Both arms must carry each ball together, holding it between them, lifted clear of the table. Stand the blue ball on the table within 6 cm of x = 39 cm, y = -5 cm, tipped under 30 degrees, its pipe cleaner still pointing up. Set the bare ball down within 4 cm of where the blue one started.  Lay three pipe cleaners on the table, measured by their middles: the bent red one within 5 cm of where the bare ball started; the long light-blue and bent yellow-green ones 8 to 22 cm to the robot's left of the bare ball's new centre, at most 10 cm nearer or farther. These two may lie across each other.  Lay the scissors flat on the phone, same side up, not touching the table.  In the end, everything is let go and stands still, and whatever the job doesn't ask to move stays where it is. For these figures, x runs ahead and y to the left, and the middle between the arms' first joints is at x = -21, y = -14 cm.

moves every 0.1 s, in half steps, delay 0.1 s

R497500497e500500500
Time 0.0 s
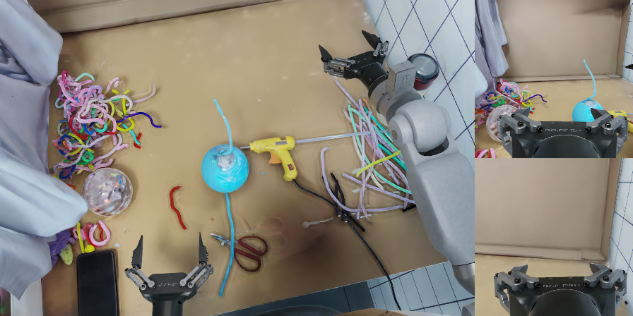C568 R555718413466530589593500536102e607710261 L469711303496524597600499504102e477658145

R482498490501494496500e499500496
R463494477505488491500e499502491
R448494466507482485500e496502486
R429494453509476484500e496504482
R420492442510474482500e497504478
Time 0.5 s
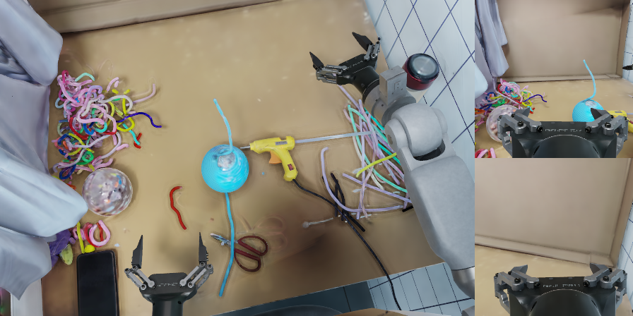C568 R547717409460530587589490545102e607710259 L469711303496524597600499504102e477658145

R412496429510470476500e496504475
R407496418511466474500e494504473
R406500410511466472500e493504470
R411506401512464470500e494504468
R415510394510464470500e494502466
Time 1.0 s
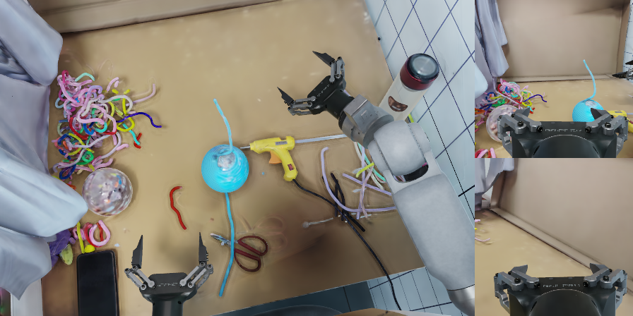C568 R526717389444534576567465565102e606711253 L469711303496524597600499504102e477658145

R428514394509466467500e492502466
R435516392509466467500e492502466
R451516395507470466500e492500466
R465518398506472464500e492500466
R477514406507476466500e492500466
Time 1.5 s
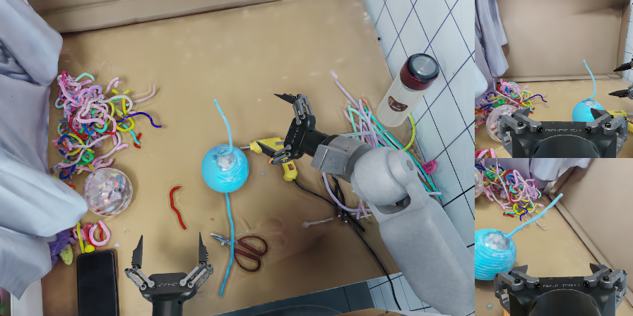C568 R511722363438549561530443576102e605711244 L469711303496524597600499504102e477658145

R489514414506480468500e494498466
R499514422504482470500e496498469
R506508432503486473500e494498473
R513506443502490475500e494498475
R515504450501492477500e493498477
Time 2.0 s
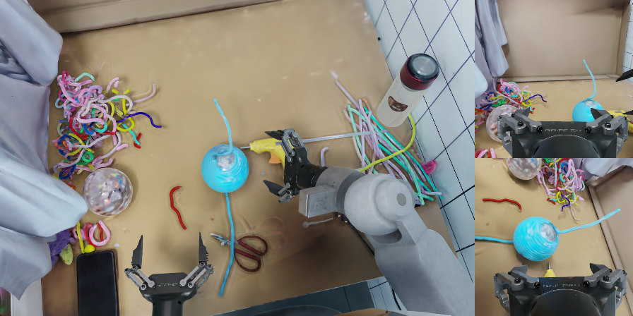C568 R512727344446564554499435576102e603711237 L469711303496524597600499504102e477658145

R516500459502494482500e494498479
R513498466501496485500e497498482
R510498476499498489500e497498489
R505498485e499498491
R501500492e500498494
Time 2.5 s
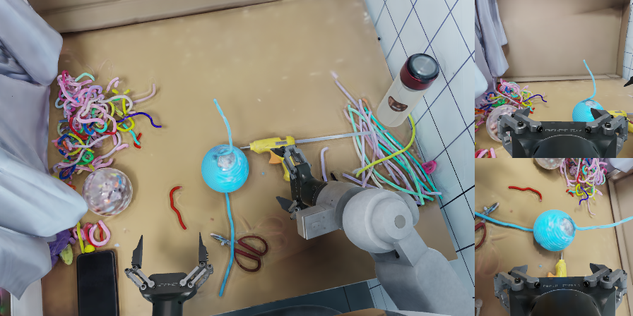C568 R516727336454571553487435575102e602711233 L469711303496524597600499504102e477658145

hold
hold
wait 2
R497502503499500497493 L508508509497506516491
R493504508497498497493 L513518517494512530491
R490506511497498497488e523504556 L522526528493516546478e429532523
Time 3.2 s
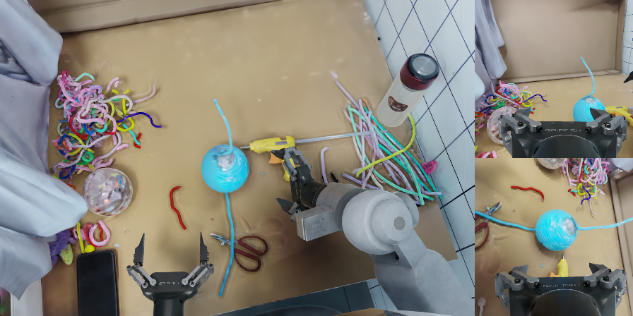C568 R516728336455572552486436576099e602711234 L470712304497525597600508501098e475660146

R492508512497500497491e532502563 L527534532491520560483e417542534
R494510513498498493488 L532536538490526562477
R492508512497498495491 L525540540490524562485
R492508512497498497488 L520544542489524564485
R492508512497498497491e505500542 L520548542487524563491
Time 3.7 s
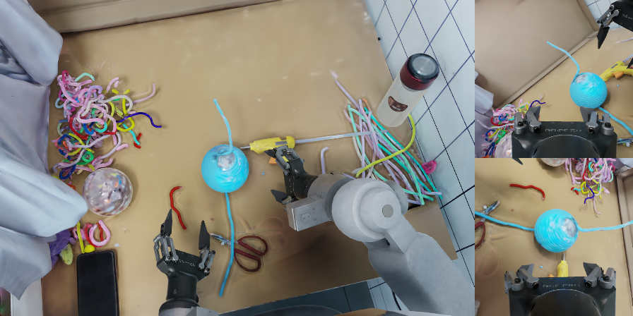C568 R514730338457575550483439577082e605711245 L475721314500533594578559480067e459671156

R490508511497498497488e508498545 L515550545489524564494
R494508513497500495491 L512552546489524564500
R494508511496500494489 L507552542489522559500
R492508510497498497492 L506548540489520553500e487544557
R494504511499500497493 L504536527492514537500e518534529
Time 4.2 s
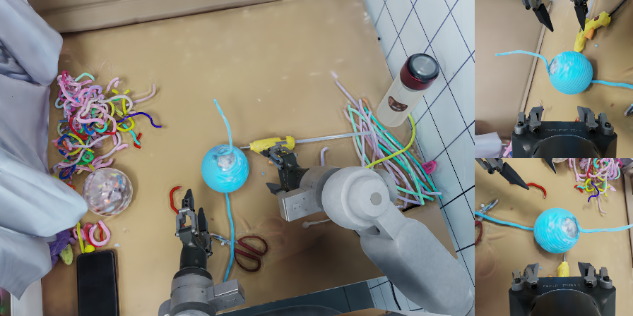C568 R512731341459578547480442579065e604712252 L478733325497542591526588460060e445684173

R496504507e504498525 L503524516496508520500
R494500504e508498522 L502514507497504509500
L501506503e511504499
Le513502494
hold
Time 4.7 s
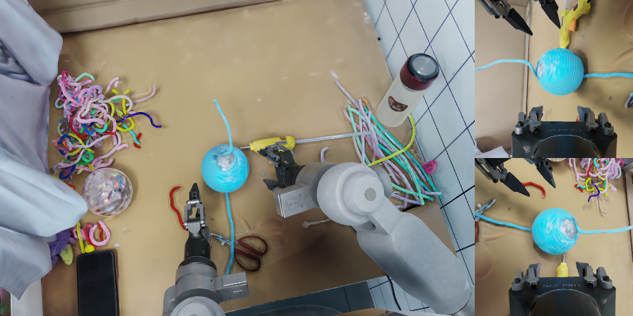C568 R511732342460579547479442579060e604711256 L478737328496544590511589457060e448690178

hold
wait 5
R492522512 L501510523
R482542523 L499522546
R477556526 L501526561e541546541
R473558529 L503532562e549546542
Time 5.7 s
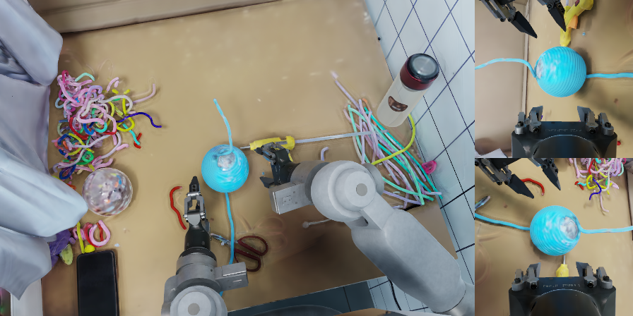C568 R509737345460578547480442579060e603711256 L478740334496544590511589456060e450693182

R475544519e488500517 L503524547
R474528508e491498520 L509516530
R475512500 L522508516
R477504494 L524502510e530512506
R486488497 L515488505e525508500
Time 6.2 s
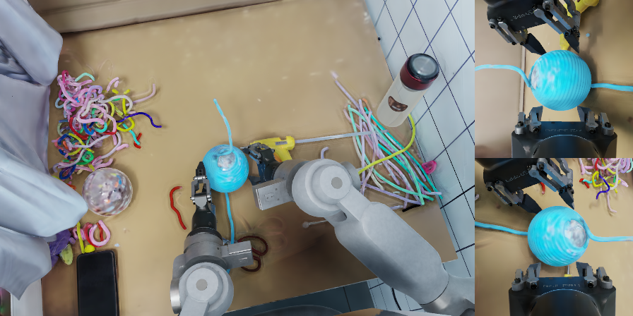C568 R503745348460579547480442579060e600712259 L481744343495545589511589456060e457700189

R491476495 L514476503
R494462494 L513462504
R495454496 L515454505
R497460497 L517458506
R498468499 L520464504e513504500
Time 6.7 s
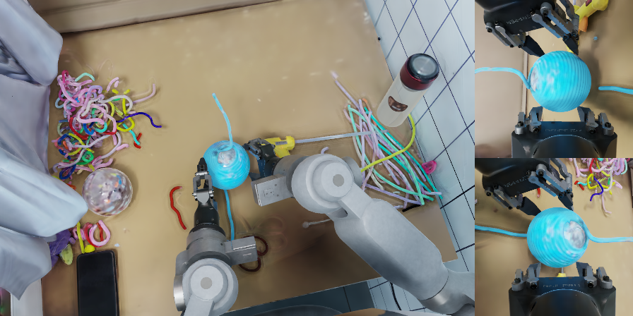C568 R503739349461579547480443579060e599711262 L482739343494545589511589456060e460701189

R497482497e504498514 L518478504e513502498
R495490496e505498510 L516488503
R492494493 L512494502
R492496493 L512494502
R492496493 L512494502
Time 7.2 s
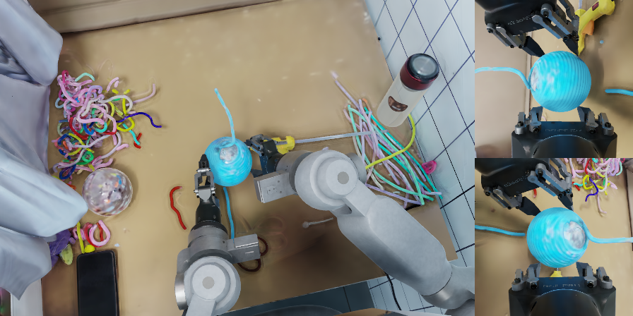C568 R504736349461579547480442579060e599711265 L483736344494545589511589456060e461702191

R492496493 L512494502
R492496493 L510494501
R492496493 L510496501
R492498493 L510496501
R492498493 L510496501
R492498493 L510496501
R492498493 L510496501
R492498493 L510496501
R492498493 L510496501
R492498493 L510496501
R492498493 L510496501
R485494520 L503492528
R478490547 L496488556501504498500
R469488574497500501500 L487488584503506499500
R467492588 L483492596501506498500
R465502594497502501500e464476577 L481500601
R465512592e471472575 L481510601500504500500
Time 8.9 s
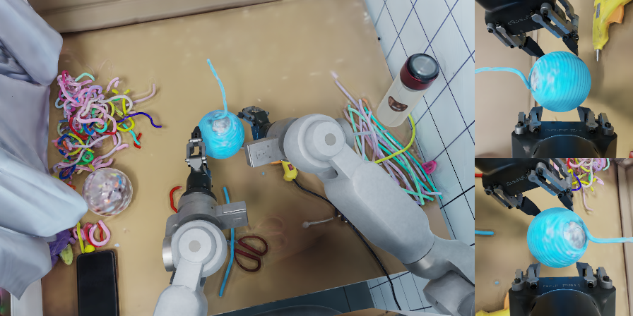C568 R499734366461579548481442579061e592708276 L478734361497544590510589456060e460707205

R470524585 L486524592e479506588
R470530577498500499500 L486530586501504498500e477500581
R479538544 L495538553
R485544514e503492518 L501544523
R492538499e516494514 L508538507
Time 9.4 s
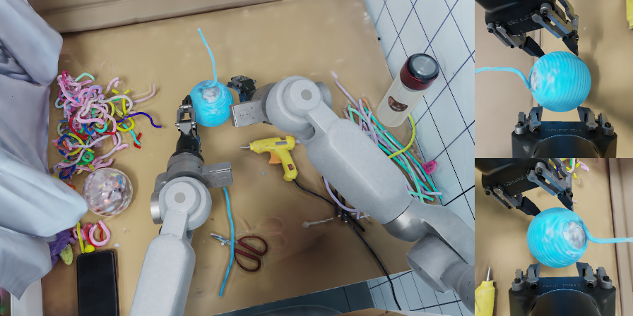C568 R494740385462579549482442580061e586703288 L473740381498544590509590457060e457709223

R497526497 L512524502e487496506
R501512498 L506508500e479494506
R505504497 L498502499
R515502501e527496509 L488500498
R524500504e535494509 L476498496
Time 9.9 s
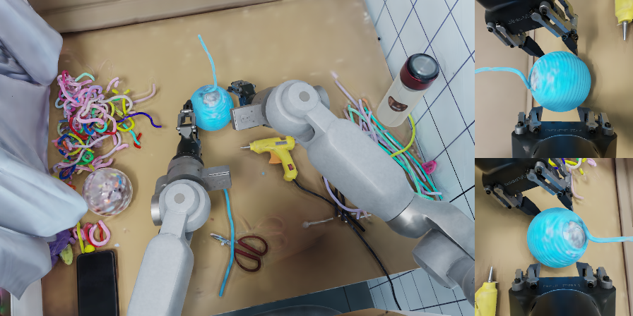C568 R495745385461579547482443580061e589702290 L473744381500544590510589456060e455708224

R521500507 L478496497
R513500506 L484498499
R505498504 L492500499
R505500504 L492500499
R507502504 L492500499
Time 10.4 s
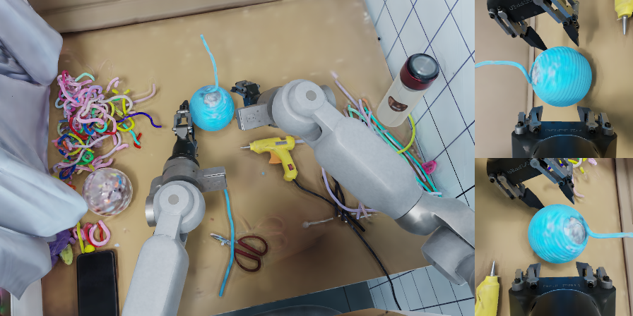C568 R497745385461579547481443580060e592702291 L471744380500544590509589456060e453708223

R507502504 L491500501
R505502504 L491500501
R505500504 L494500500
R503500503 L496500501
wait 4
R511480487 L499486472
R521458475 L499474445
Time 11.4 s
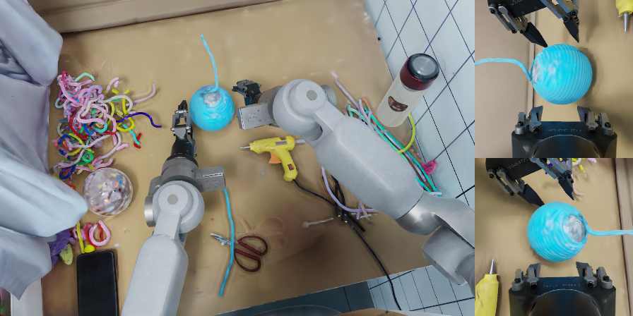C568 R498744385461579547482443580060e593702291 L470743379499544590510589456060e453707221

R511444455503498503500 L497466421
R497442438503494503500 L493458413500498500500
R459464413503486503500 L473458396502492501500
R430480405507482504500 L462458386504488499500
R413494393504480506500 L449466380503486499500
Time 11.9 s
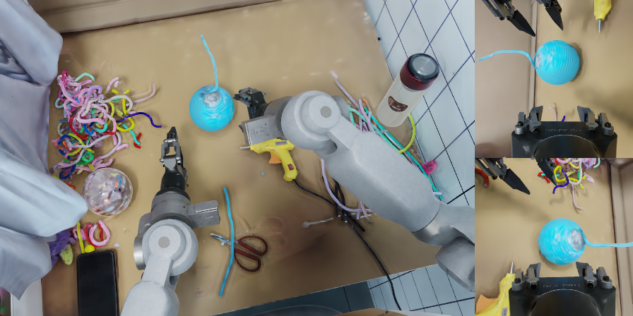C568 R496734372458577547479441578060e597703287 L464736357495544590511589457060e449701201

R410492396506480506500 L449466382503486499500
R405494405508476507500e467518460 L436476388504482501500e529442381
R399500405506472508500e465516465 L427488391504480499500e546442389
R392506418508468509500 L412510403504476499500
R389512429509464509500 L400524414504472501500
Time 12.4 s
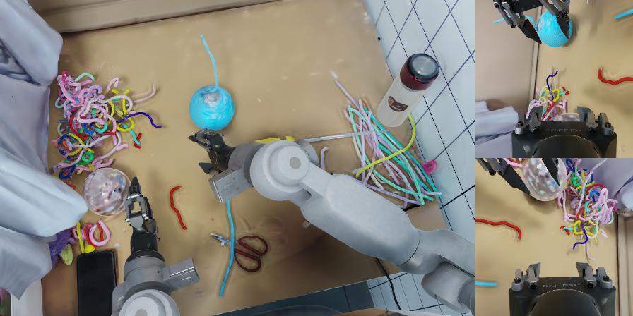C568 R472732349444571543467434567060e591707280 L447732328480541589518591462060e453687172

R398516445508466509500 L404536428502472501500
R409516457508470507500e480486534 L409540438500474500500
R437510475507480504500e491480546 L436530458500482500500e537498485
R461508485504486501500 L460522470500490500500e528500491
R484506492502492501500 L484510486
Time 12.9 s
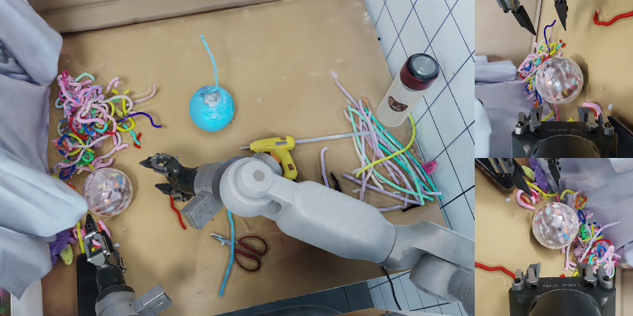C568 R451735338430564532457427553060e586705284 L425738313462539584525592469060e462682163

R493502496e501496511 L494506494
R496500494e501496509
hold
hold
hold
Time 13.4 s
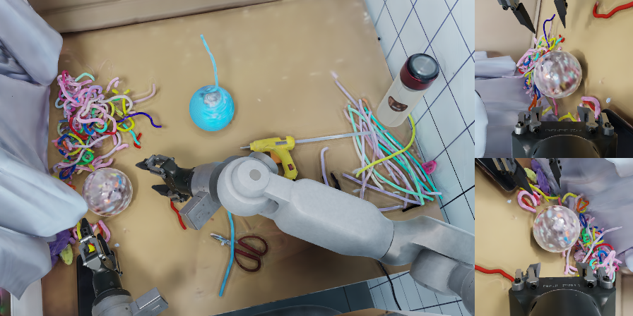C568 R449735337429564531456427552060e585704286 L424739312461539583526592469060e463683163

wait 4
R483516507 L489508520
R464532513 L479516539
R453542514e464484526 L474520553
R451544515e468472546 L474524553
R463534511 L488518542
R471520499 L501512530
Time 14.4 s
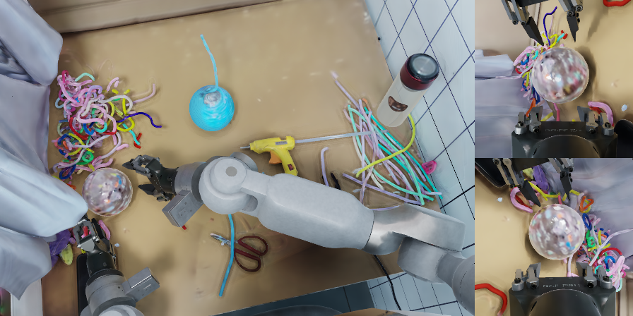C568 R440743340429564530456426552060e580700292 L419743322461539583526592470060e460690171

R476508490 L512508521
R480502489 L515502518
R494488492 L517490512
R503476491 L524478510
R511462491 L532462511
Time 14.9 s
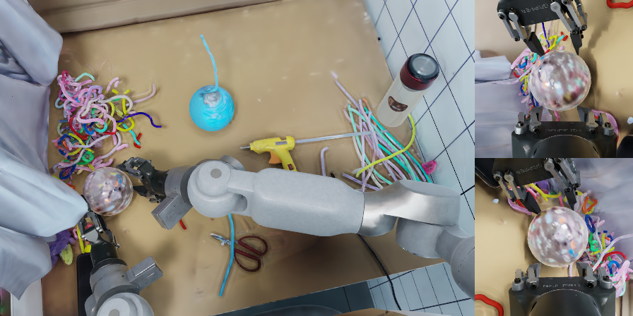C568 R437744340430564532456427552060e578694301 L420743326460539583526591469060e460693175

R517454493 L538456513e520506498
R516458495 L538458513e525508500
R511462493 L532464513
R501476490 L520478509
R496488488 L515490507
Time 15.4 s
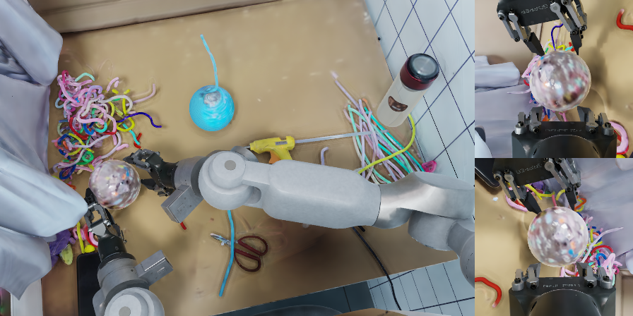C568 R442737341430564532456427552060e584693303 L425736327460539583526592469060e463693175

R492494487 L513496506
R492494487 L513496506
R492494487 L511496506
R492494487 L511496506
R492494487 L511496506
R492494487 L511496506
R492494487 L511496506
R492494487 L511496506
R492494487 L511496506
R492494487 L509496505
R492494487 L509496505
R492494487 L511496506
R520492490497510501500 L534494513499512497500
R549492491496520501500 L558492523497524497500
R575490489494530500500 L580492531495536496500
R592488490492538499500 L596492534495544496500
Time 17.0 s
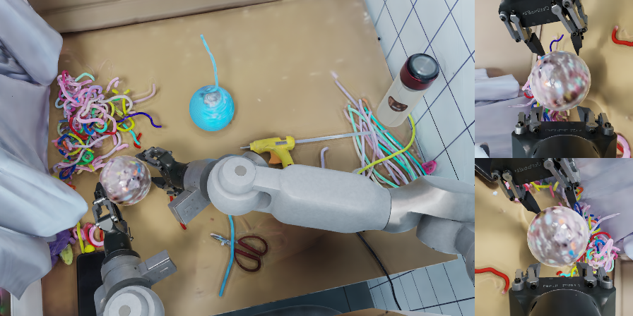C568 R451736343435566539462428558060e588696299 L433735330470541586523591464060e459692175

R595486492492536499500e515584355 L601492538495542496500
R594492491489536503500 L603496539492540497500
R590496496490532505500 L603500539494534498500
R590498501492526504500e511532392 L605504539497530497500
R592506508493522502500e519520411 L609512539497526497500
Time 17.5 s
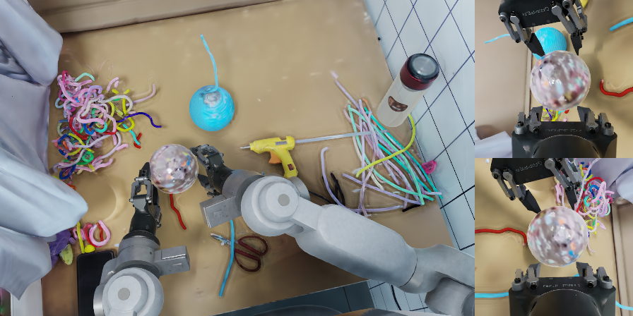C568 R478735346453569555482431571060e593709273 L457734340500546589511588454060e447692182

R589510511493518502500 L608516538497524497500
R584514513496514501500 L606520537497520497500
R580518514496512501500e517506436 L601522533497518497500
R547528505497506501500e496508431 L570534519497512497500
R516540495 L540544507499508497500
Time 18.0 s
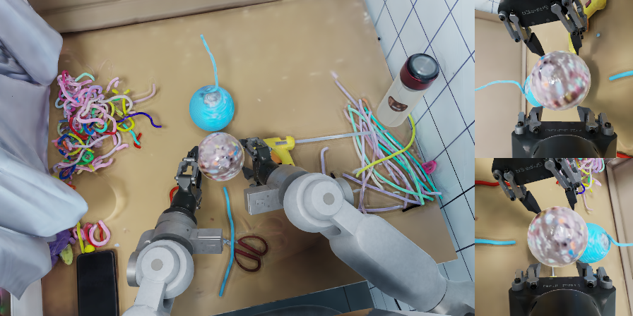C568 R502739352462571560493433574061e600712257 L479738349515548586504587451060e448699195

R497534491 L519538500
R491524489e485502476 L516528497
R497510491e486502479 L507514498
R501504492 L501506498
R510500495 L488500498
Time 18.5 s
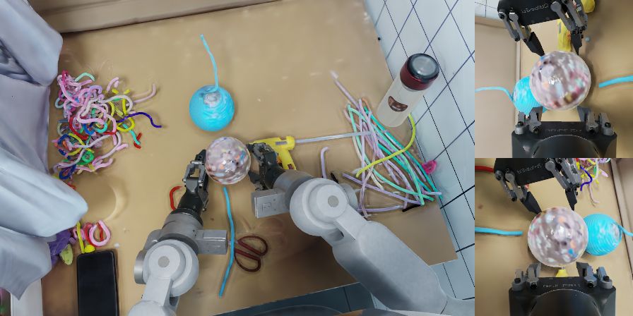C568 R504745351462571559494434575061e599712249 L482744350517548586504587450060e449700196

R520500496 L476500496
R517502499 L477502499
R509500503 L483504501
L491504501
L491504501
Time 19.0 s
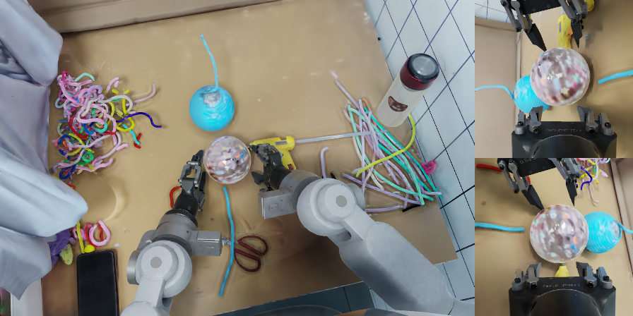C568 R506745351461571559493434575060e601712248 L480744349519548586504587450060e447699195

R504502501 L489502501
R504502501 L491502501
L492502499
L494502500
L496500501
hold
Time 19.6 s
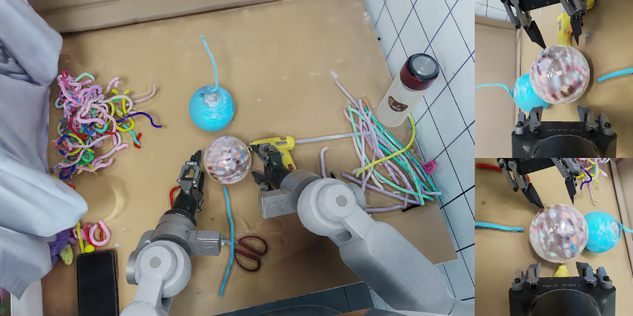C568 R506745351461571559493434575060e601712248 L479744349518548586504587450060e447699195

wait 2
R511482485 L495488477
R520464471 L492476455
R532454468494512513500 L490466446504492487494
R542454470487522525500e496496425 L490458448509484472494
R551470485482530534500e481492405 L486466453514478458488
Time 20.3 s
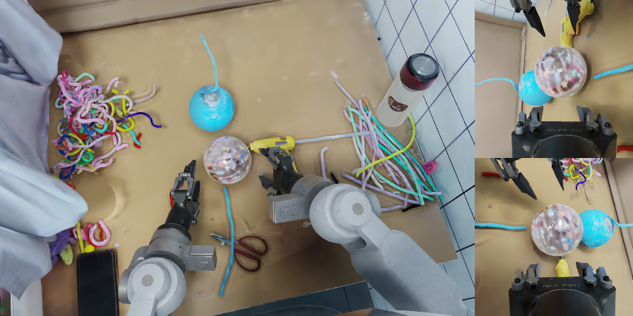C568 R512739346461571559501437577060e603711242 L477740341517545587512587452057e448695186

R549484497479536544500 L484468459519474449490
R569492489479540544500 L481478462518470445485
R585492472477540543500 L480486464516468444490
R594490447482532536500 L481494468510466444488
R598486434487526527500e544438382 L480502470504466444492e546486471
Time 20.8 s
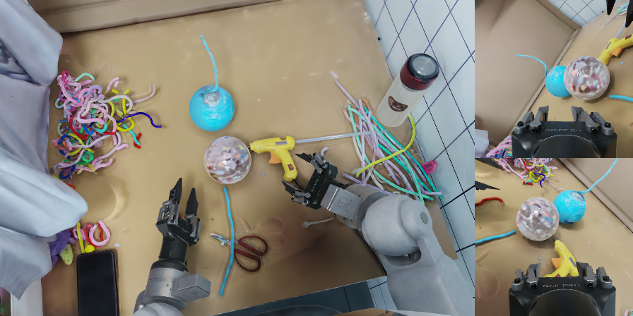C568 R528735340453565559546461580060e600705216 L473732331510524597562575476039e464690170

R595488422489520522500e563424386 L479508474497468444491e526486479
R596490420493516515500 L483520475491470444494
R598496421492520512500 L482524484484468446495
R599500423491524509500e532386397 L481530487480470447500e513502500
R602506429492526506500e534380410 L482528492477472448500e491506509
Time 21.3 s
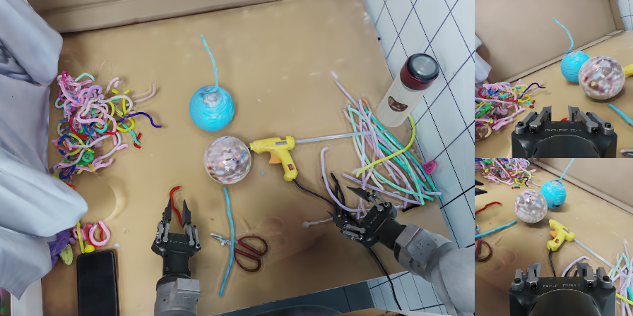C568 R552732322453561563566477572060e607685187 L467738325493532595595531497028e476688166

R604516429491526501500 L483534494474474451500
R594518441490528499500 L484526497477476454500
R582518451491526497500e508414458 L484524497480478460500e496520524
R552510469494518498500e534436480 L487516500488484473500e469512517
R532508475496508499500 L493508502492492485500
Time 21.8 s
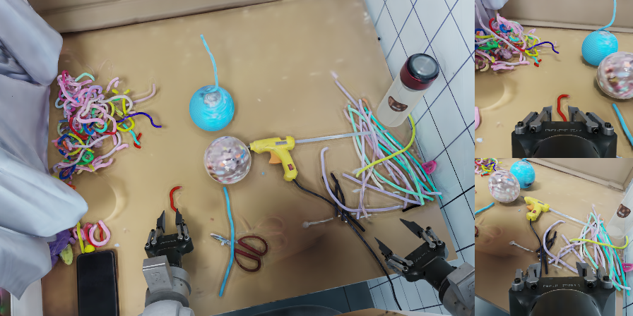C568 R575735308467565569581482556060e609660170 L462748322491555583598491517028e477692170

R513502487 L500506500496496492500
R506502496e513490500 L497498503e491500501
Re512496502 Le487498500
R497502497
hold
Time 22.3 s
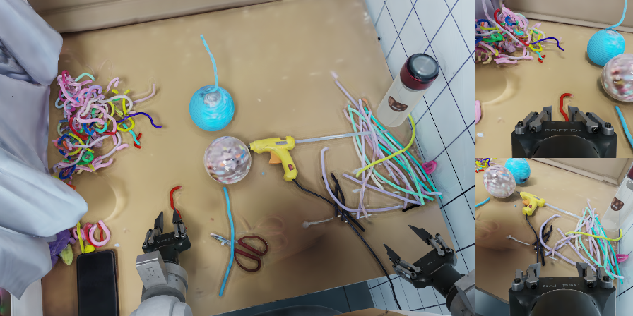C568 R578735306469565569582482554060e613655169 L462749322491558581597487520028e474693172

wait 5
L500516519
L499532535
L499534535e453520535
L498532525e440510528
L498524518
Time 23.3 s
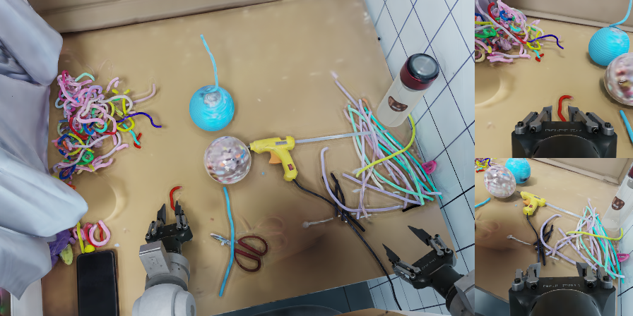C568 R578735305469566569582482554060e613655169 L462754328491557581597486520028e470696177

L500520513
L499512508500500500473e467500510
L500510500498502499473e460494506
L501510496497502501484
L501506498
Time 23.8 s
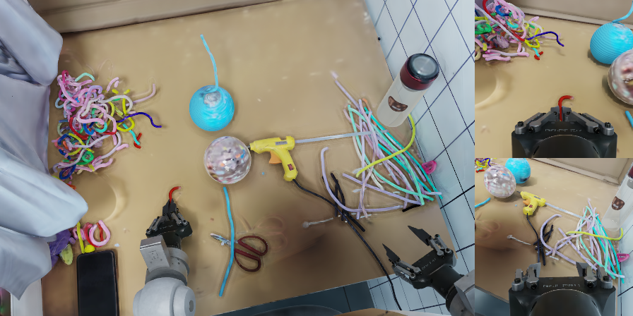C568 R578735305469566569582482554060e613655169 L461756331492557582597486520005e462697180

L501506496e485496501
L501506496e485496501
L486498504
L469490511
L460474514
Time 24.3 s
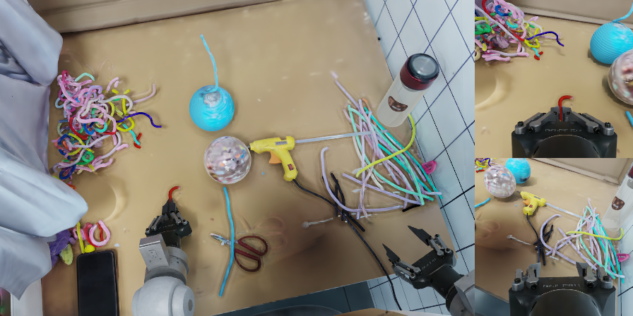C568 R578735305469566569582482554060e613655169 L460756331492558581597486519005e459696180

L461460516e456492511
L476456515e455488508
L484460511
L496476507
L496484507
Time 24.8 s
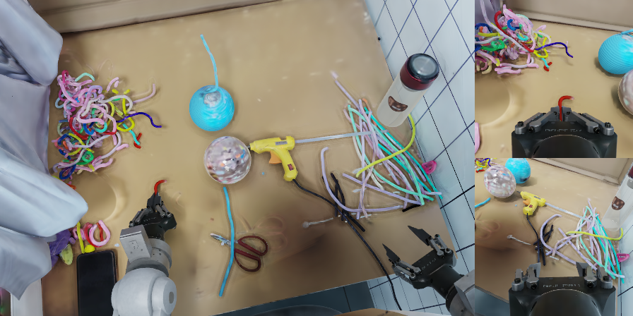C568 R578735305469566569582482554060e613655169 L454750333492558581597487520005e453695182

L497492503
L497492503
L497492503
L499494502
L499496502
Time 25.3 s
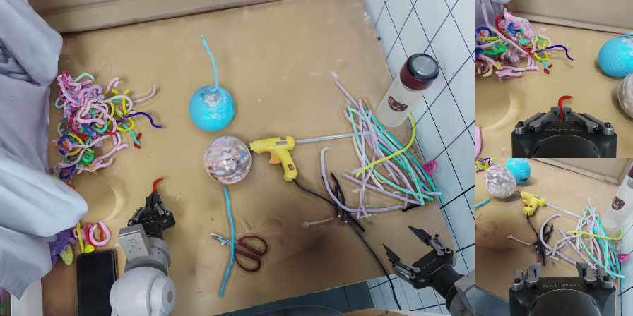C568 R578735305469566569582482554060e613655169 L453749334491558581597487520005e453695182

hold
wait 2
L479496487498486499496
L458492473494470498496
L439492463493452496496
L420488461495440496496e566524511
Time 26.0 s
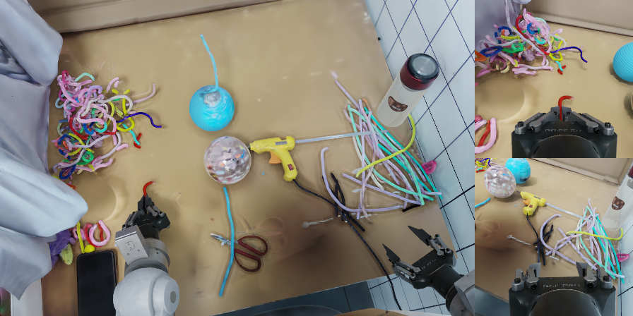C568 R578735305469566569582482554060e613655169 L447748330479560577593487536005e459697183

L417498497500438500496e544538551
L418506536507444504496
L450536536506464502496
L472556520501480503496e487516544
L487552506499492502496e460502520
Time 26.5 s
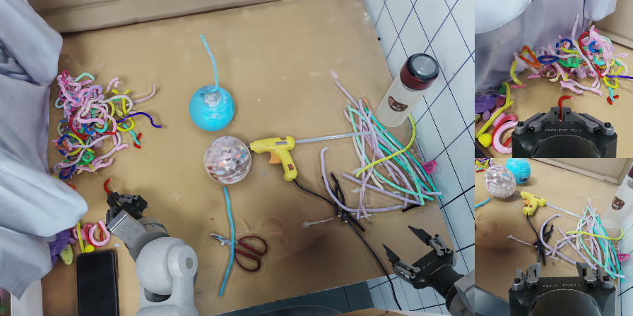C568 R578735305469566569582482554060e613655169 L428750332446558561567485573005e472706194

L497538501
L501522496498500499519
L503510499498500499519e489498503
L502504501498500499515e489498503
L500502500500500500505
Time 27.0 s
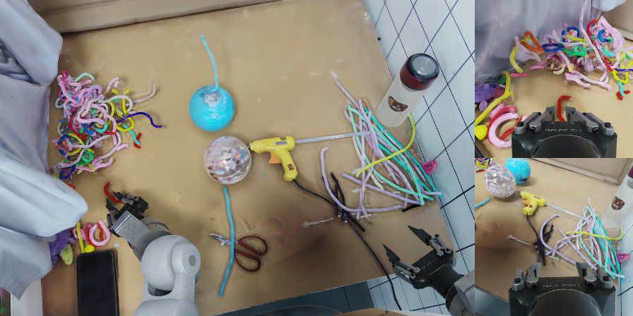C568 R578735305469566569582482554060e613655169 L427756333444558560566486574020e467706196

L503504499
L503506499
hold
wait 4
L509478491
L518454483
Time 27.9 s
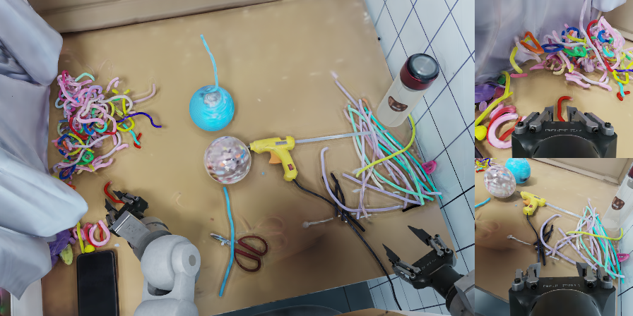C568 R578735305469566569582482554060e613655169 L427756332444558560566486574023e466705196

L541438491506510500500e472482472
L561436499511518497500e458474463
L587440504514528496500
L613438515522538492500
L620442515522542492500
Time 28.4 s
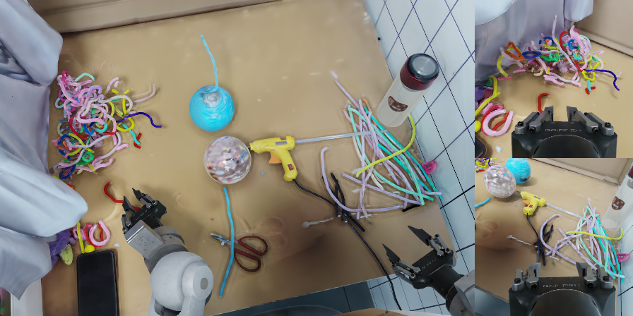C568 R578735305469566569582482554060e613655169 L443743331457554572576479561023e460700188

L618444512521540494500
L620448515518542496500
L624458514514544496500
L623462518511544497500
L627468517511544499500e474500521
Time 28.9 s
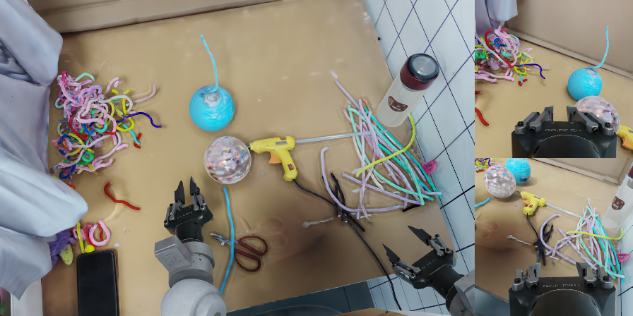C568 R578735305469566569582482554060e613655169 L476733335492544590592468523023e449693182

L624472520508546501500e476508534
L625482518504546501500
L621488521503546503500
L626492521503548503500
L621498521504548508500
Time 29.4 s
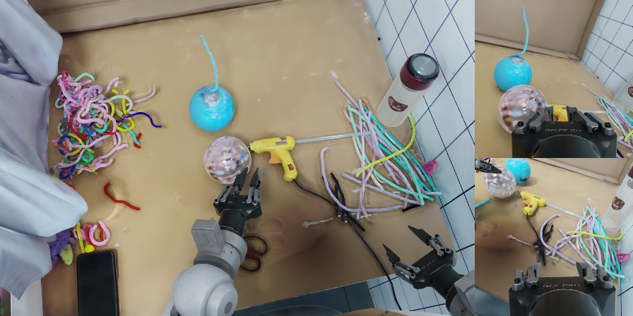C568 R578735305469566569582482554060e613655169 L510728339531540586593467481023e443696195

L621504521503548511500
L623512524502548513500
L622514526504548514500
L620526527504546518500
L617534528506546521500
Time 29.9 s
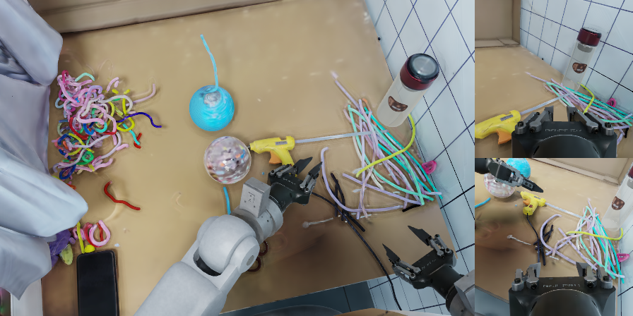C568 R578735305469566569582482554060e613655169 L544731344562543566578478441023e441701223

L616540526507546523500e515486659
L611546528508546528500e523472664
L599544527508542528500
L586538527507536523500
L555532518505524516500
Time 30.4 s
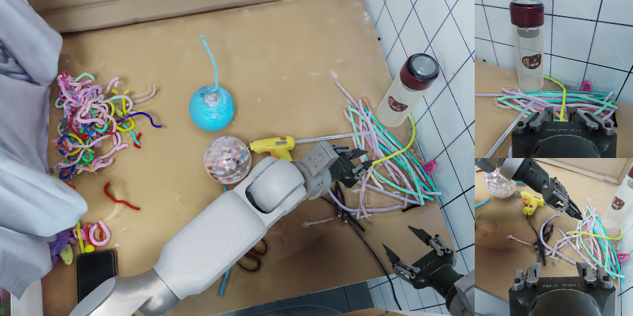C568 R578735305469566569582482554060e613655169 L574740349574554540550496413023e448698259

L533522515503514509500
L512512508501506504500e503478537
L504500508e495484522
L494498506
L497498503
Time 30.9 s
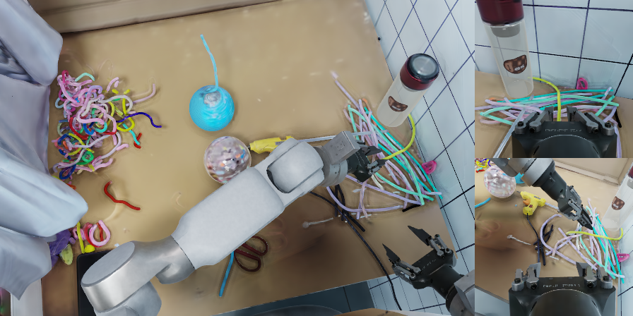C568 R578735305469566569582482554060e613655169 L581744351574558533541499409023e453694272

L499496504
L499496504
L499496504
L499496502
hold
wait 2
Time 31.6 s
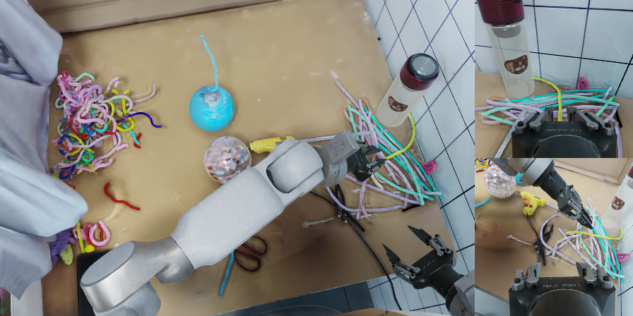C568 R578735305469566569582482554060e613655169 L580744352574558533541500409023e453693272

hold
L515516507
L531534515
L532540511
L522536509e522490524
L514528509e511486525
L513522504
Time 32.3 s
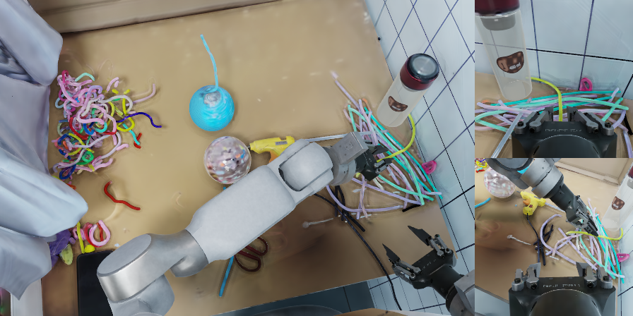C568 R578735305469566569582482554060e613655169 L587750354574558534541500409023e458693275

L506516500499500502493
L503510499499500502493
L500506500500500500479e496490511
L503504499500500500482e496490511
L498504499499502502492
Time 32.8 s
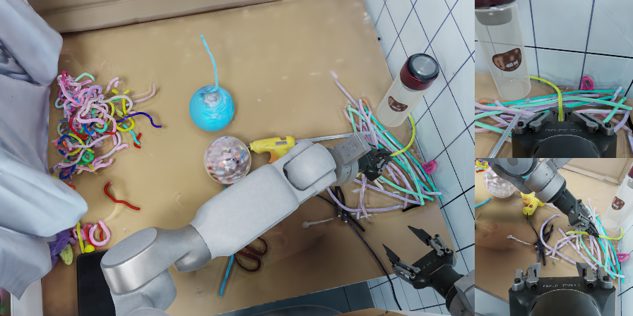C568 R578735305469566569582482554060e613655169 L588752355574558534541501409006e459692277

L499504497
hold
hold
L501482498
L501462496
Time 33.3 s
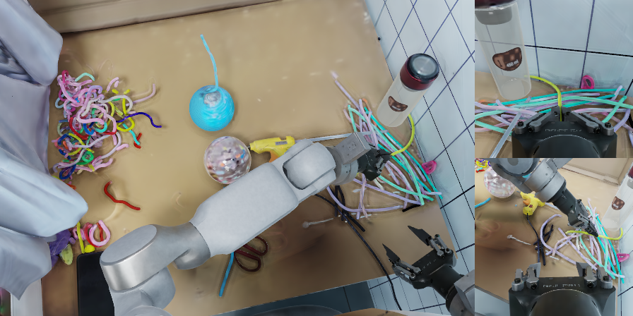C568 R578735305469566569582482554060e613655169 L588752355574559533541500409004e459691278

L503442486
L503438473
L504446468e471484505
L506456470e473480512
L502478482
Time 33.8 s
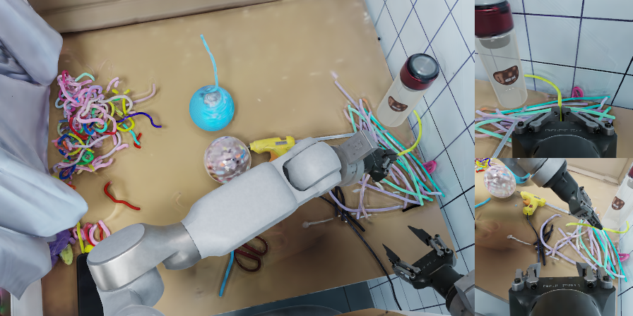C568 R578735305469566569582482554060e613655169 L587741350574559533541500409004e455689278

L503492491
hold
hold
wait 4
L491474484501504496497
L484450467504510495497
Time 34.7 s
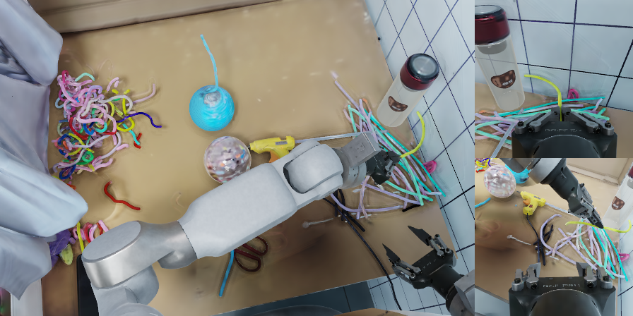C568 R578735305469566569582482554060e613655169 L587738348574558533540500408004e451687279

L475418448506516494497
L472394432508522490497e423446504
L466384425508522488497e415436501
L465386423508522490497
L451394418508518490497
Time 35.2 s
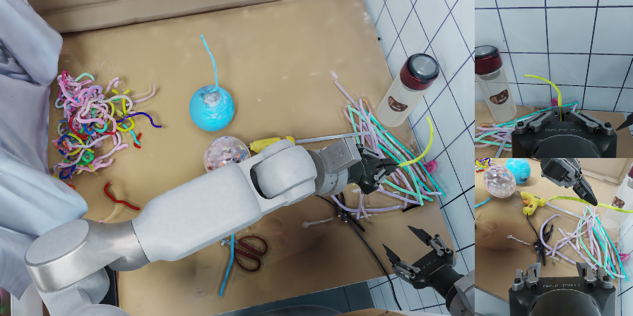C568 R578735305469566569582482554060e613655169 L578717333582552524526503404004e434676276

L435398428508512490497
L412422435506500494497e403442425
L399436443506490494497e400438401
L383466453503480497497
L378484461503472497497
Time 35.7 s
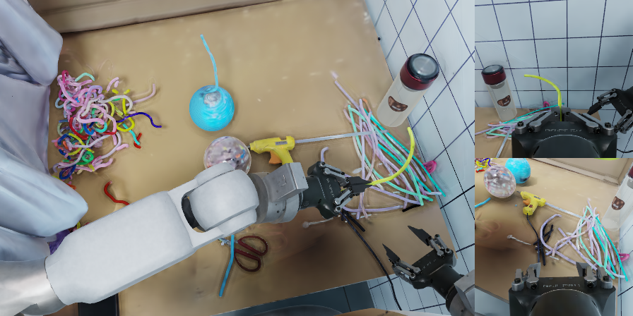C568 R578735305469566569582482554060e613655169 L555698319584546527528506404004e411662258

L377504472501466498497
L376516480498464499497
L379532491496460501497
L378544499496458501497
L384558506494456500497
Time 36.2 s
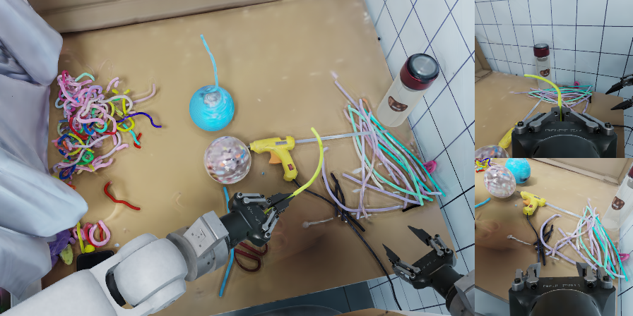C568 R578735305469566569582482554060e613655169 L521702316570546554559506419004e396642225

L384568514491452501497
L391578518489452501497
L391586523491452501497
L394588528491450501497
L396590528489450501497
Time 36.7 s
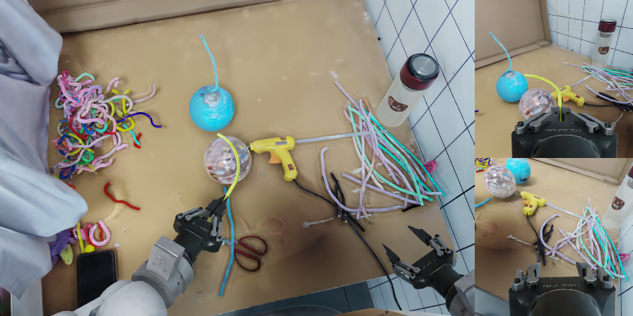C568 R578735305469566569582482554060e613655169 L491720321540551576588502453004e396636217

L398586529492450499497e509558503
L393588530491450501497e515566501
L398582529491454501497
L404576529493456502497
L434570520497472501497
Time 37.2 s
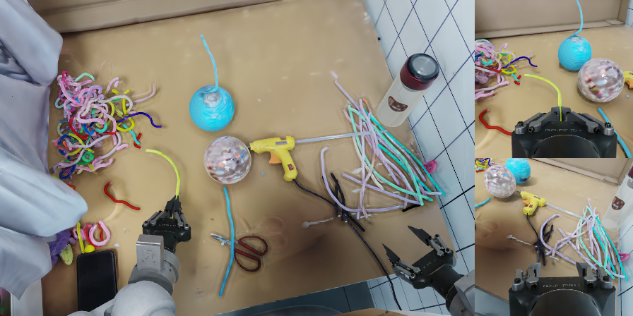C568 R578735305469566569582482554060e613655169 L465741328504557582600500496004e398650219

L465564511500486500497
L480552502497494501497
L494536500
L497518501500500500514
L501508498500500500514
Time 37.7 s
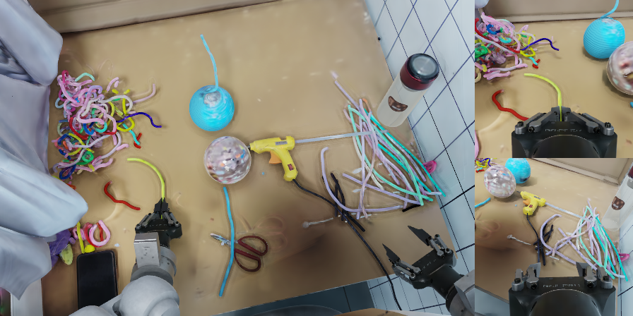C568 R578735305469566569582482554060e613655169 L458753331495559581600500506005e401658221

L501502498500500500511
L502502501
hold
hold
hold
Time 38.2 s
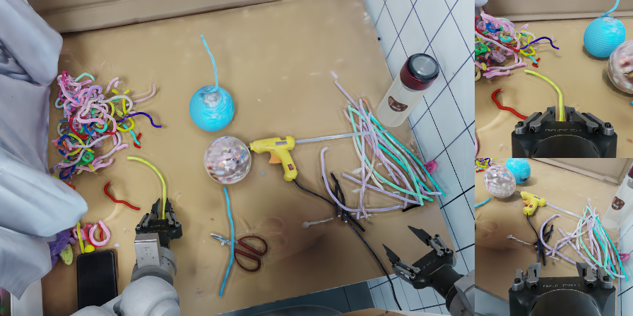C568 R578735305469566569582482554060e613655169 L458754331495559581600500506016e401658222

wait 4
L501476490
L503452478
L528440492493500502500
L554438509484500503500
L590438515471502499506
L613452504458504494506
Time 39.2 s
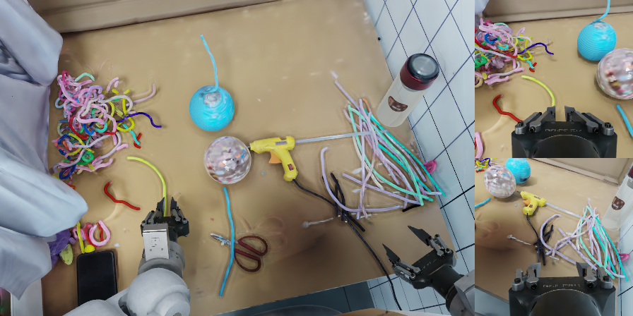C568 R578735305469566569582482554060e613655169 L464744328493568573600504507017e401657224

L617470472455506483505
L602494439453506478500e527544545
L577510429454504479500e521528532
L567508438463504479500
L537508458474502489500
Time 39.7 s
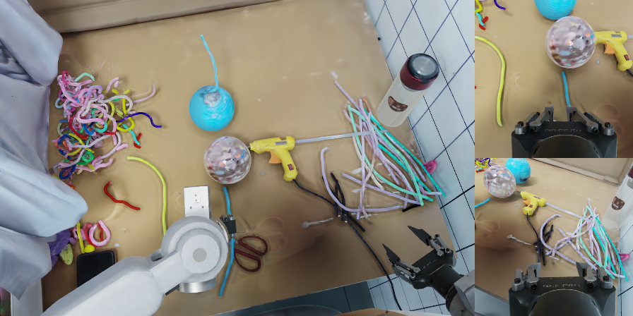C568 R578735305469566569582482554060e613655169 L490743314509592537599489503022e407669237

L525506477484500492500
L509502491492500497500e496486520
Le492482516
hold
hold
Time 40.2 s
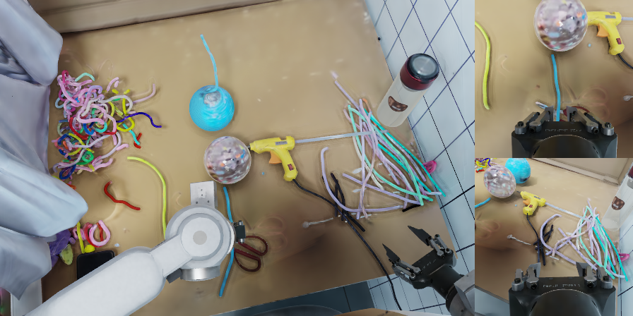C568 R578735305469566569582482554060e613655169 L495744309514595527599485504022e408669241

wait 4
L503526505
L506550513
L504554508
L502544507e504500514
L501534504e499492516
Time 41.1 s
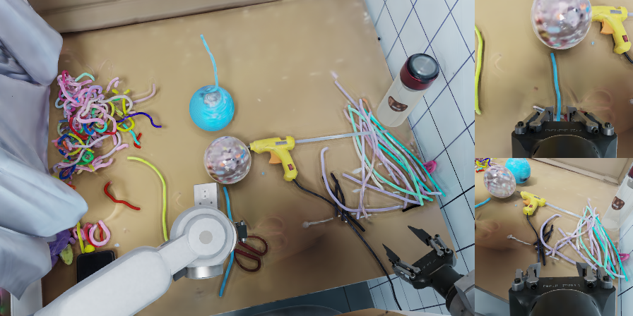C568 R578735305469566569582482554060e613655169 L496752311514595527599484504022e410671242

L498526506
L499514504500500500478
L499506502500500500478
L498504499500500500488
L498504499e496488511
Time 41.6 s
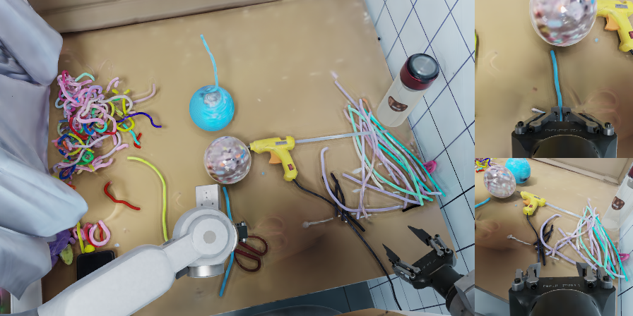C568 R578735305469566569582482554060e613655169 L496756312514595527599484504004e410670244

L498504499e496488511
L498504499
L496488482
L491472463
L495452458
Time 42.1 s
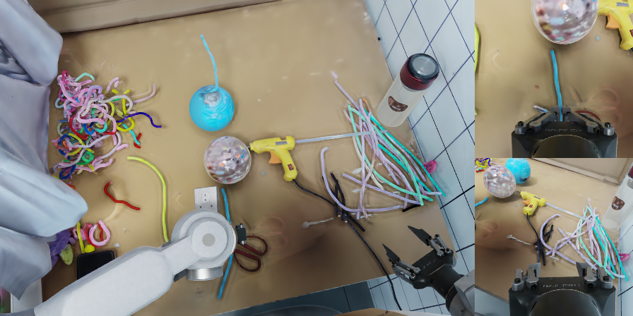C568 R578735305469566569582482554060e613655169 L495755309513595527599485504004e408668243

L501440465
L503442478
L502450488
L503472497
L504488501
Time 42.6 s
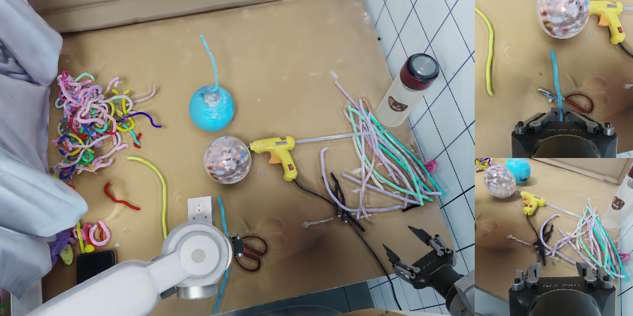C568 R578735305469566569582482554060e613655169 L494743302514596526599485504004e404663240

L502496501
L502496501
L502496501
hold
hold
hold
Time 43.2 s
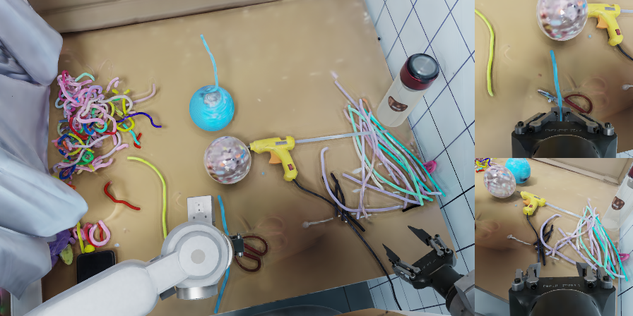C568 R578735305469566569582482554060e613655169 L494742302514595527599485504004e404662240

hold
hold
L484482511501490498497
L465464522501480496497
L441454552503470497497
L427454566501464496497
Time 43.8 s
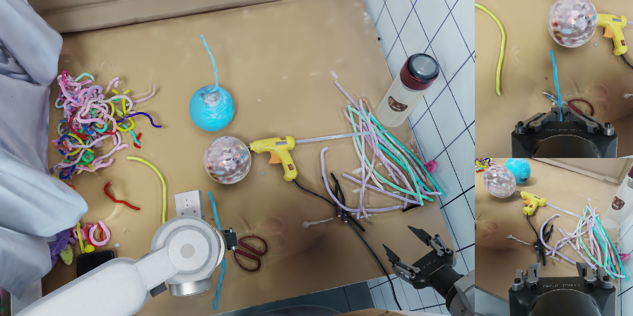C568 R578735305469566569582482554060e613655169 L490738305513595528597482514004e402659238

L419488591502466501497
L421522604501470504497
L429546605499472504497
L431554606499474504497
L439556596499478504497
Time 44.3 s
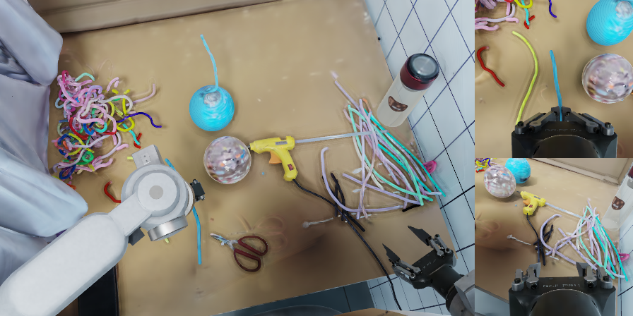C568 R578735305469566569582482554060e613655169 L473740328505595531590482539004e403659242

L441552588499480504497
L460554556499486504497
L475556530499492502497
L492546506
L492534499
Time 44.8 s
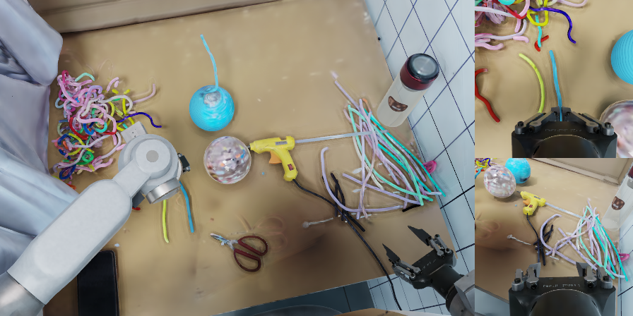C568 R578735305469566569582482554060e613655169 L464753343500595531585484550004e408665250

L498516499499500502516
L498508499499500502516
L500502500500500500513
hold
hold
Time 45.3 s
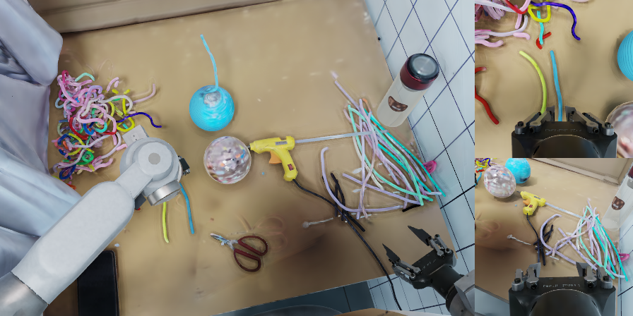C568 R578735305469566569582482554060e613655169 L463755343500595530585484550018e409666250

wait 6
L499476497
L498450493
L518440478497496501500
L539446460496492501500
L570462435492488499511
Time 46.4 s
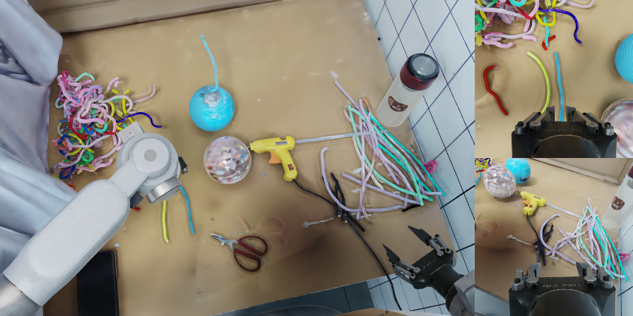C568 R578735305469566569582482554060e613655169 L464748339498596528583486553019e408664250

L585474416487482500511
L601484407485482499514
L599488404485480499509e515478568
L602494410484476499508e514436604
L593498417483476501500
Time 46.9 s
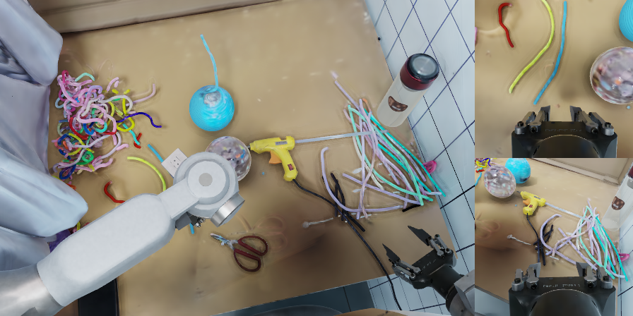C568 R578735305469566569582482554060e613655169 L486743317494599515570494571035e412665259

L585506427483478501500
L576510437485480501500e549480580
L551508460489486501500
L534504475494492500500
L515502488497494501500
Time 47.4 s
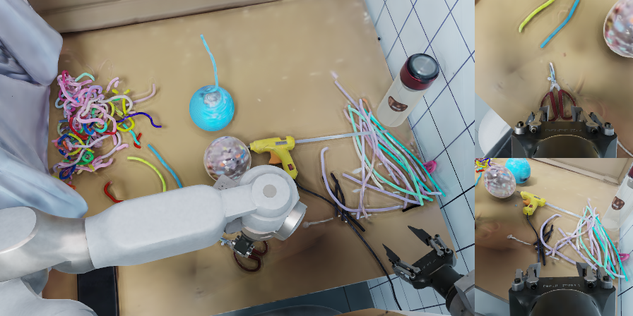C568 R578735305469566569582482554060e613655169 L505744302492600501556503583038e421658279

L504500495
hold
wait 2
L497526497
L495554496
L494556494
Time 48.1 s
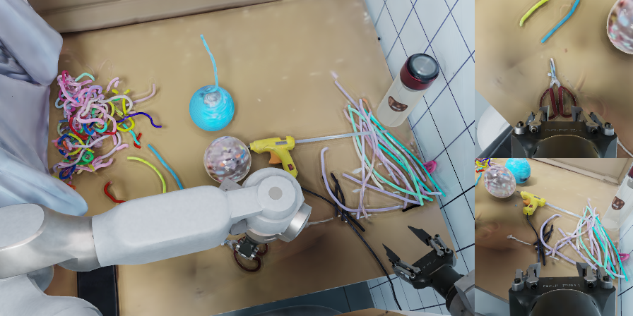C568 R578735305469566569582482554060e613655169 L506747301492600500555504584038e423659280

L495544496
L498532499
L498526499
L500514500500500500462
L500508500500500500462
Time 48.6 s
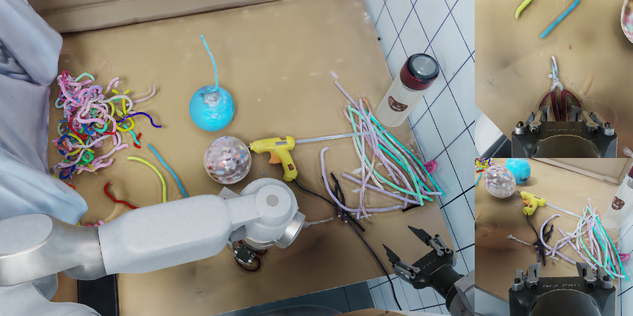C568 R578735305469566569582482554060e613655169 L505756301492600500555504584032e423663278

L497482497498502499474
L491460495500502500478
L494454500503500499478
L501460498501500498478
L503478499
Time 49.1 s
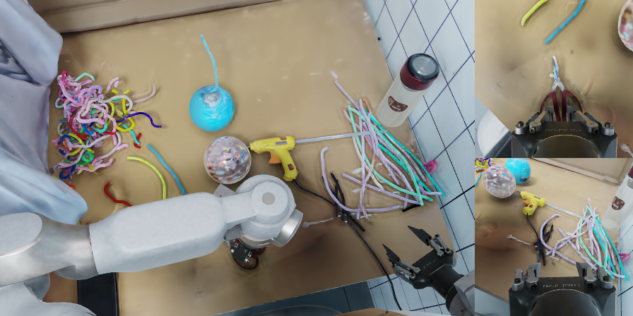C568 R578735305469566569582482554060e613655169 L503750300492600500555505584023e421661277

L504492501
hold
hold
L475494485501508498490
L449490470499514496490
L417486453498520493490
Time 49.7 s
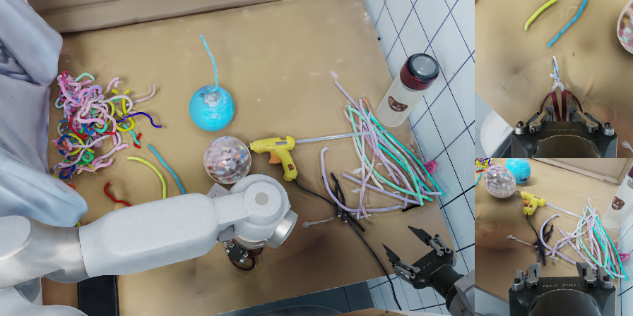C568 R578735305469566569582482554060e613655169 L499748299493600500558504582023e417657273

L399484443499526491490
L385484441501530492490
L386486439500534494490
L379490445501536498490
L379492451500538500490
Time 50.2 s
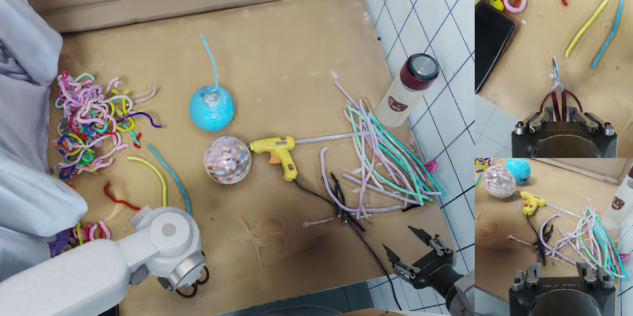C568 R578735305469566569582482554060e613655169 L470745285499600501578500563023e398641240

L376496454501538503490
L372500460503540505490
L375506465502538507490
L379508470502538507490
L415526476501526504490
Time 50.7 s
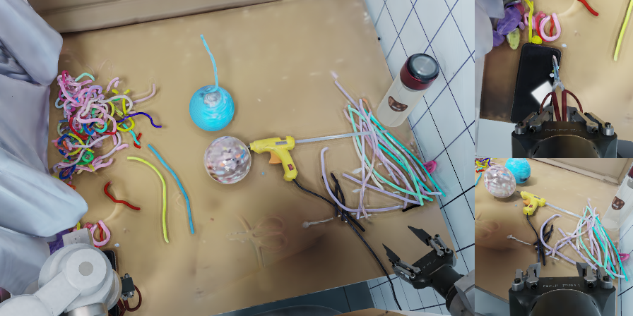C568 R578735305469566569582482554060e613655169 L438744276496600505596502528022e396624210

L447544482501512504490e500484500
L480542489e496496518
L493530496
L500516500500500500517
L498506499498500499517
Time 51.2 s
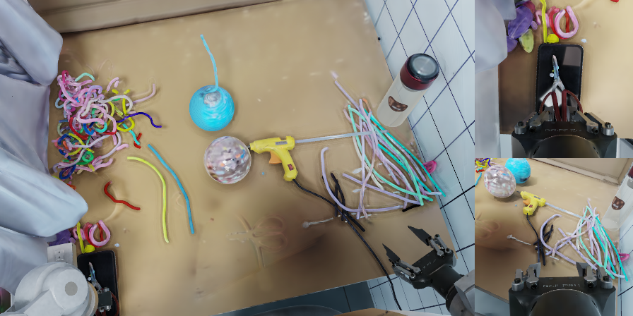C568 R578735305469566569582482554060e613655169 L429752273494600506598505519023e397621207

L500502500498500499515
L500500500500500500505
hold
hold
hold
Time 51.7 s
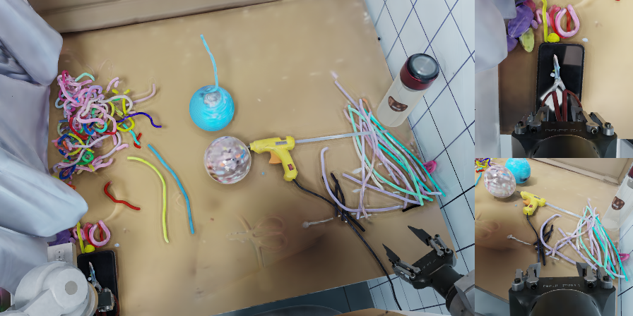C568 R578735305469566569582482554060e613655169 L428752273494600505598505519038e397621207

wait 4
L500480500
L503460499
L509446505
L517444506
L529436508
L537430508
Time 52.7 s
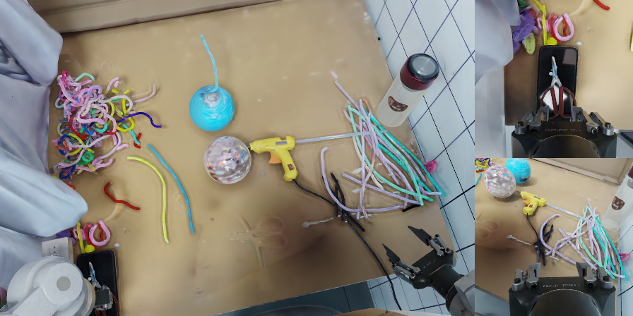C568 R578735305469566569582482554060e613655169 L431741273494600505598505520038e398618203

L533446509
L523464508e502486501
L510482501e501488503
L502494501
hold
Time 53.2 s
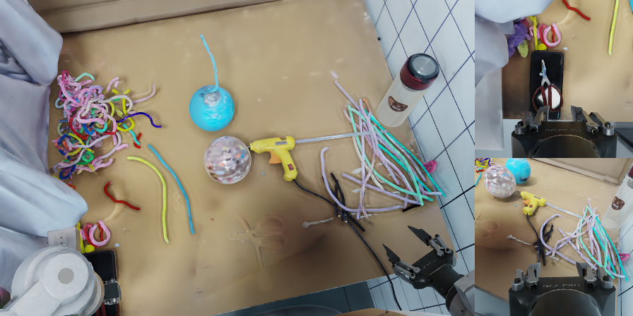C568 R578735305469566569582482554060e613655169 L437731274494600506598504519038e399615201

hold
hold
hold
hold
hold
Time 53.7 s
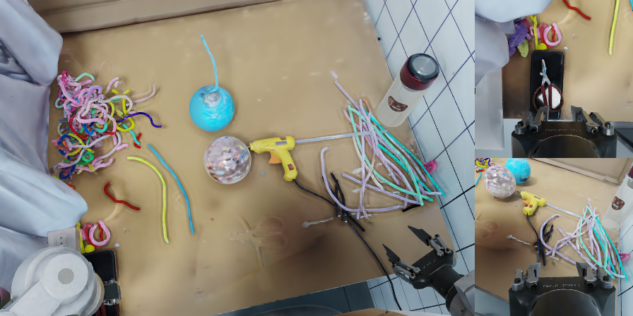C568 R578735305469566569582482554060e613655169 L436731274494600505598505519038e399615201

hold
hold
hold
hold
hold
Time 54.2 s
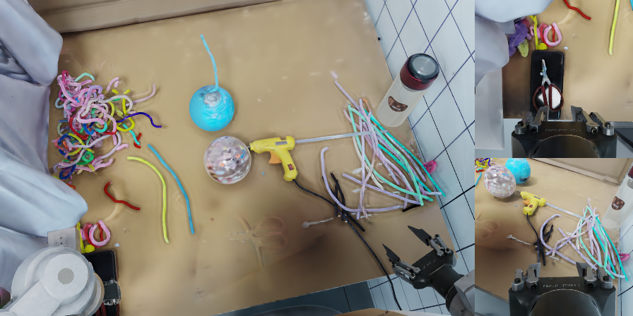C568 R578735305469566569582482554060e613655169 L436731274494600505598505519038e399615201

hold
hold
hold
hold
hold
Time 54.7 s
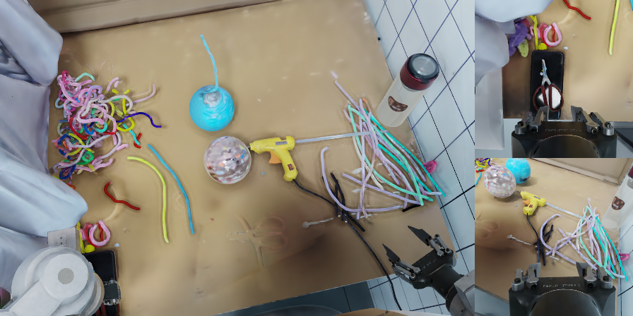C568 R578735305469566569582482554060e613655169 L436731274494600505598505519038e399615201

done
